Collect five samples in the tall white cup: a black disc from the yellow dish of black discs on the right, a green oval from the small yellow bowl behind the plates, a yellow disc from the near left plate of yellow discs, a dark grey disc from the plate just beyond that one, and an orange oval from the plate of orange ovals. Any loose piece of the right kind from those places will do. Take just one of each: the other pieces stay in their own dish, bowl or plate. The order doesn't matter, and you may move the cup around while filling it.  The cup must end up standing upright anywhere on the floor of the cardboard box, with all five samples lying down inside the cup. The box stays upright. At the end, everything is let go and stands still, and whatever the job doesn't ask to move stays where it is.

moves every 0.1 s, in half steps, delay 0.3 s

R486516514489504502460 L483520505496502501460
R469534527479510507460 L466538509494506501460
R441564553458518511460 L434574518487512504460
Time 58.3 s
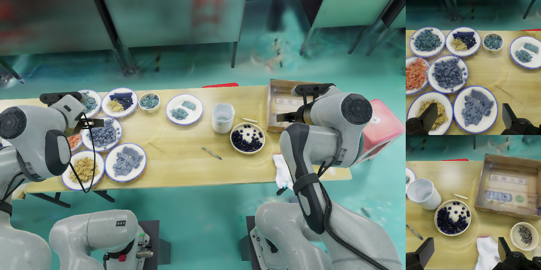C562 R575689364499587548600499504088e562641213 L391685358499587550600498505088e416641207

R416582577441526517460 L404600529483516507460
R401596599428530521473 L382622537478518509470
R394604614419532523484 L371636544476520510482
R393608622415534526500 L367640545474520510500
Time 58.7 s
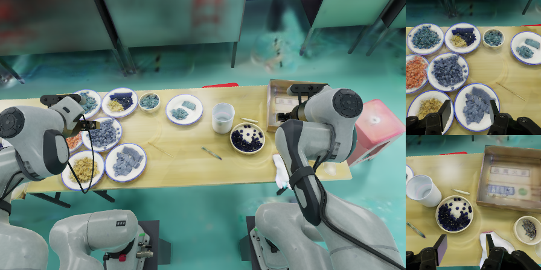C562 R570696366499593538600502497046e563633224 L386693359501589546600499500045e414637212

R392610624415536526500 L363640546472522512500
R392608624415536526500 L362636548472522512500
R391604620417536525500 L364634553471522514500
R389600620417536525500 L365634557471524514500
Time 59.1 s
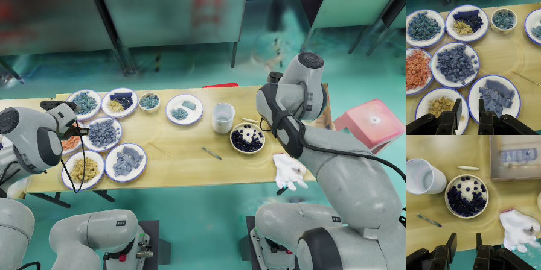C562 R555711379492600501597508478030e563617260 L369713362503593537600500491026e407625229

R387598619419536525500 L365636557471524514500
R397596611427532523500 L365636559474524512500
R406594604436528520500 L365636559474524512500
R435578576457520513500 L363638558474524512500
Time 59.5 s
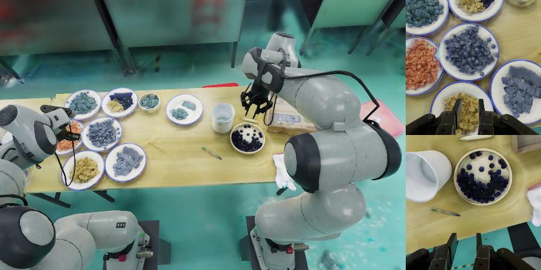C562 R540728392477590464590506458030e564621304 L351733367502597524598502480026e400616257

R457560552474512508500 L361640558473522514500
R475524530487506504500 L374636554475520514500
R481492515493504503500 L385630546478518513500
R485472508 L420608533485512508500
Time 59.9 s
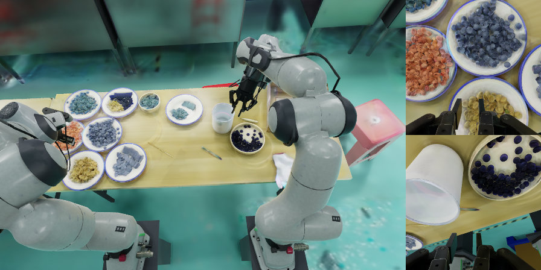C562 R531745404466576445585500447030e564637332 L334752372502599512595502469026e397618290

R485470506 L449582526493508503500
R488476502 L472544520
R488482500 L485514516
R490486498 L491496515506502499500
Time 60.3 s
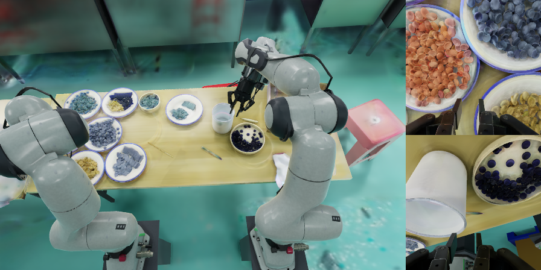C562 R530746405466575444585499447030e564642337 L321771376497600500593503463026e396629314

R494490499 L494490513506502499500
R496494499 L496492512506502499500
R500496498 L496494510506502499500
L497494508
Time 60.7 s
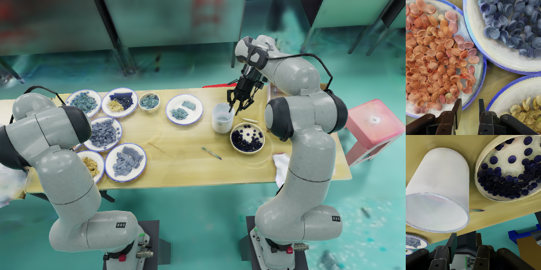C562 R528744406464574443584500446030e564642337 L320773377497600500592503462026e395632319

L499496506
L502496502
L504496503
L504496501
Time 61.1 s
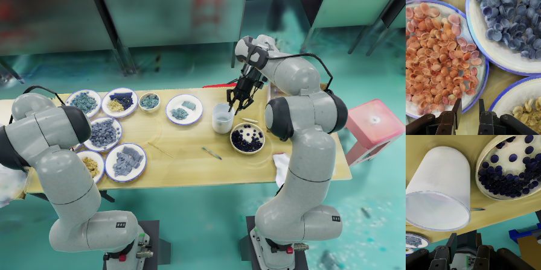C562 R528744406464574443584500446030e564642337 L319773378497600502592504461026e394632319

L504496501
L502496498
L502496498
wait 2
L503500496
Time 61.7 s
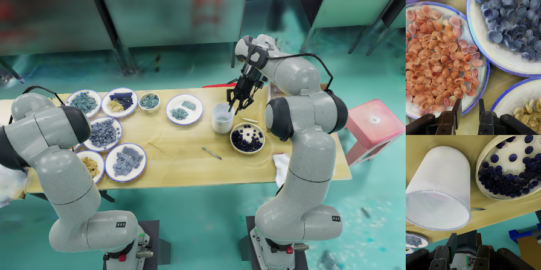C562 R528744406464574443584500446030e564642337 L319772378497600502592504461026e394632319

L503502496
L503502496
L503502496
L503502496
L503502496
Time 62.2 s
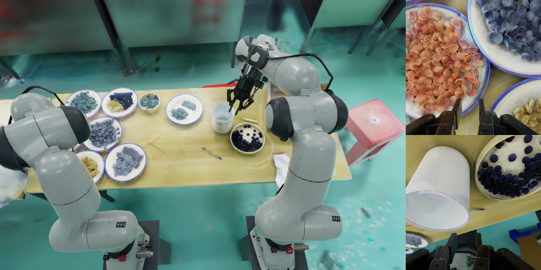C562 R529744405464574443584499446030e564642337 L319772378497600503592504461026e394632318

hold
hold
hold
hold
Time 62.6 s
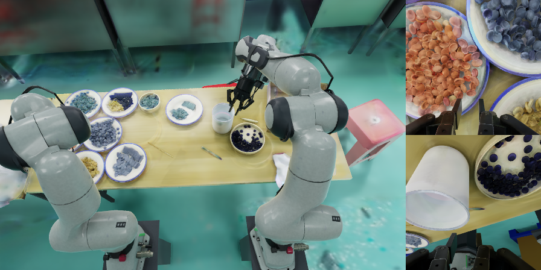C562 R529744405464574443584499446030e564642337 L320773378497600502592504461026e394632318

R500516502 L502516502
R502532500 L501534506
R502542500 L499546506
R502548502 L493552503
R501550506 L486548502
R501552508 L484542501
R500552510 L483536503
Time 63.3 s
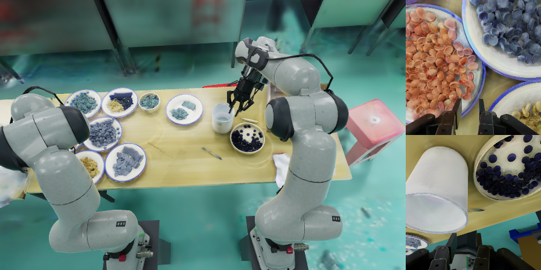C562 R529747404464574443584499445030e564642337 L322775378499600504592503461026e393633319

R500550512 L483532505
R500540512 L483526505
R500530512 L483524505
R500522512 L483522505
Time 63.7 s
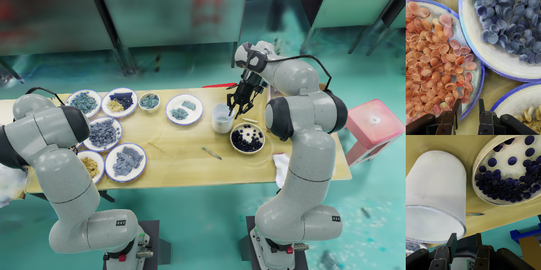C562 R529751404464574443583498444030e564643337 L322778378499600503592502461026e392634320

R500518514 L483522507
R500518514 L483522507
R500516512 L485520508
R500514510 L487516508
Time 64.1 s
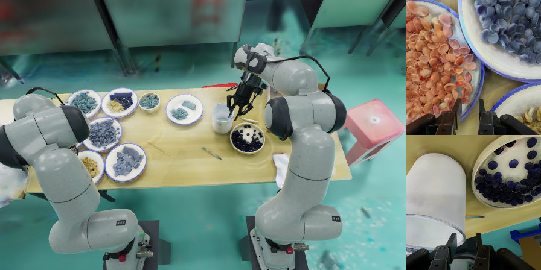C562 R529753404464574443583499445030e564644338 L322779378498600503592503461026e392634321

R500508510 L491508507
R501502508 L495504503
R501498504
hold
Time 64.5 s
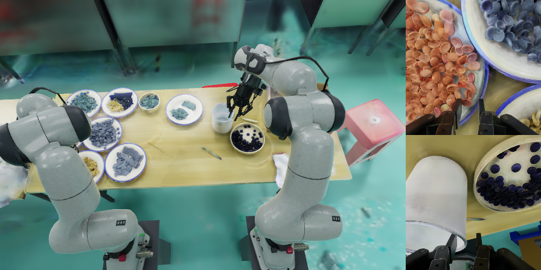C562 R529755405463574444584500446030e564645339 L320781379497600503592504461026e392636323

R501496496 L502496498
R501496494 L502496498
R501496494 L502496498
R501498494 L502496498
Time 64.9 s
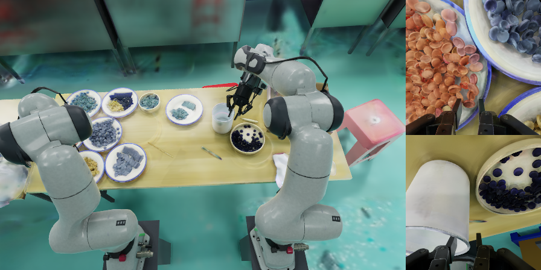C562 R529756406463574444584500445030e564646340 L319782379497600502592504461026e392637323

R503498496 L502496498
R503498496 L502496498
R504498499 L502496498
R504498499 L502496498
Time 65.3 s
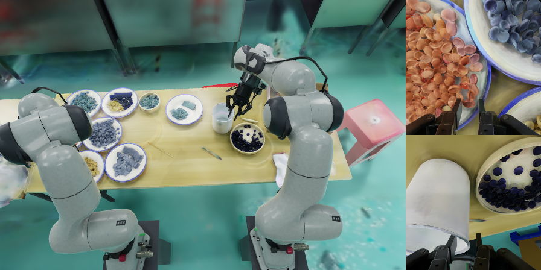C562 R528755405463574443584500446030e564646340 L319782379497600502592504461026e392637323

R504500499500500498470 L502498498500498498474
R502500498500500498470 L502498498500498498474
R502500498500500500471 L502498498500498498476
R500498498500500500486 L504500499500498498485
R500500498500500500495 L504500499498500498485
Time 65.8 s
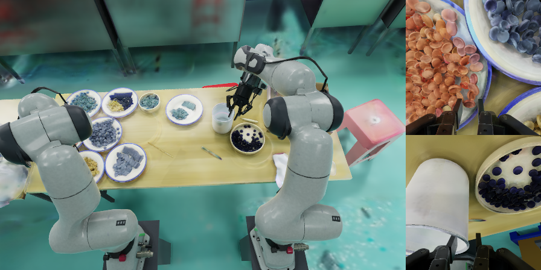C562 R529755405463574443584500446014e564646340 L319781379497600503592504461016e392637323

R500500498500500500495 L504500499498500498485
R500500498500500500495 L504500499
hold
hold
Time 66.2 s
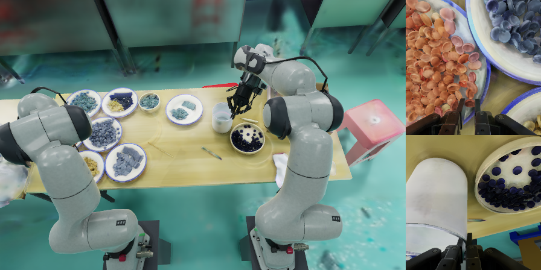C562 R529755405463574443584500446006e564646340 L319781379497600503592504462016e392637323

hold
hold
hold
hold
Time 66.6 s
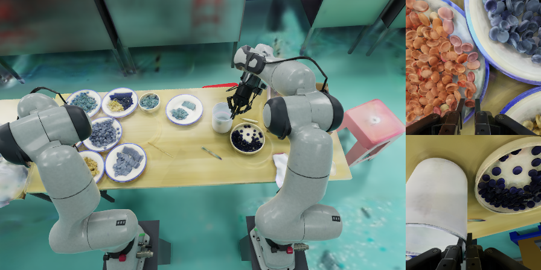C562 R529755405463574443584500446006e564646340 L320781379498600502592503462016e392637323

hold
R500476498 L500486500
R500452498 L500474500
R496406497502500498495 L502444498
R492368499 L504416499
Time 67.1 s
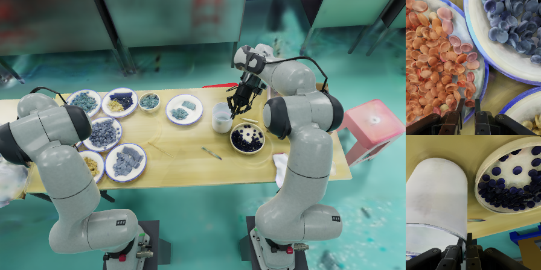C562 R529755405463574443584500446006e564645339 L320781379498600502592503462016e392636323

R447382487516506488495 L545398497507510493490
R401410476528508480495 L587390498515520484490
R357456456537510474495 L635402492524532476490
R334488438539510470495 L667414485529542470490
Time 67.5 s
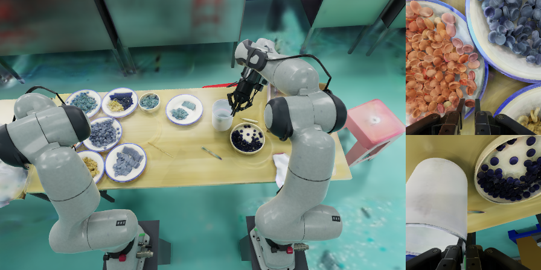C562 R528742405464575444584500446006e563640334 L320774380500600503592501461016e393633318

R335508428542510468495 L683426483534546465490
R348514428544510469495 L687430484537546461490
R357512436546512469495 L681432485537546461490
R361508445546512469495 L674432488536544463490
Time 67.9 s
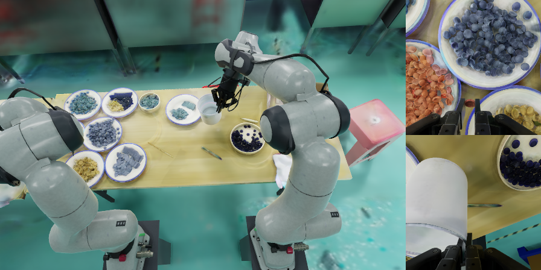C562 R500737399475590463582499443006e554628320 L344760381519597514581493442016e396623304

R359506448548514469495 L672432490536544463490
R356504454547514471495 L670434491536544463490
R351504457547512473495 L668434491536544463490
R349504459545512475495 L667436493536542463490
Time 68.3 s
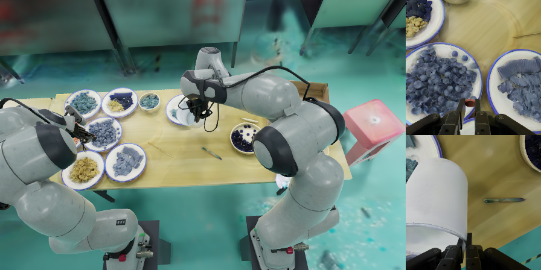C562 R480740391489598483580499440006e547624310 L367752381540589521565489425016e398618293

R357504468540512478495 L665438493536540465490
R364510480535512482495 L667440495534540465490
R389512498527510486495 L654454501529532472490
R415514512518508489495 L638466509524524480490
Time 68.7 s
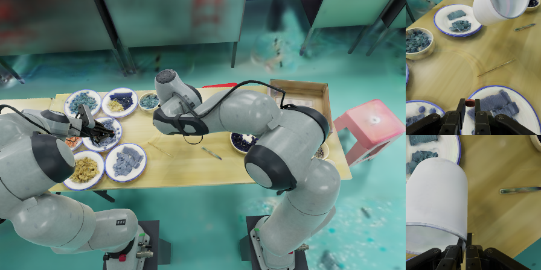C562 R459740381504600507577501437006e539624305 L393742380563574523543491410016e400616286

R449512524511506494495 L618488519516514488490
R473508530507506497495 L605502527511508494490
R485504528504506499495 L583510526506502499490
R490500523502506498495 L561518526
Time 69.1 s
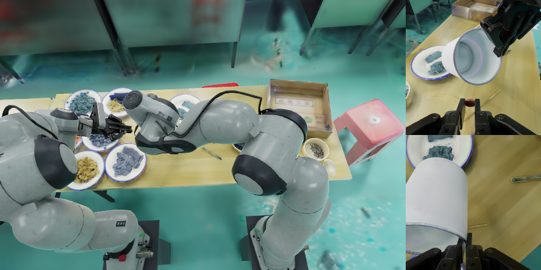C562 R445741377511598518576504435006e532626304 L415736382576561520527498404016e402615285

R489500518 L529524519501496504490
R488500514 L508526511499494504490
R486504512 L497526508499494504490
R489506508 L493526507499492504490
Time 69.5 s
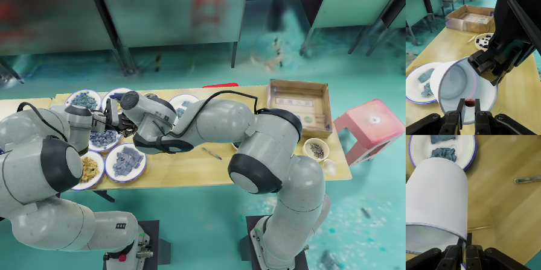C562 R445741379511598519576504435006e530628305 L428734385579559519523500403016e404615286

R493506505 L493526507499494504490
R498502502 L493526507499494506490
L495524505499496504490
R502496498 L497516504
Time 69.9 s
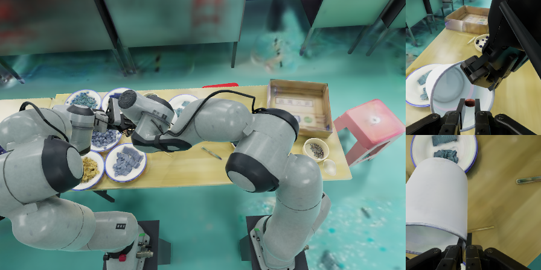C562 R443742380512597519575504433006e529629306 L428734385579559519524500403016e404615287

R503496496 L500508502
R503496496
R503496496
R505496497 L500496502
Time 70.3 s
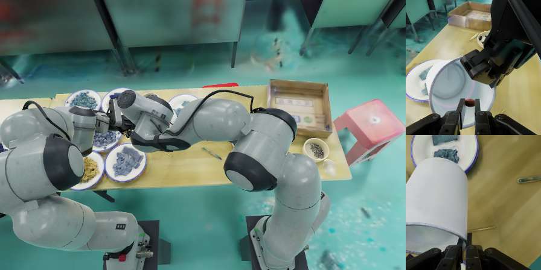C562 R443742381512597519574504433006e528629307 L427738386577560520526499403016e404616288

R505496497 L500496502
R504496499 L500496502
R504496499 L500496500
R504496499 L500496500
R504496499 L500496500
R504496499 L500496500
R504498499 L500496500
R505498497 L500496500
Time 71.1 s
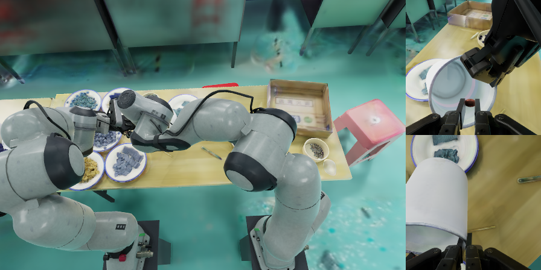C562 R443742380512597519575504433006e529629307 L427738386577560520526500403016e404616288

R505500497 L500496500
R505502497 L500496500
R503502496 L500496500
hold
hold
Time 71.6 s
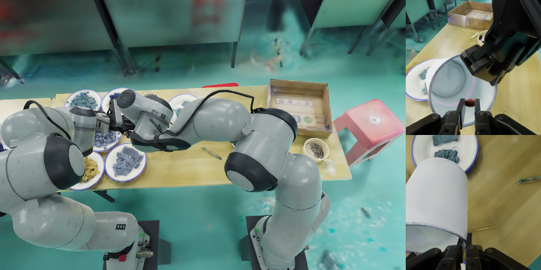C562 R443741380512597519575504433006e529629307 L427738386577560520526500403016e404616288

hold
hold
hold
L508512501
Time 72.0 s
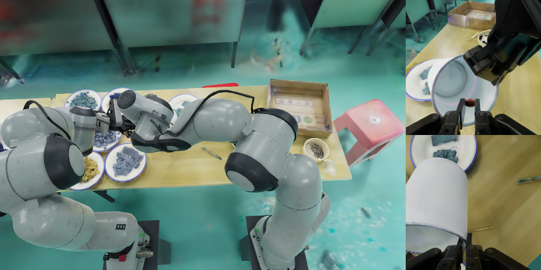C562 R443742380512597519575504433006e529629306 L427738386577560521526500403016e405616288

L514526502
L520536503
L520550503
L516554503498500502514
L510552502497500504507
L506542501497500504507
L504532503
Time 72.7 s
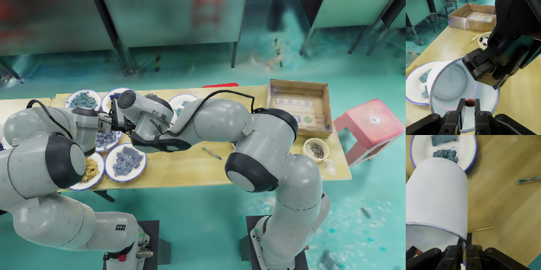C562 R443741380512597519575504433006e529629306 L430740387578559521526501403020e405616290

L483508493
L462490484
L425464461495494503507
L388440441491490503507
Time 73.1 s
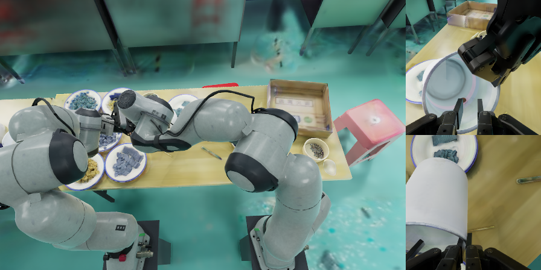C562 R443741380512597519575504434006e529629306 L430742387578559521526501403023e405617291

L377454423479470503506
L382476414467450503500
L401508409459436503500
L413530411454430507500
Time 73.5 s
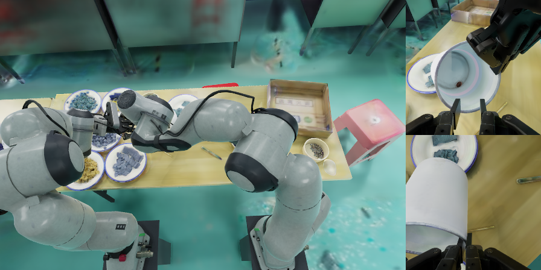C562 R443742380512597519575504434006e529629306 L417738384575562524532499405030e403616286

L421536416452430508500
L422536422452428508500
L423530428454428509500
L424528431454426509500
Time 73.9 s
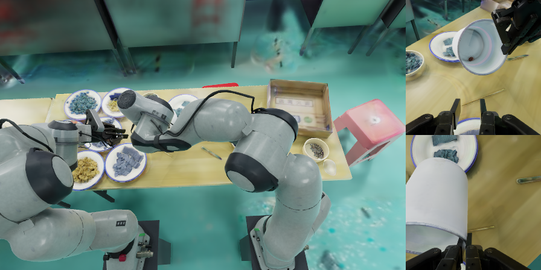C562 R443742380512597519575504434006e529629306 L402742375564569535562482424030e403614275

L426528433456426509500
L426528435456426509500
L425528437456426509500
L425528439456426509500
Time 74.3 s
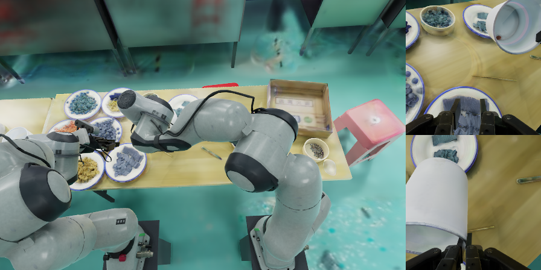C562 R443742380512597519575504434006e529629306 L390747367547579539586470459030e405613267

L423528441456426511500
L423528441456426511500
L421530440456426511500
L417534438454426509500
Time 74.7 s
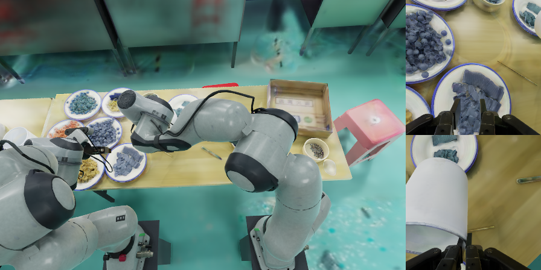C562 R443742380512597519575504434006e529629306 L379753360530589535595468501030e408613265

L413540437454426509500
L409548436452426508500
L403554439452426508500
L400558443452426508500
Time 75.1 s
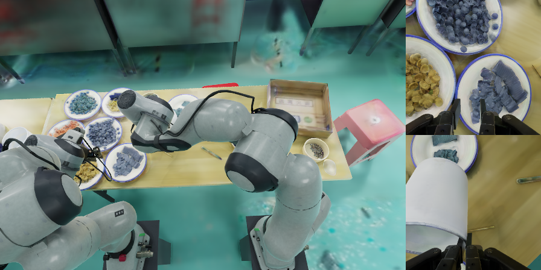C562 R443742380512597519575504434006e529629306 L368756352515596523587476543030e410613267

L403564450456432507500
L408568454459438503500
L436572469469458501500
L459572481478476498500
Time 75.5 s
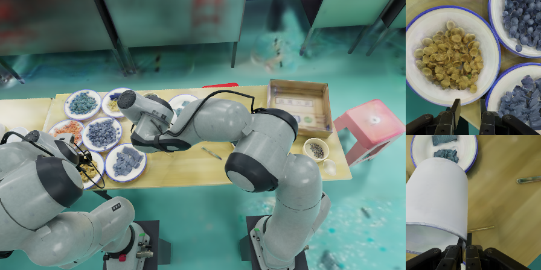C562 R443742380512597519575504434006e529629306 L355762342504600506565493576030e407614275

L479554492486488498500
L486536498492496499500
L486518498
L486508498
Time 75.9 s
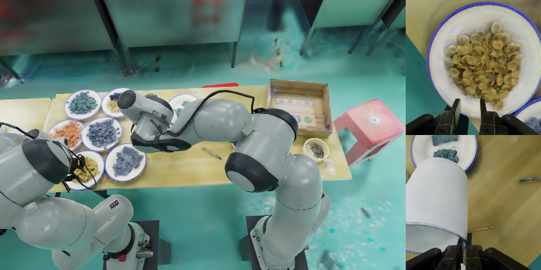C562 R443742380512597519575504434006e529629306 L348770338505600495550502587030e398615283

L487504496
L487504496
L490506496
L494506499
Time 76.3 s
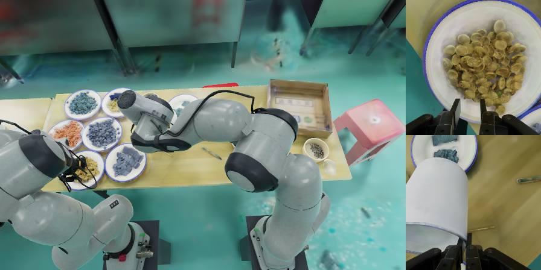C562 R443742380512597519575504434006e529629306 L348772339506600495550502587030e395616286

L498506500
L500506502
hold
hold
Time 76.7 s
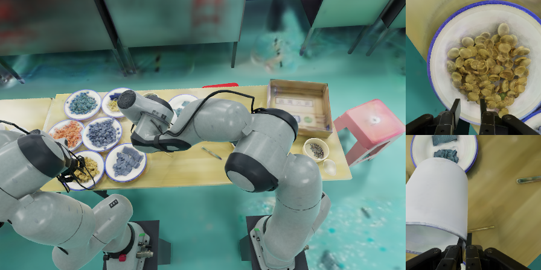C562 R443742380512597519575504434006e529629306 L347772338504600493550503587030e394617286

hold
hold
hold
hold
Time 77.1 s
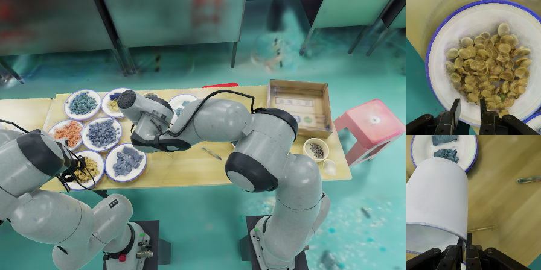C562 R443742380512597519575504434006e529629306 L347773338505600493550504587030e393617287

L502516498
L507532497
L507544497
L507550495
L507540495
L505528495
L501516496
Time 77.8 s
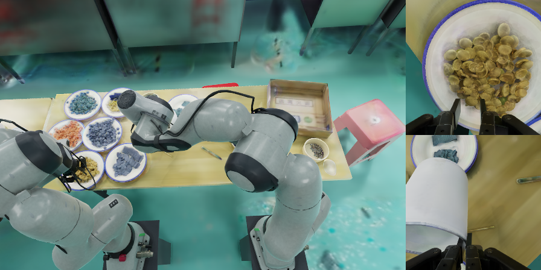C562 R443742380512597519575504434006e529629306 L347777339504600493550504587030e391618289

L498510498
L496506497
L496504497
L496502497
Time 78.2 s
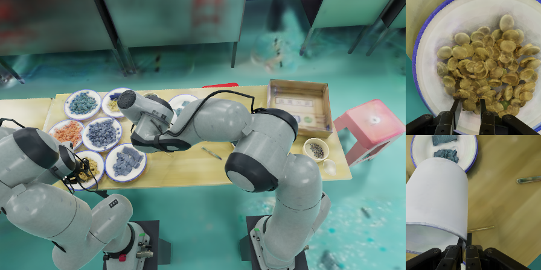C562 R443742380512597519575504434006e529629306 L348781338505600493550503587030e388620292

L496502497
L496502497
L496502497
hold
hold
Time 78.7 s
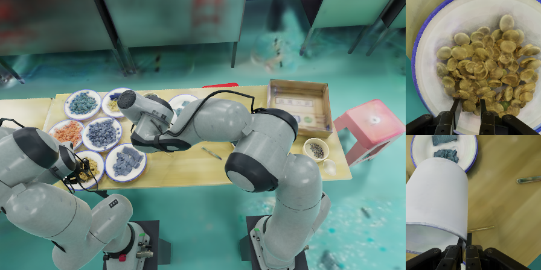C562 R443742380512597519575504434006e529629306 L348781338505600493550503587030e388620292

hold
hold
hold
hold
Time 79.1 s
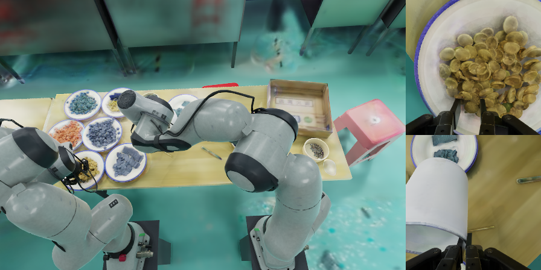C562 R443742380512597519575504434006e529629306 L347781338505600493549504587030e388620292

hold
hold
hold
hold
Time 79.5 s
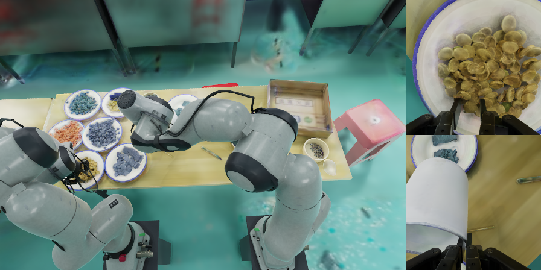C562 R443742380512597519575504434006e529629306 L347781338505600493550504587030e388620292

L500502500
L500502500500498500471
L500502500500498500471
L500502500500498500473
L502502500500500500482
L502502500500500500482
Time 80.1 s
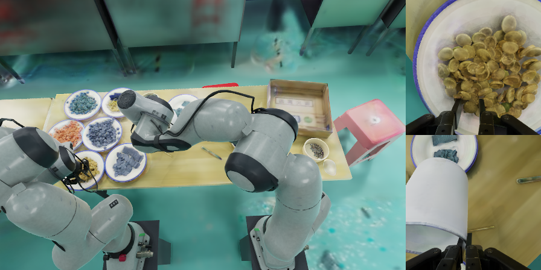C562 R443742380512597519575504434006e529629306 L347781338504600493549504587019e388620292

L502502500500500500482
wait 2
L502488500
L502472500
L504438501
L508402503502504500490
L538386518514526498490
L567378535527546496490
L594392542537564494490
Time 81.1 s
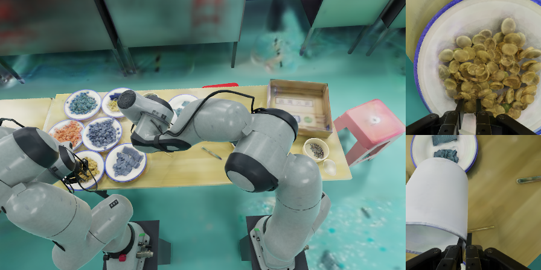C562 R443742380512597519575504434006e529629306 L347779339504600493549504587019e390619290

L610410534542572493490
L609424528544576493490
L599434528546576493490
L590438531548576494490
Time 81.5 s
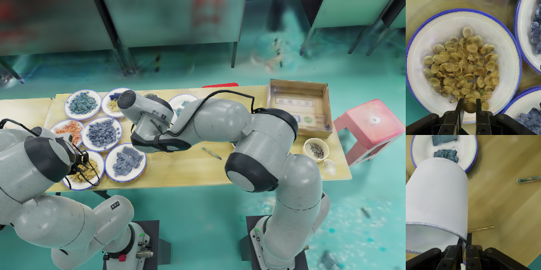C562 R443742380512597519575504434006e529629306 L355766348507600506570491571019e400615282

L588440535550576494490
L587440537550576492490
L591440537550578490490
L593438540551578488490
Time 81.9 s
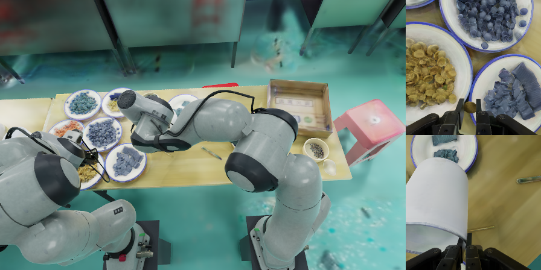C562 R443742380512597519575504434006e529629306 L368760354516596522591477536019e407613273

L592434544553578488490
L591432549555576487490
L592428556555576487490
L592426560555576487490
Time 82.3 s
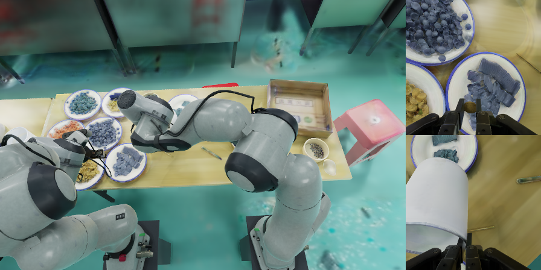C562 R443742380512597519575504434006e529629306 L380755359532589533595470487019e406613268

L591426562555578487490
L591428564555578485490
L591432566555576485490
L590438568553576486490
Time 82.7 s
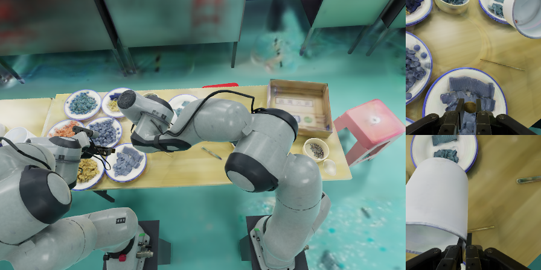C562 R443742380512597519575504434006e529629306 L391749364548580535582472451019e404614267

L592442572553576486490
L597448575549570488490
L600452579545564487490
L605466578534546489490
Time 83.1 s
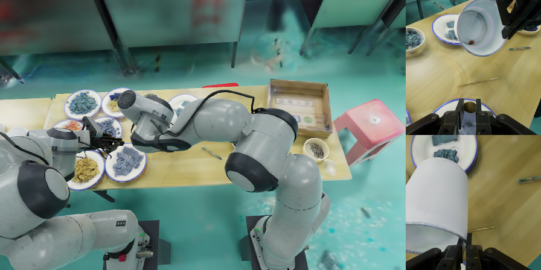C562 R443742380512597519575504434006e529629306 L404741370565570530555484418019e402614272

L607478576526530490490
L597486565518516491490
L583488552513508492490
L550486539513504494490
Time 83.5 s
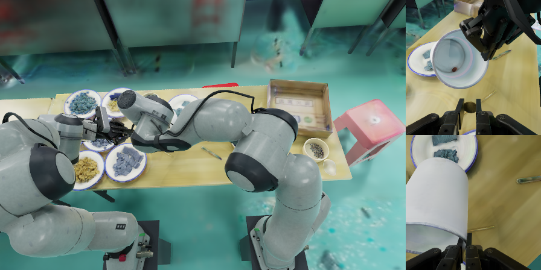C562 R443742380512597519575504434006e529629306 L417738379574564521531495405019e403615282

L525482531513502494490
L512478524513500494490
L509476522513498494490
L509476520513498494490
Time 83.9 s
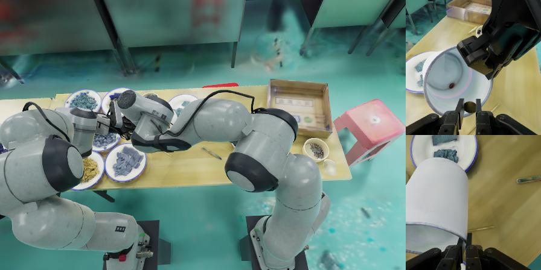C562 R443742380512597519575504433006e529629306 L426740383575563518527495404019e404615287

L509476520513500494490
L508478515511500496490
L507482509507500497490
L506486503
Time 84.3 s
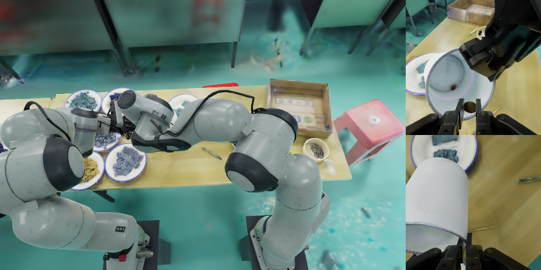C562 R443742380512597519575504433006e529629306 L427739385576562520528498404019e405616287

L502490498
L499492496
L499494496
L501494496
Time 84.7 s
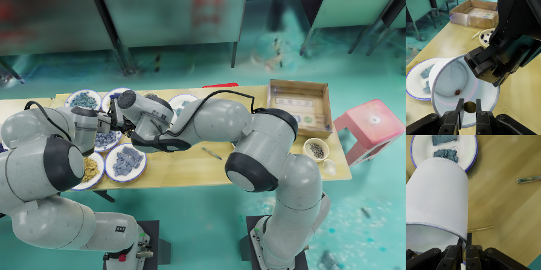C562 R443742380512597519575504433006e529629306 L428738386576561522527500404019e405616287

L503494494
L505494495
L503494494
L503496496
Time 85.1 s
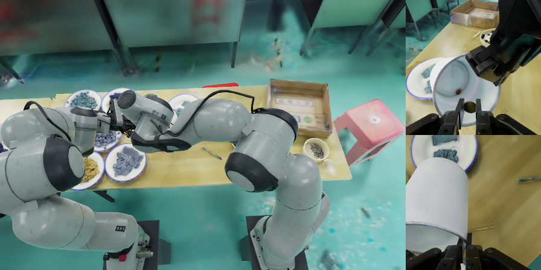C562 R443742380512597519575504433006e529629306 L427738387576561522528500404019e405616287

L501498496
L501502494
L501502494
L499502496
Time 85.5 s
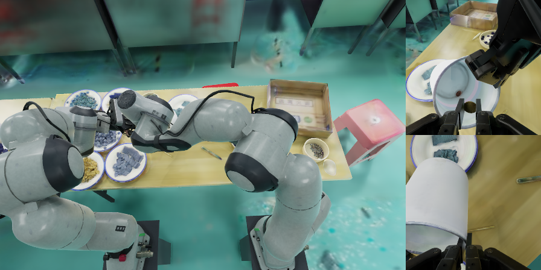C562 R443742380512597519575504433006e529629306 L427737387577560522527501404019e405615287

hold
hold
hold
hold
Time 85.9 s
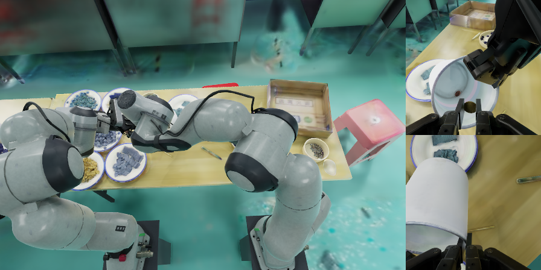C562 R443742380512597519575504433006e529629306 L427737386577560522527500404019e405615287

hold
L506516501
L512532504
L515542507
L516550511
L512552514500502502514
L506552515499502504508
L501544516501500504508
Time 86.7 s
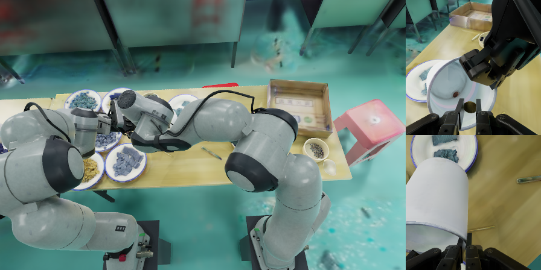C562 R443742380512597519575504433006e529629306 L429738385578559522528499404019e405616287

L499536518
L478514509
L460494499
L418472482497496508500
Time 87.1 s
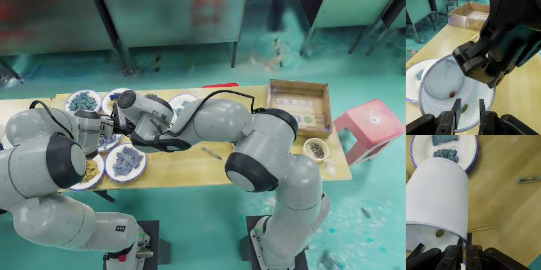C562 R443742380512597519575504433006e529629306 L430741385578559522528499404027e405616289

L382450464492492511500
L374468467475474516500
L382496477462458522500
L401530486451448526500
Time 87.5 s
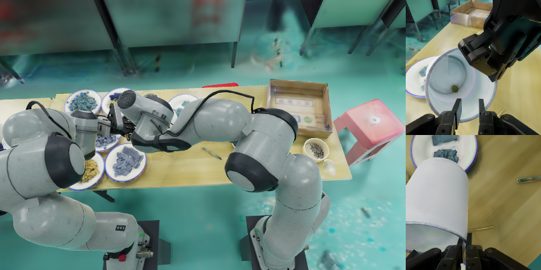C562 R443742380512597519575504433006e529629306 L422740384576561523530499405027e404616286

L412556494446446532500
L415566498444444533500
L415566502444444535500
L412566504444442535500
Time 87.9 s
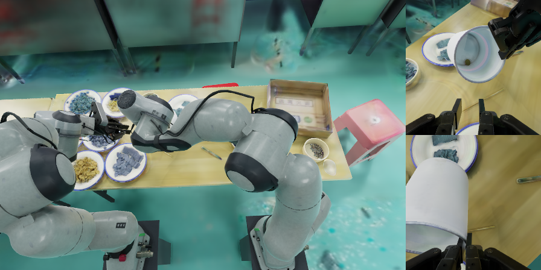C562 R443742380512597519575504433006e529629306 L405739381563573526553483417027e403614279

L408568507444442535500
L405572509444442535500
L402574516444442535500
L399576522444442535500
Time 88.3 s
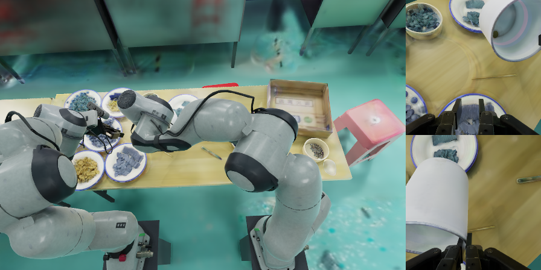C562 R443742380512597519575504433006e529629306 L394746379544588519578473444027e403614280

L396580528442442535500
L394582527442442535500
L393584525440444535500
L393588523442448531500
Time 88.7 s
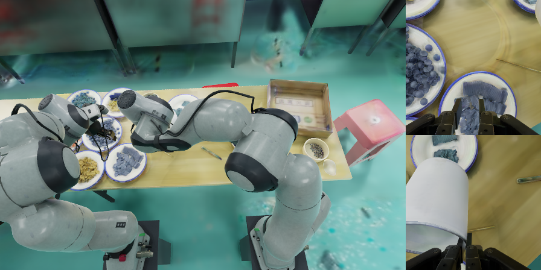C562 R443742380512597519575504433006e529629306 L382753378526596505595475480027e403616288

L397588524446454530500
L421588524462470522500
L444586521473486518500
L465564517484496514500
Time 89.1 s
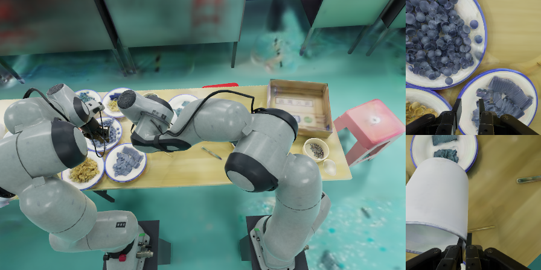C562 R443742380512597519575504433006e529629306 L370762378516598485598487515027e401622303

L476542512488502510500
L482522513492504509500
L484512514495504507500
L484510512495504507500
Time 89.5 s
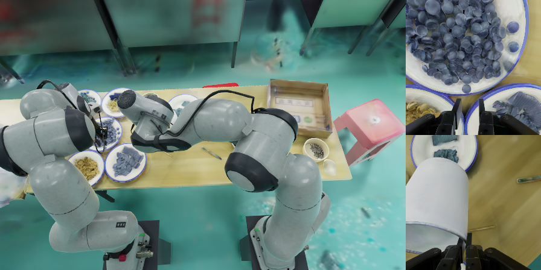C562 R443742380512597519575504433006e529629306 L365772379513596477597492524027e400628314

L486512510495504507500
L487514508495504507500
L491514507495504505500
L493512503
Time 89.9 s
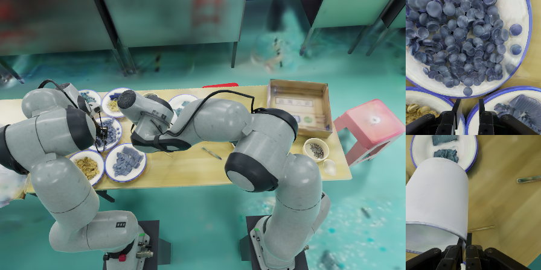C562 R443742380512597519575504433006e529629306 L364771380512596476597494523027e400629316

L496506501
hold
L498496498
L500494498
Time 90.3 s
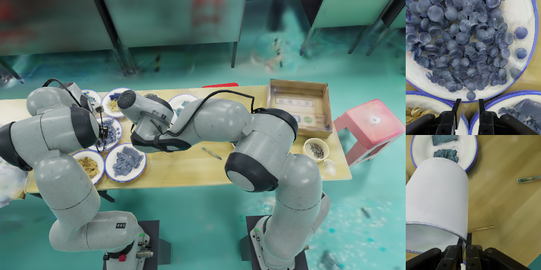C562 R443742380512597519575504433006e529629306 L363774381509596474598496522027e400630318

L502494498
L505494497
L505494497
L505494497
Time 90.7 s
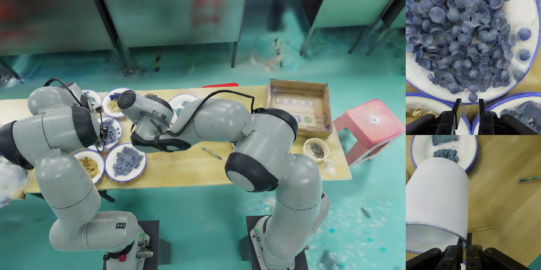C562 R443742380512597519575504433006e529629306 L362774381509596474597497522027e400631318

L505494497
L504494499
L508512489
L513528482
L513540480
L510546486
L507544495
L502538502
L501536506
L499534508
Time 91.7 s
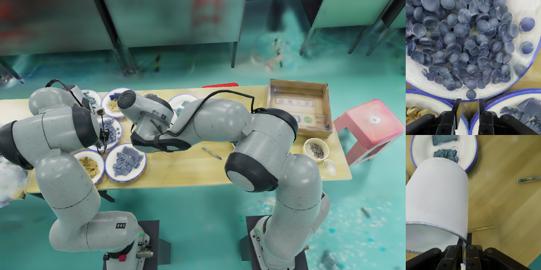C562 R443742380512597519575504433006e529629306 L364776378510596473598496522027e400631318

L498532510
L498530510
L500528510
L500526510
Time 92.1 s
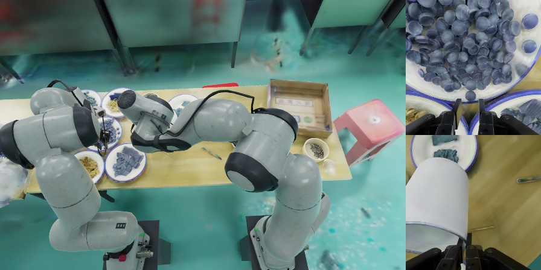C562 R443742380512597519575504433006e529629306 L364778378509596472598497522027e400631319

L500526510
L501522506
L501518504
L502508502
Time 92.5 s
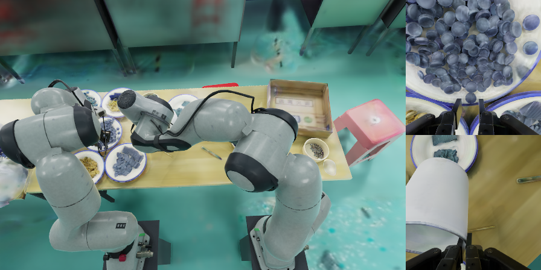C562 R443742380512597519575504433006e529629306 L364779378508596473598497521027e400632320

hold
hold
hold
hold
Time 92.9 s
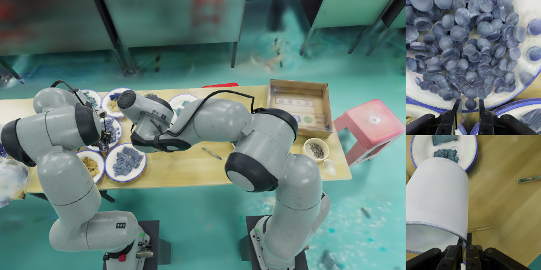C562 R443742380512597519575504433006e529629306 L364781379509596474597497522027e400633321

hold
hold
L502500502
L502502502
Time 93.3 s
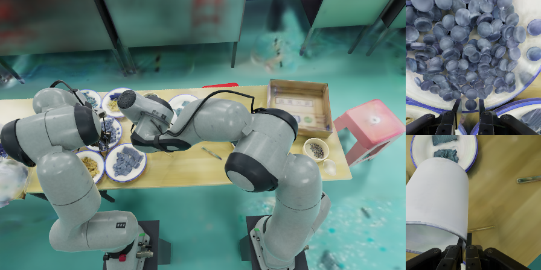C562 R443742380512597519575504433006e529629306 L364781379509596474597496522027e400633321

L502502502500500500474
L502502502500500500474
L500502500500500500476
L498502500498500500485
L498502498498500500485
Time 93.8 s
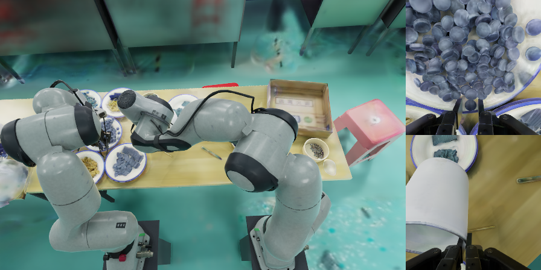C562 R443742380512597519575504433006e529629306 L364781379510596475598496522015e400633321

L498502498498500500485
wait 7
L498488498
L498474498
L500444498
L502416498502502500490
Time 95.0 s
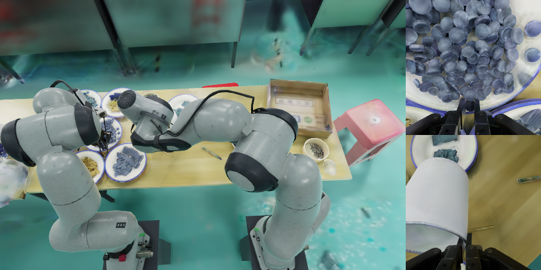C562 R443742380512597519575504433006e529629306 L364781379510596474597496522015e400633321

L522392502517518495490
L542374501531532487490
L564378494544546481490
L583390485551552476490
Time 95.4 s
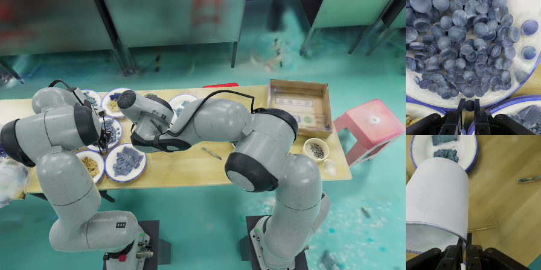C562 R443742380512597519575504433006e529629306 L365777380512596474598494521015e400631318

L590408482557554473490
L588420480559554473490
L584426481559554473490
L580428483557554475490
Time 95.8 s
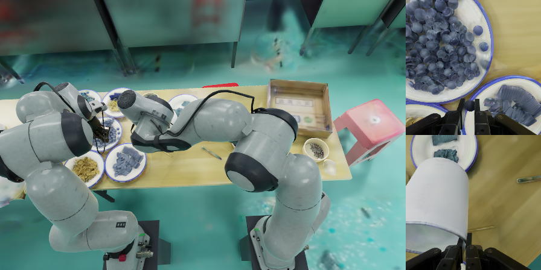C562 R443742380512597519575504433006e529629306 L375763382521597492597478488015e401622304

L577426486557554477490
L575426488558554477490
L577426488558554477490
L580426485557554475490
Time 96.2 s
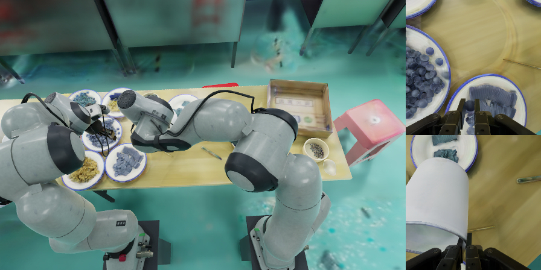C562 R443742380512597519575504433006e529629306 L386757381536593508586470459015e402618294

L582424483555556473490
L582422483553556472490
L582422483553554472490
L583422485553554472490
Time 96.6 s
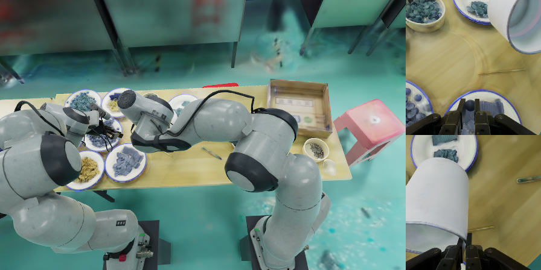C562 R443742380512597519575504433006e529629306 L397750382552583520566476429015e403616288

L588428492549548474490
L591434501544542477490
L594454518531528485490
L598472530520518491490
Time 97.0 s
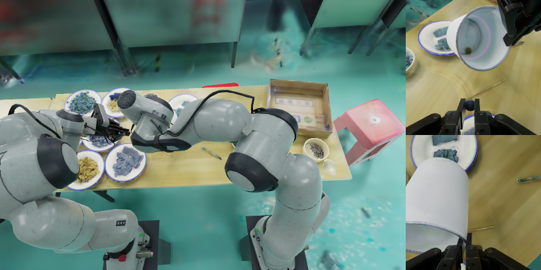C562 R443742380512597519575504433006e529629306 L409742381570568521539489408015e402615286

L588488531511510498490
L574498528504506499490
L541504519
L518506513
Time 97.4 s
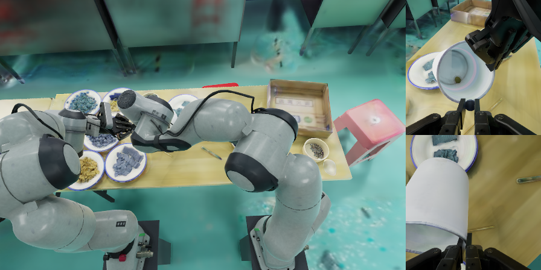C562 R443742380512597519575504433006e529629306 L422737384578560521527499404015e403616287

L505504509
L501502506
L503500507
L503498505
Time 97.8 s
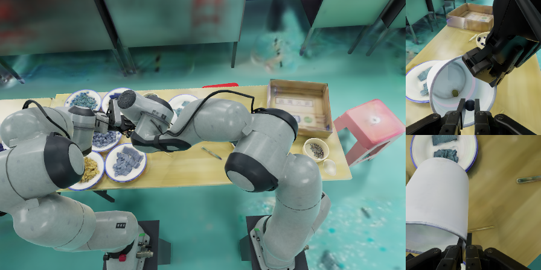C562 R443742380512597519575504433006e529629306 L427737386578559519525498403015e404616289

L504498503
L504496501
L502496498
L498494498
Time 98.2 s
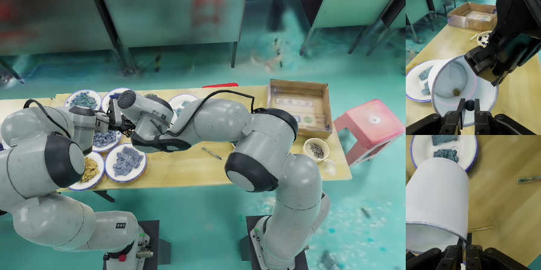C562 R443742380512597519575504433006e529629306 L427738386578560520525499403015e404616289

L498494498
L498494498
L501494496
L501494496
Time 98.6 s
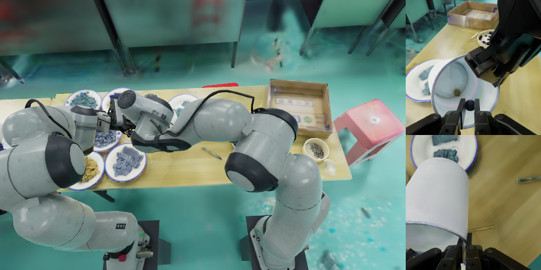C562 R443742380512597519575504433006e529629306 L427738387577560520525500403015e405616289

L503494496
L509510497
L512524498
L516538499
L516548501
L512548500500500502514
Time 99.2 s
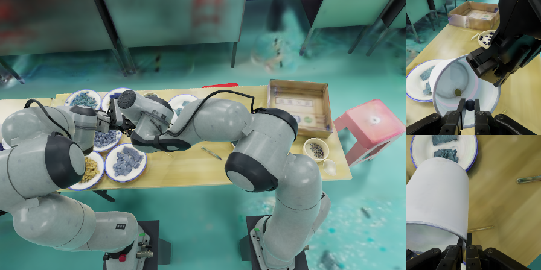C562 R443742380512597519575504433006e529629306 L428738387577560521526500403015e405616289

L508546501500502502508
L506538503500502502508
L504532503
R522500514 L483516503497500506500
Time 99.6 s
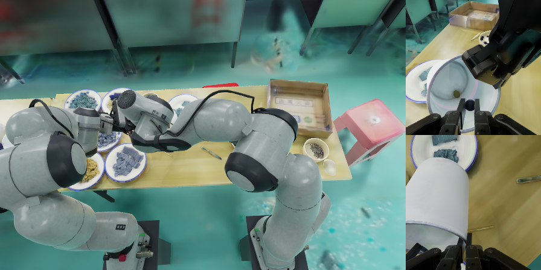C562 R443742380512597519575504433006e529629306 L430741387577559522527500404024e405616290

R544500526 L463502504496496510500
R583500548 L456518545490482525500
R617500564 L454532584484468538500
R646498575 L463546615480458549500
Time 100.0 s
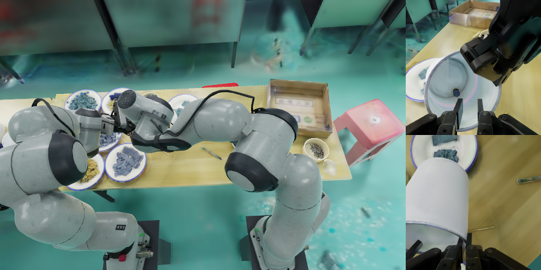C562 R444742381512597519575504434006e530629307 L429742387576561523528501404023e405616291

R662492575 L476556634476454557500
R669488570 L481570643474452559500
R668486564503500507495 L476582646474454559500
R616486531503500507495 L479576614479468541500
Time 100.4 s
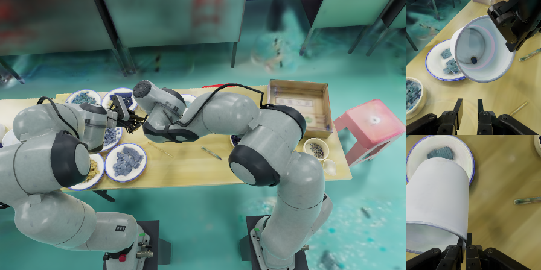C562 R461743395514597519575502434006e534628309 L421745401555577533548503413023e408617294

R613488531503500507495 L476578610482470538500
R570488507 L472568585485478530500
R589490523 L466566594484472536500
R567490513 L475556581487476530500
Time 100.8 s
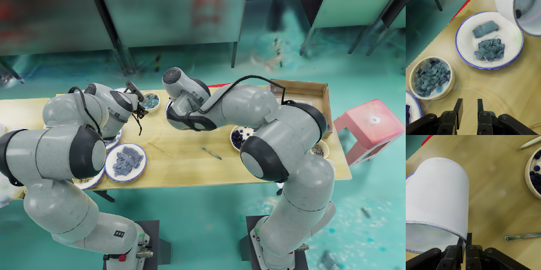C562 R483743407514597519575503434006e541625310 L420751417528590534565508424023e414621303

R581490524 L473564601485470540500
R557488509 L476558583489478533500
R570488518 L469570604483470544500
R563488512 L466584610478468545500
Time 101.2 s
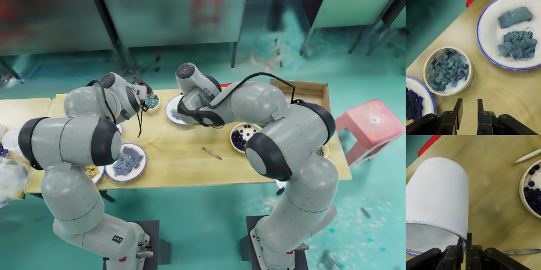C562 R494743413514597519575502434006e545624310 L417756429507595531575515436023e422628314

R561488512 L458592619477464551500
R542488501 L464596597483474542500
R524488492 L469600568489486533500
R509488483 L468584535490494523500
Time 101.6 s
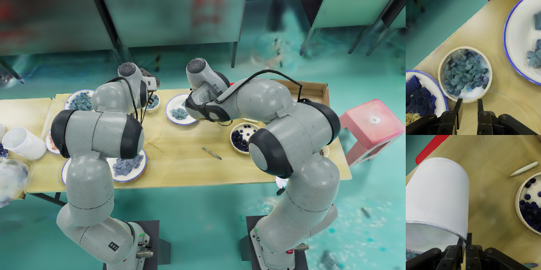C562 R502743417514597519575502434006e547624311 L416761440490597524582522447023e431638322

R503488480 L466558513489498516500
R503488480 L467534503492500513500
R503488480 L470522497492500509500
R507490481 L473522493490500509500
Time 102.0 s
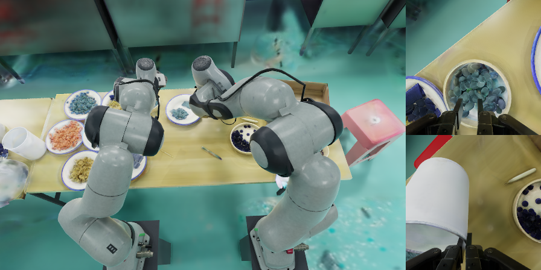C562 R504743419513597519575503434006e548624311 L415771449479595522582529451023e439650331

R509492485 L473524492490500509500
R508496491 L479524494493498507500
R503500496 L484520501495498505500
R498504502 L491516503
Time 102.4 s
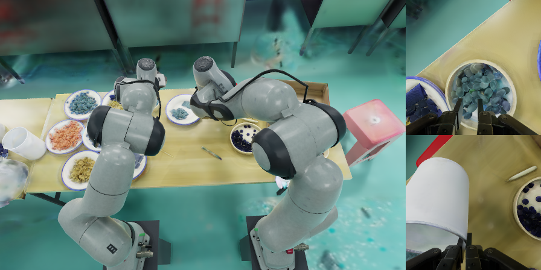C562 R505742417511597520575505434006e548623309 L414771449477595520582530451023e439652332

R495506503 L499510504
R495504505 L504504503
R495504505 L504500501
R497504506 L504496499
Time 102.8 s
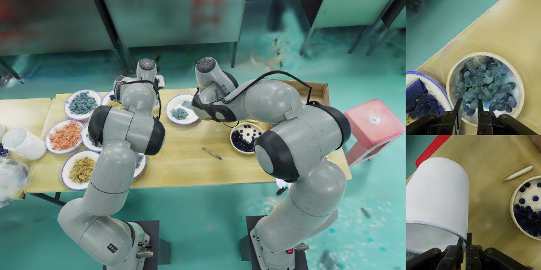C562 R506741415511597520575505434006e549622308 L411773449475595518581531451023e439653333

R497504508 L502496498
R497504508 L503496496
R497504508 L501498496
R497504508 L501498496
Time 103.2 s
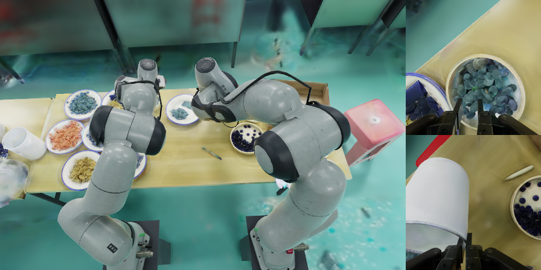C562 R505741415511597520575505434006e549622308 L411774449475595518581531451023e439654333

R497504506 L501496496
R497504506 L503496496
R497502506 L503496496
R499502504 L503496496
L503496496
L501496496
L501496496
L501498496
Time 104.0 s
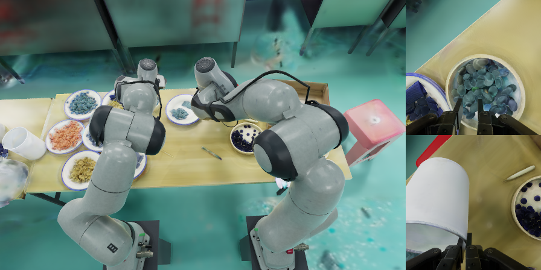C562 R505742416511597520575505434006e549623308 L412774449475595518581531451023e439654333

L499500494
L499502496
L499502496
L499502496
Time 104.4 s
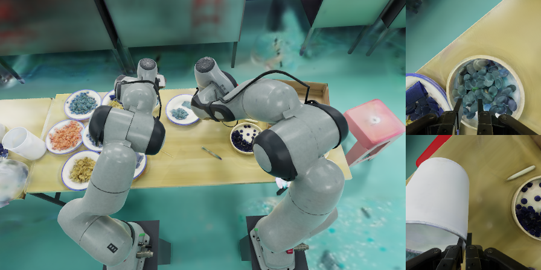C562 R505742416511597520575505434006e549623309 L412773450475595518581531451023e439654333

hold
hold
hold
hold
hold
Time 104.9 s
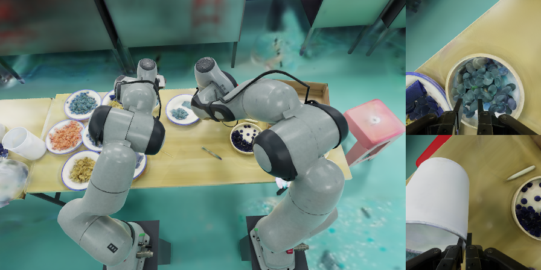C562 R505742416511597520575505434006e549623309 L412773449475595517582530451023e439654333

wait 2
L493514507
L484530512
L484538514
L483546515
L487542518
L492536521504504503500
L496530522503504505500
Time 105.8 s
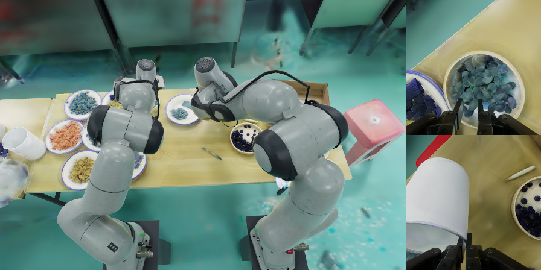C562 R505742416511597520575505434006e549623309 L410776448476596516583529451023e438654334

L496526524504504503500
L494522523
L494518523
L494518523
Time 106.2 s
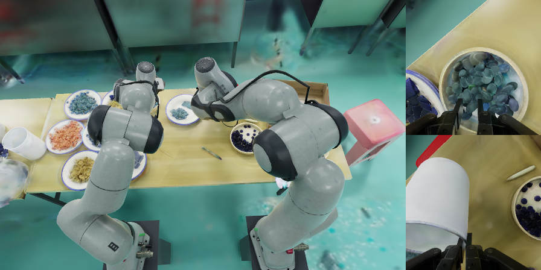C562 R505742416511597520575505434006e549623309 L410779447476596516582528451023e437655335

L494516523
L494516523
L494516521
L495512519
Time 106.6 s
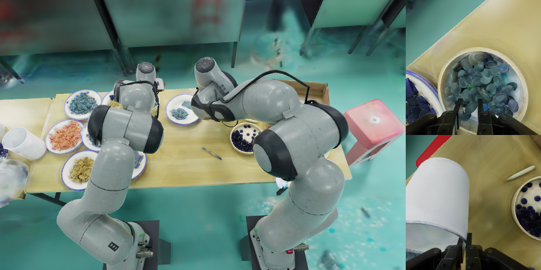C562 R505742416511597520575505434006e549623309 L410779448476596516582529451023e437656335

L498508514
L501502508
hold
L501502496
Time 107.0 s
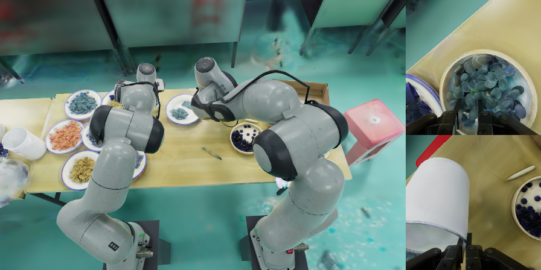C562 R505742416511597520575505434006e549623309 L409781450475595518581531451023e438658336

L501502494
L501502494
L501500494
L501500494
L501500494
L501500494
L501500494
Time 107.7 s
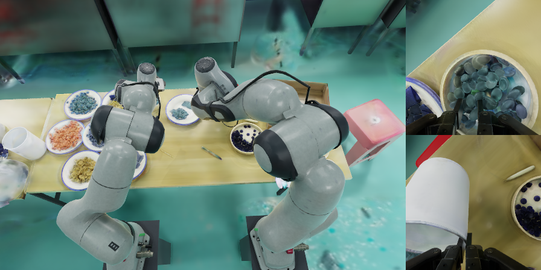C562 R505742416511597520575505434006e549622308 L409781451475595518581531450023e438658337

L501502494
L501502496
L501504496
L501504496
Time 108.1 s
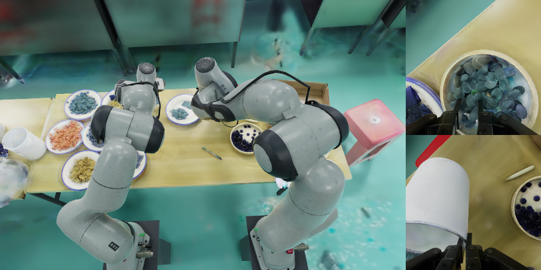C562 R505742416511597520575505434006e549622308 L409781451476595518581530450023e438658337

L501504496
L501504496500500502477
L501504496500500502477
L501504496500500502479
L501504496498500502489
L501504496500500502489
L499504496500500502489
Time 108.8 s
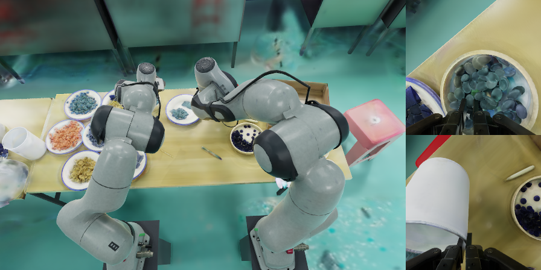C562 R505742416511597520575505434006e549622308 L409781451476595518581530450012e438658336

L499504496
L498504498
L496502497
L496502497
L496502497
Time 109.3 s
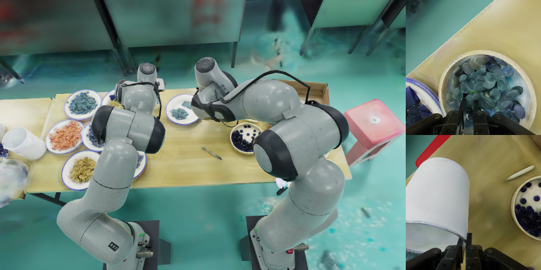C562 R505742416511597520575505434006e549622308 L410781451475595518581531450012e438658336

L496502497
L496502497
L496502497
L496502497
L496502497
L496502497
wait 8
L496488497
L496472497
L501438496500500498490
L507406495
L555380475506516479490
L599362451510532463490
L640362426517548446490
L663366409521556435490
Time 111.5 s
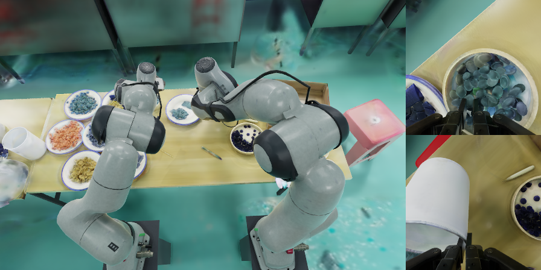C562 R505742416511597520575505434006e549622308 L409777451475595519581531450012e437654334

L664368403526560431490
L655366406527560434490
L648364413530560438490
L643366422532558440490
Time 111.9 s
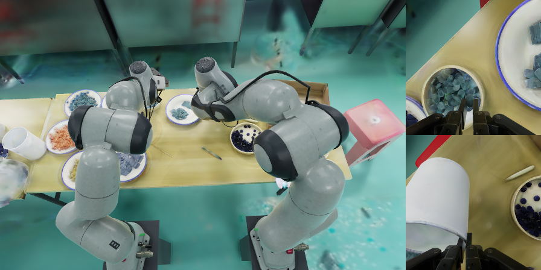C562 R505742416511597520575505434006e549622308 L432765441508596526573512433012e428639325

L644368426532558440490
L650368425532560440490
L646374441529554446490
L637382454528546452490
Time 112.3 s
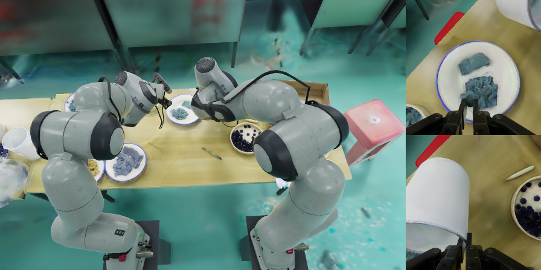C562 R505742416511597520575505434006e549622308 L455754427547583528553498415012e417629316

L624406488524532467490
L615428517520520479490
L593444538516512486490
L581454552514508490490
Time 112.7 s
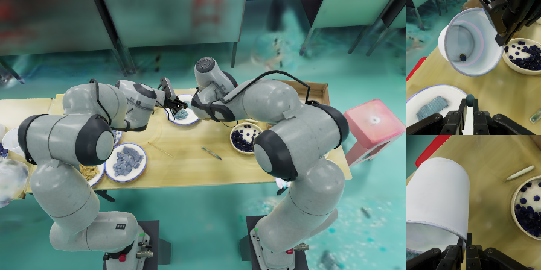C562 R505742416511597520575505434006e549622308 L476744417572566520531495405012e414626313

L554460553513504492490
L532462550513502494490
L519460546513500496490
L514456541513500496490
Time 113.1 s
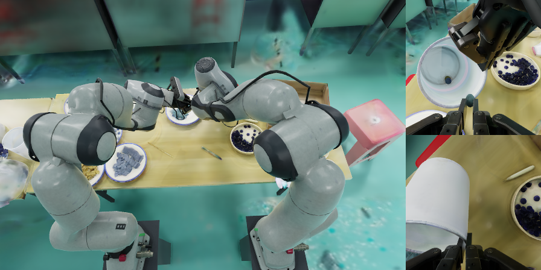C562 R505742416511597520575505434006e549622308 L487743417576563517526495404012e415627314

L512454538512500498490
L512452536512500498490
L509458530511500498490
L507472517509500497490
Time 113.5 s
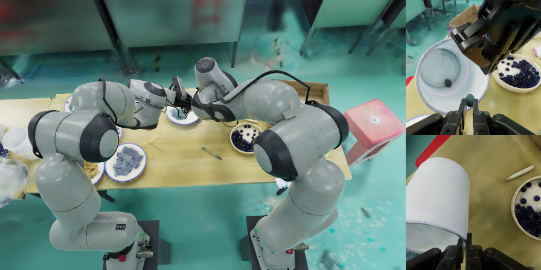C562 R505742416511597520575505434006e549622308 L488743418577562518526495404012e416629316

L501486506
L496496499
L492498497
L493500495
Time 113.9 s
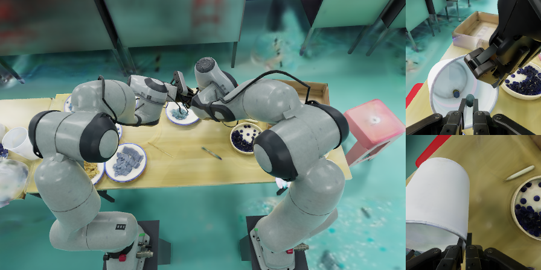C562 R505742416511597520575505434006e549622308 L490738423577560521526500403012e416629316

L497500493
L499500492
L502502490
L499502492
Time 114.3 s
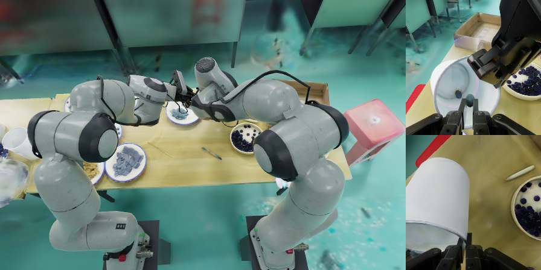C562 R505742416511597520575505434006e549622308 L489737423577560521526501404012e415629316

L499500494
L499498496
L498496498
L498496498
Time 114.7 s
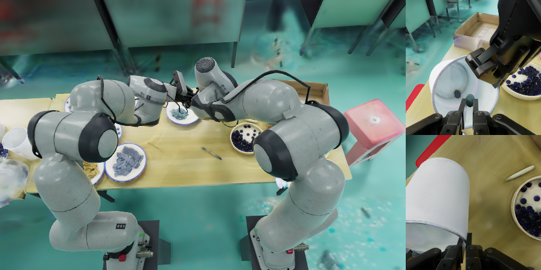C562 R505742416511597520575505434006e549622308 L490738423577560521526500403012e415629316

L498496498
L498496498
L498496498
hold
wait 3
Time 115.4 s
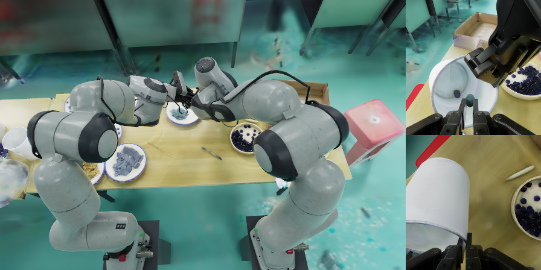C562 R505742416511597520575505434006e549622308 L489738422577560521526500403012e415628316

hold
L508516503
L515532505
L521542506
L527552508
L526552512500500502514
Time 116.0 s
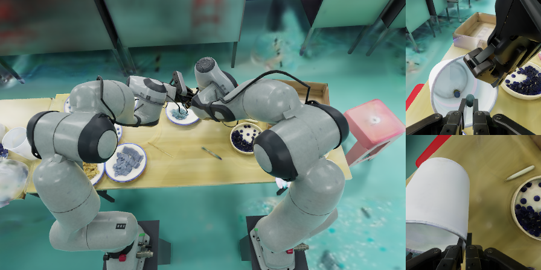C562 R505742416511597520575505434006e549622308 L489738422577560521526500404012e415628316

L523546518500500502507
L521536522502498502507
L518524525
R522500500 L507510519
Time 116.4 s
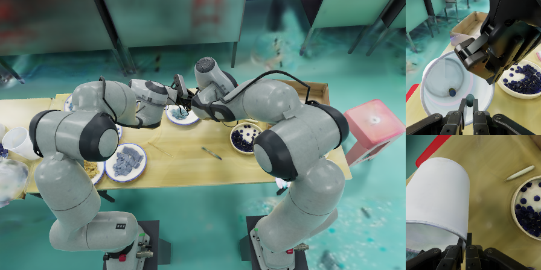C562 R505742416511597520575505434006e549622308 L491742420578560520525499403021e415629317

R547500498 L496498513501498504500
R592498493 L514506502500502514509
R630494485 L534512491498504524509
R660484476 L566528480496508536508
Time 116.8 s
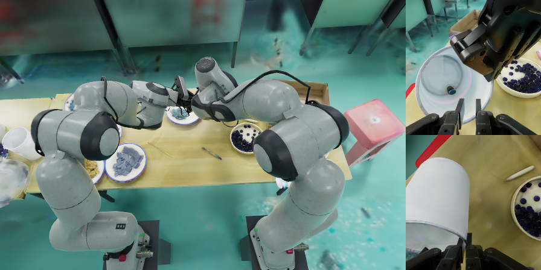C562 R507742417511597520574505433006e550622308 L491743420578559520525499403019e416630318

R675474470 L594540473495508544500
R674462464 L610548473496510548500
R669456461500494502495 L615552480498510548500
R660454462499494504495 L613558488498510548500
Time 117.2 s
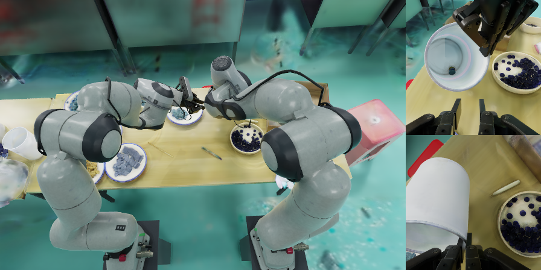C562 R528741418513597520574504432006e555620304 L497746416571569515522500402028e420630317

R654456463499494506495 L612564496498508548500
R654464464499496508495 L613572502498508548500
R653474466499496508495 L617574503500510549500
R655484469499496508495 L620576499498512548500
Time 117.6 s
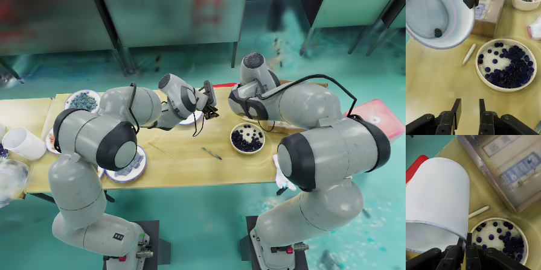C562 R555735415515597521574503433006e562616296 L513750407553584508515500401028e432632315

R655492471501496508495 L622576500498512548500
R654498475501496508495 L621576502500512549500
R654500477501496506495 L621576504500512549500
R637502480501496506495 L616574507502512549500
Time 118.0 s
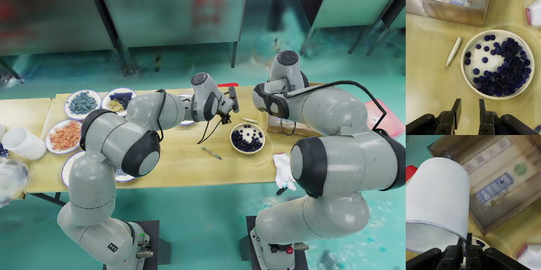C562 R582731412514597520575503433006e567615291 L529758402533594503509500400028e446639315

R622502486501496506495 L612574510504512547500
R588502494501496506495 L590578521508508538500
R562504502501496506495 L568582527510506528500
R531504511501496504495 L541578533511502520500
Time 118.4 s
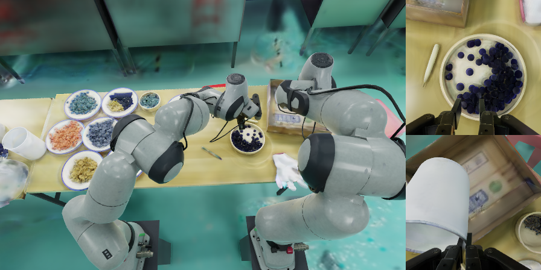C562 R606731407514597520575503433006e571615290 L544764396512599496502496400028e459651317

R512506516501496504495 L520568536512500514500
R501508518 L509546534512500512500
R499510518501496504495 L506528527511500510500
R499510516 L506516523511500510500
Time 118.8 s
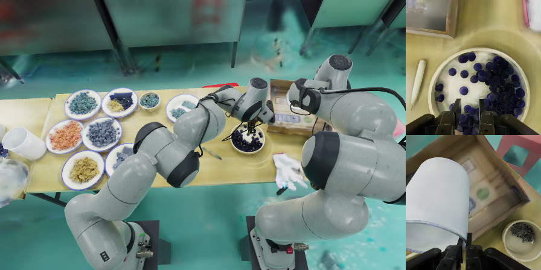C562 R614730406513597520575504434006e572615289 L552773396504600495500495400028e467664319

R499510516 L505514519511500508500
R502508514 L505516519511500508500
R502506512 L503520519511500510500
R503504509 L506518515509500508500
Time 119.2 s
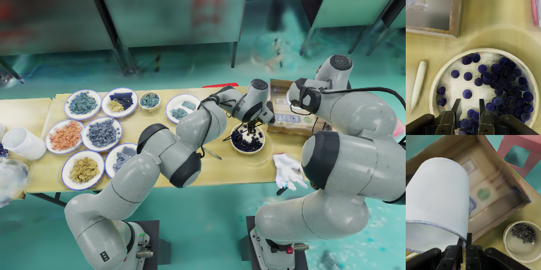C562 R614730406512597521575505434006e572615290 L552774397504600495500495400028e468668320

L510514512507500505500
L509506508
R496496497 L505498507
R497496495 L501494504
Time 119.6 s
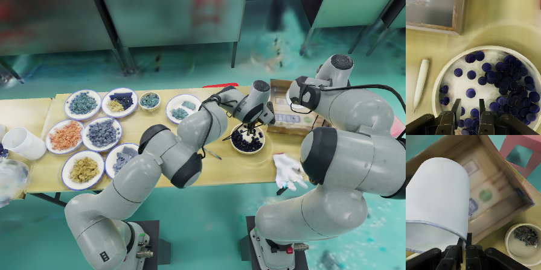C562 R614731408511597521576505435006e572616292 L552777399500600499500499400028e469670320

R497496495 L498492502
R497496495 L496494499
R497496495 L496498497
R497496495 L497500495
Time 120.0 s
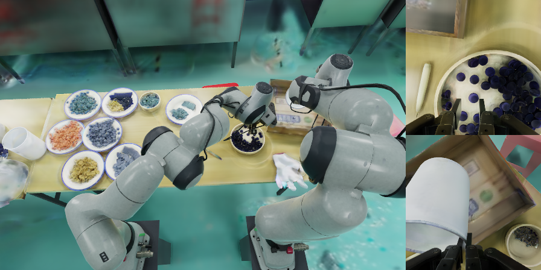C562 R614731408511597521576505435006e572616293 L553777400499600500500500400028e470672319

R497496495 L497500495
R497496495 L497500495
R497496495 L497498495
R497496495 L497500495
R497496495 L497500495
R497498495 L497498495
R497498495 L496498497
R497500493 L498498498
R499502494 L498496498
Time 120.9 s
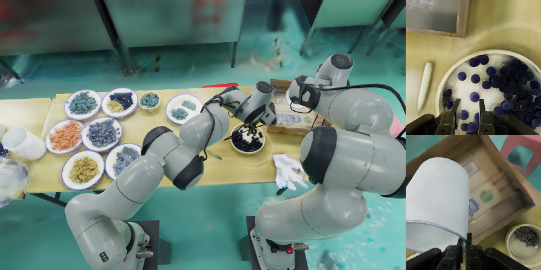C562 R614731408511597522576505435006e572616292 L553777400499600500500500400028e470672319

R499502496 L498496498
L500496498
L500496498
hold
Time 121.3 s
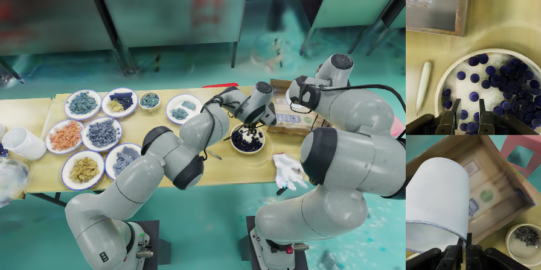C562 R614731408511597521576506435006e572615292 L552777399499600500500500400028e470672319

hold
hold
hold
L504502503
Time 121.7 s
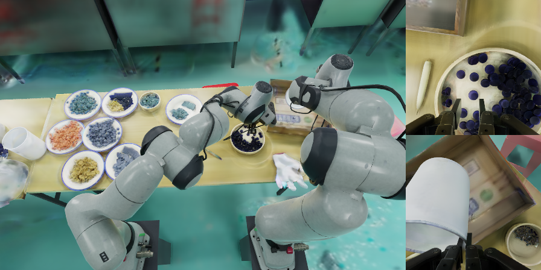C562 R614731408511597521576506435006e572615292 L552777399499600500500500400028e470671319

L503502505
L503502505
L500520500
L497540495
L497552495
L496556497
L500544502
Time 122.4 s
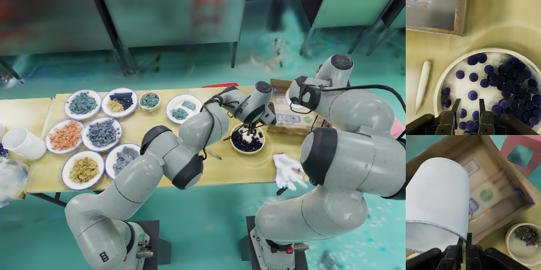C562 R614731408511597521576506435006e572615292 L552778399500600500500500400028e470671319

L503534505
L505526507
L505520509
L505518509
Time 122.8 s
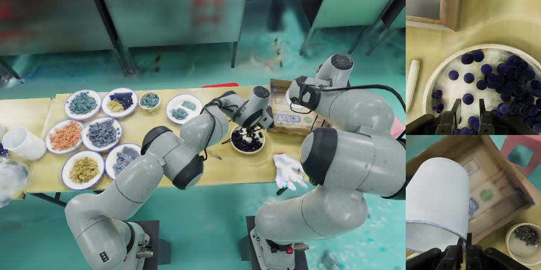C562 R614731408511597521576506435006e572615292 L551784397499600499500499400028e470672320

L505516509
L507514509
L507514509
L507514509
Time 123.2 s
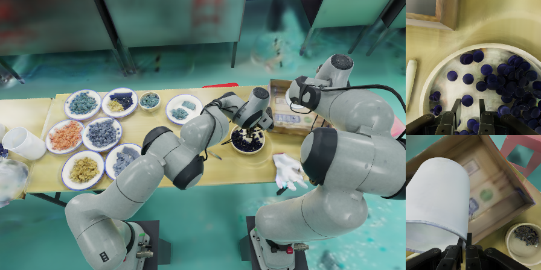C562 R614731408511597521576506435006e572615292 L551785397499600499500499400028e470673320

L507512509
L507508509
L507504507
L505500505
L504498503
hold
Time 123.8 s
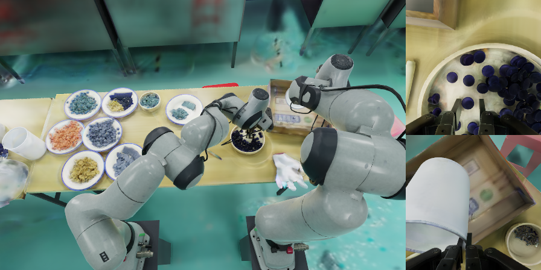C562 R614731408511597521576506435006e572615292 L552786398500600500500500400028e470674320

hold
L496498497
L494498497
L494498497
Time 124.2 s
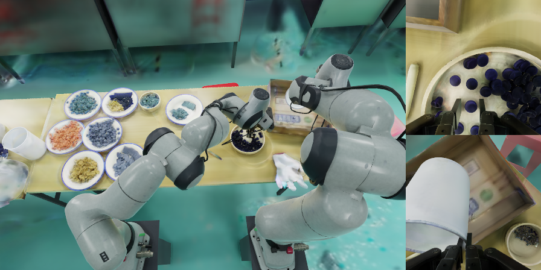C562 R614731408511597521576506435006e572615292 L552786399500600500500500400028e470675320

L494498497
L497498495
L497498495
L497498495
L498498498
L498498498
L498500498500500500473
L500500498500500500473
L498500498500500500475
L498502500500500500484
L498502500500500500484
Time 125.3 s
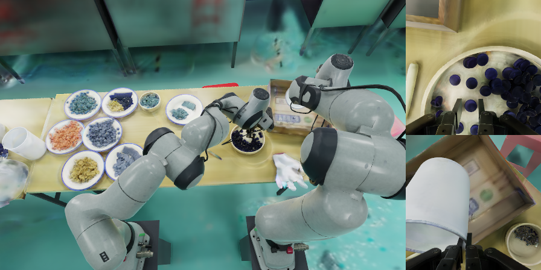C562 R614731408511597521576506435006e572615292 L552786399500600500500500400016e470675320

L498502500500500500484
L498502500
L498502500
L498488500
L498474500
L500444500
L502414498500498498490
L524376504501494480490
L545352507504488462490
L565344509505484442490
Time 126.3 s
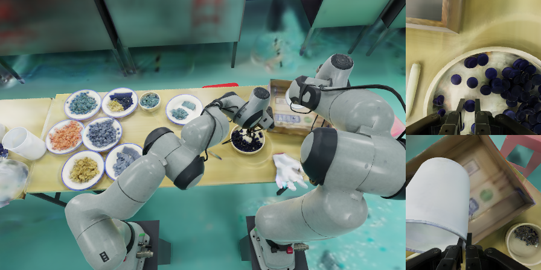C562 R614731408511597521576506435006e572615292 L553783399500600500500500400016e469672320

L578346507504480428490
L580354505505478422490
L580360507505480420490
L580362509507480420490
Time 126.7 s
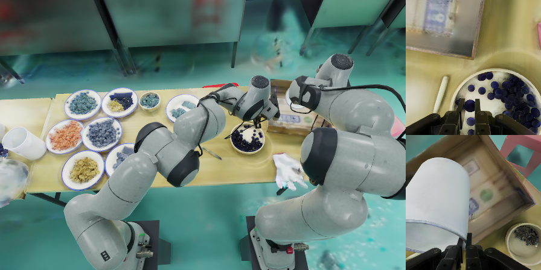C562 R614731408511597521576506435006e572615292 L563761403522597506507505400016e465662319

L579362513507480420490
L578380521507482430490
L576398529508482440490
L578440541505486460490
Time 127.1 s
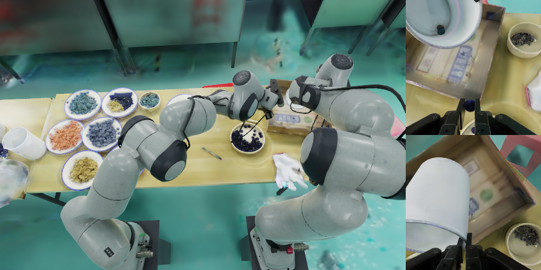C562 R614731408511597521576506435006e572615292 L578739405559580513518503402016e458653320

L585476552502488474490
L579502560501492484490
L575512561500492488490
L555516548499494492490
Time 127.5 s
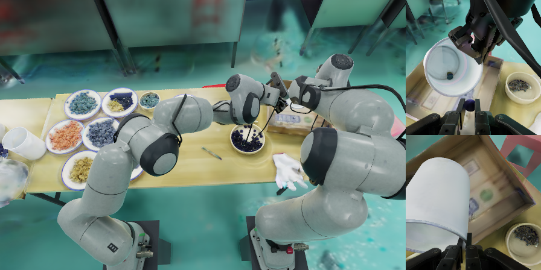C562 R614731408511597521576506435006e572615292 L589726406574564518523501403016e456654322

L537510536501494494490
L522504528
L513500522
L507498521
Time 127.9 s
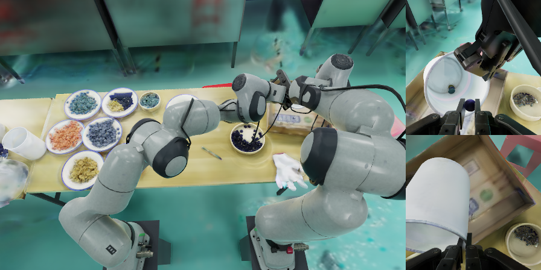C562 R614731408511597521576506435006e572615292 L597728411577561519524500403016e461662324

L505500519
L506502515
L505506509
L505504505
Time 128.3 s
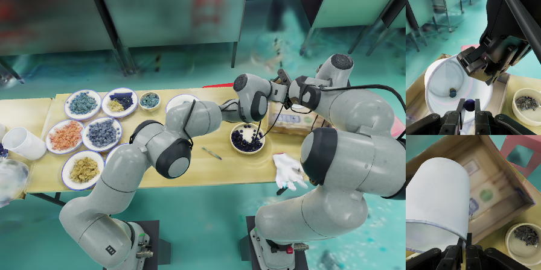C562 R614731408511597521576505435006e572615292 L598727412577560520525500403016e462665324

L502502502
hold
hold
hold
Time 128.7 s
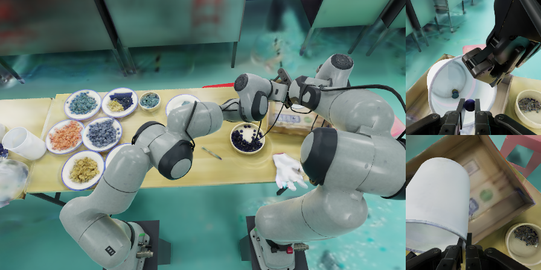C562 R614731408511597521576505435006e572615292 L598728414577560521526500404016e463666324

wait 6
L502514502
L507530505
L511540508
L516546511
L518538513500500500514
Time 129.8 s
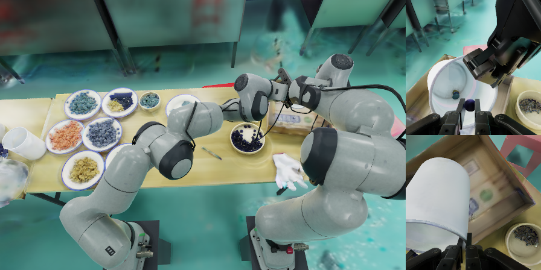C562 R614731408511597521576505435006e572615292 L598728414577560521526500404016e464667324

L518528511500500498508
L517514509500500498508
L515506507
L494486497
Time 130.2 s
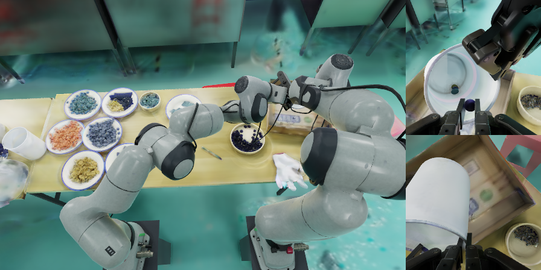C562 R614731408511597521576505435006e572615292 L599734414576561520526500403025e464671325

L474468486
L436442467
L402418445
R502502500496506510495 L366410417
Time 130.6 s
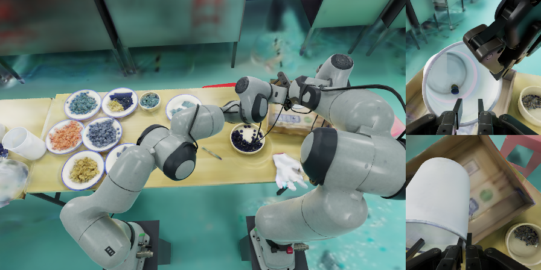C562 R614731408511597521576505435006e572615292 L599734415577561521526500403024e463669325

R504504503492512521495 L340414391
R505504507488524538495 L333434379501504506500
R506504515483530552495 L336454378503502509500
R509504522482534562495 L363478396503502509500
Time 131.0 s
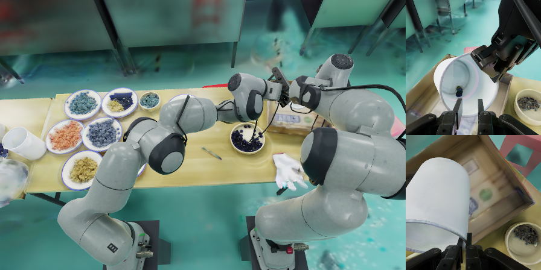C562 R614731407510598519574506433006e572616293 L589721411579558521527498404024e453655324

R512506528481536568495 L392490419505500509500
R511508532482536570495 L428502448505500507500
R510508536482536570495 L457504469503498505500
R510508538484538570495 L475504482
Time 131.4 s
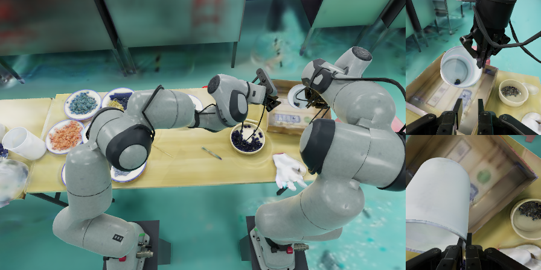C562 R614731405484598509556516419006e575619301 L571713398578559519526498403024e438637320

R510504540484538572495 L484500487
R509502542484540572495 L487496490
R509498542484542572495 L487494492
R509496544482542570495 L489494492
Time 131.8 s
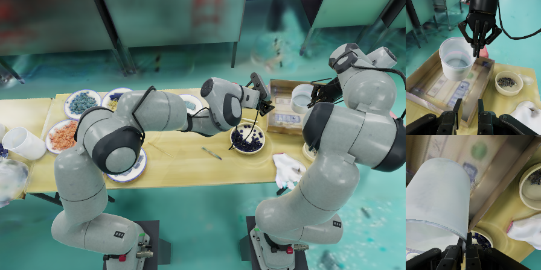C562 R616733406452588504531520407006e582626314 L567714395577561519525498403024e434633317

R507494544484544570495 L489496492
R507490544485542568495 L493496495
R507488544487540567495 L496498499
R506486539491532555495
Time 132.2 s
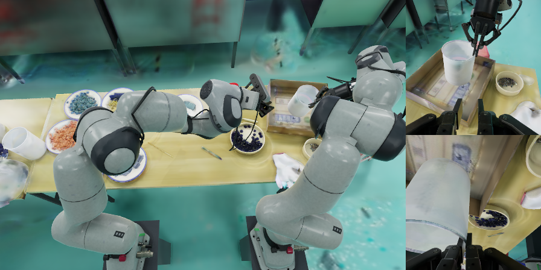C562 R617734408426567507502514401006e593637324 L566714394577560521526499404024e434633316

R506486537495526544495
R505486533501516533495
R503484531506510525495
R503486529511506520495
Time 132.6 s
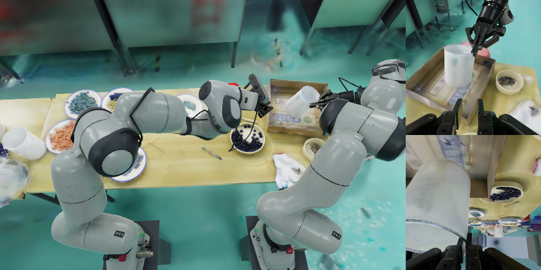C562 R619736409412544516482501402006e603646328 L565713394577561521527500404024e433632315

R503488529511506518495
R499494528510500502495
R493500529509494485495
R485510530506486463495
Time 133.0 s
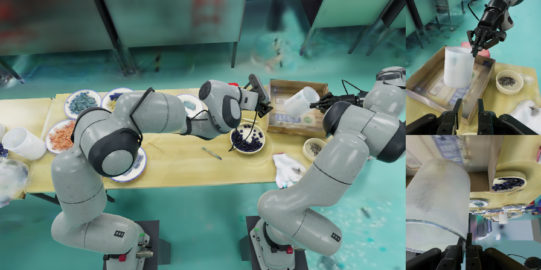C562 R619737410408536518480498402006e607651329 L565713394577561521527500404024e433632315

R477522527503478442495
R470524519501472429495
R467518515502468425495
R471526505505476442495
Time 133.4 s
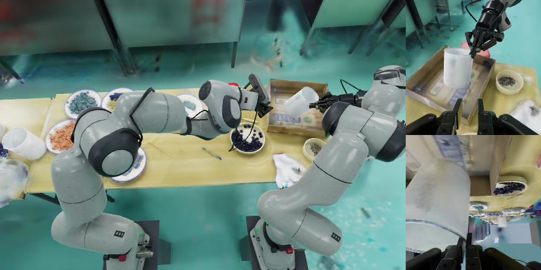C562 R619741412412546513484499401006e604651330 L565713394577561521527500404024e433632315

R476540496506484461495
R486540486507492481495
R497534479507496493495
R501520482509498497495
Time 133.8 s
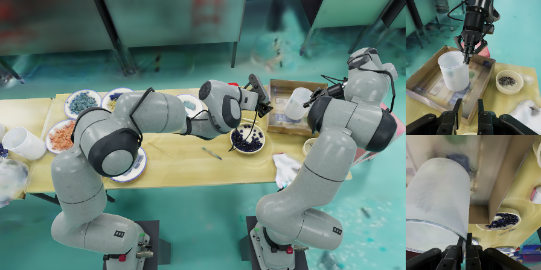C562 R615747416431573501498499400006e594646333 L565713394577561521527500404024e433632315

R504512490509498497495
R500504498509498497495
R500504498509498497495
R500504498509498497495
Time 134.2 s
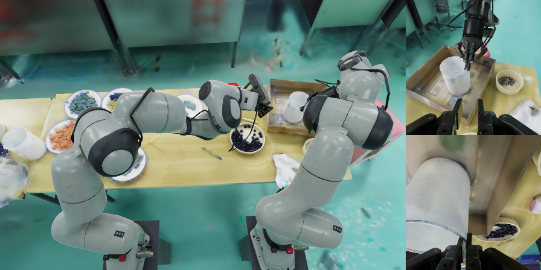C562 R615752414433574499499499400006e592645333 L565714394577561521527500404024e433632315

R500504498509498497495
R500504498509498497495
R500504498509498497495
R500502500507500497495
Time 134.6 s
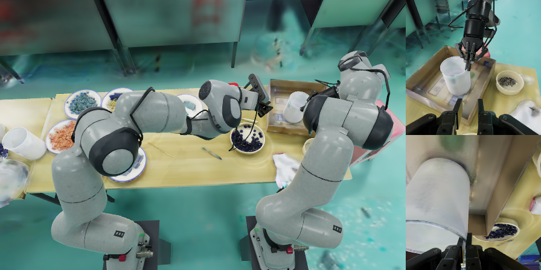C562 R615752414433574499499499400006e592645333 L565714394577560521527499404024e433632316

hold
R497500504
R495498503
R497498504
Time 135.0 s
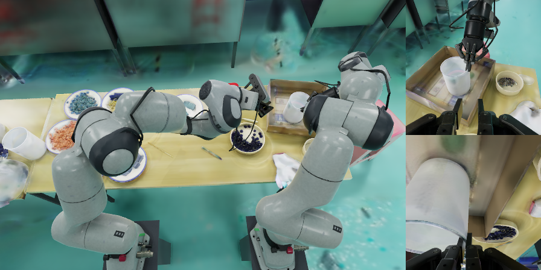C562 R615752413434575500501501400006e591644333 L565713394577560521527499404024e433632316

R499498504
R499496504
R499496504
R497496504
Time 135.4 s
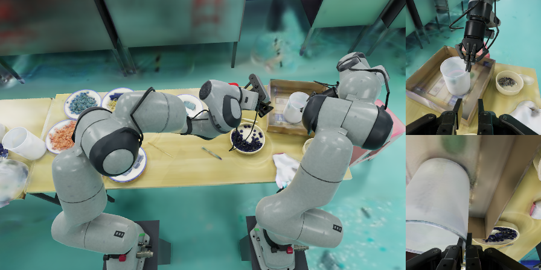C562 R615753413435576501500502400006e591643332 L565714394577560521527499404024e433632316

R497496504
R497496504
R497496504502500502525
R497496504502500502525
R498496502500498502525
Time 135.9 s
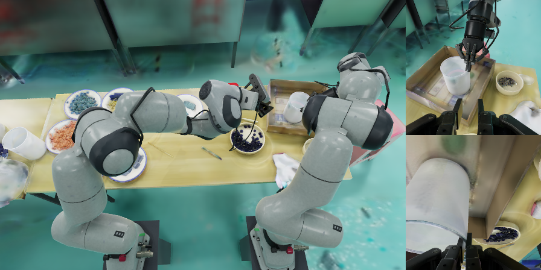C562 R615753414435576502500502400006e591643332 L565714394577560521527499404024e434632316

R498498500500498502513
R500474500
R500450500
R485420508500498490500
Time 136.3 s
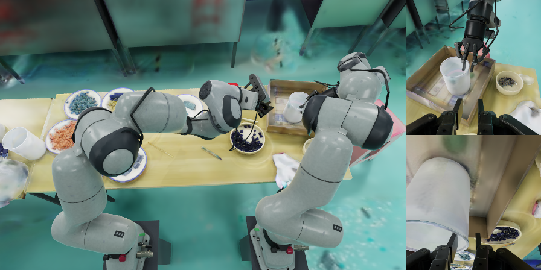C562 R615752414434575502499503400030e590643332 L565714394577560521527499404024e434632316

R471398514498498475500
R443408523494500452500
R419428525491498434500
R407452523491498430500
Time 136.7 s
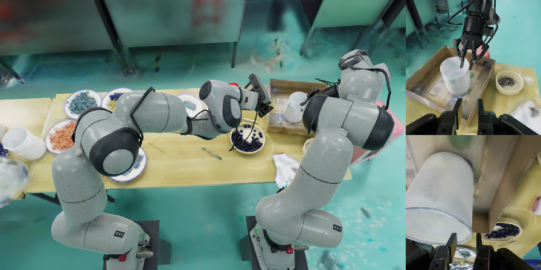C562 R613743417437578503500505400030e586638329 L565714394577560521527499404024e434632316

R406468515493498432500
R437482502495500446500
R469490493497502459500
R500496486496502475500
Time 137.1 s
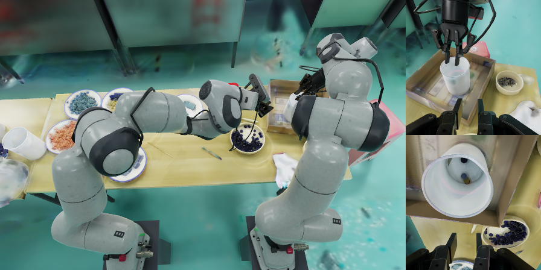C562 R601735425462593501503502400030e576631323 L565714394577560521527499404024e434632316

R519498483496502485500
R525498484498502489500
R523496485498502489500
R516496486497502491500
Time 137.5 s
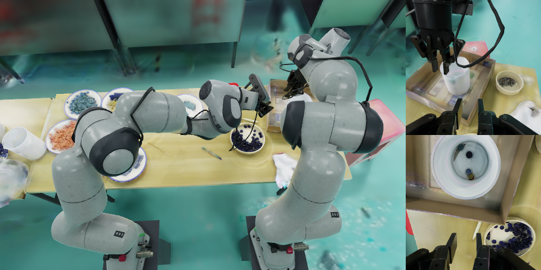C562 R594734425475597500503501400030e569627319 L565714394577560521527499404024e434632316

R512494488497500491500
R508494491497502493500
R503494494
R499496496
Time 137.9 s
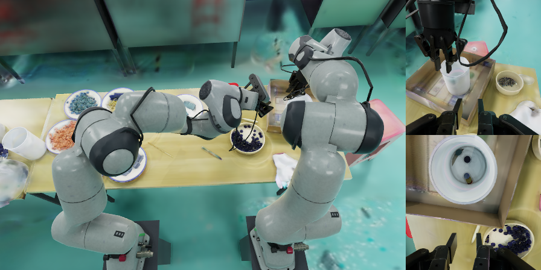C562 R596735424477597500503500400030e569626319 L565714394577560521527499404024e434632316

hold
hold
hold
hold
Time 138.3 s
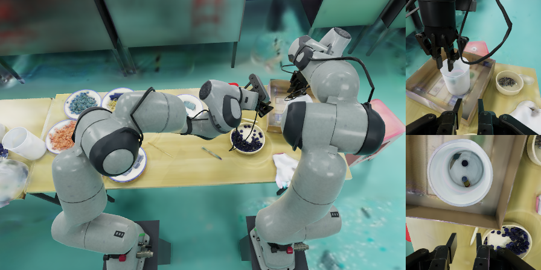C562 R597734424479598499502500400030e569626318 L565714394577560521527499404024e434632316

hold
hold
hold
hold
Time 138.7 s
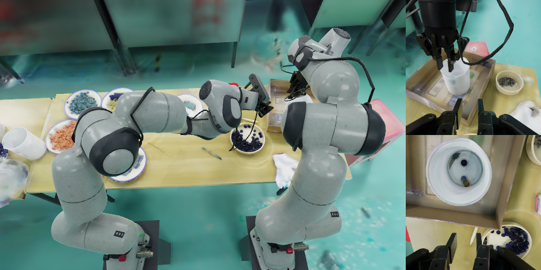C562 R597734423479598499502500400030e569626318 L565714394577560521527499404024e434632316

hold
hold
hold
hold
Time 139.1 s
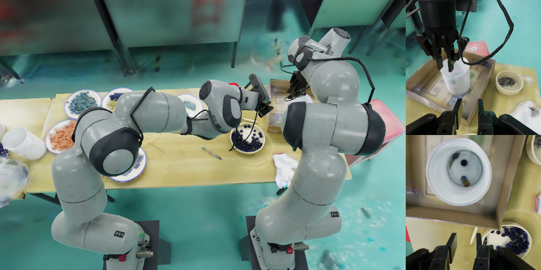C562 R597734423479598499502500400030e569626318 L565714394577560521527499404024e434632316

hold
hold
hold
hold
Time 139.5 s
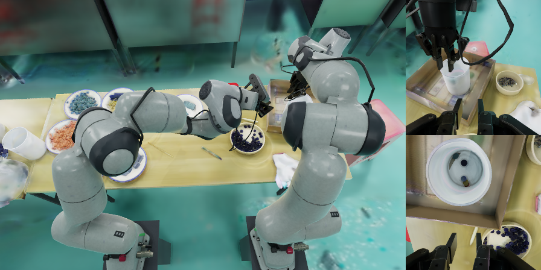C562 R597734423479598499502500400030e569626318 L565714394577560521527499404024e434632316

done
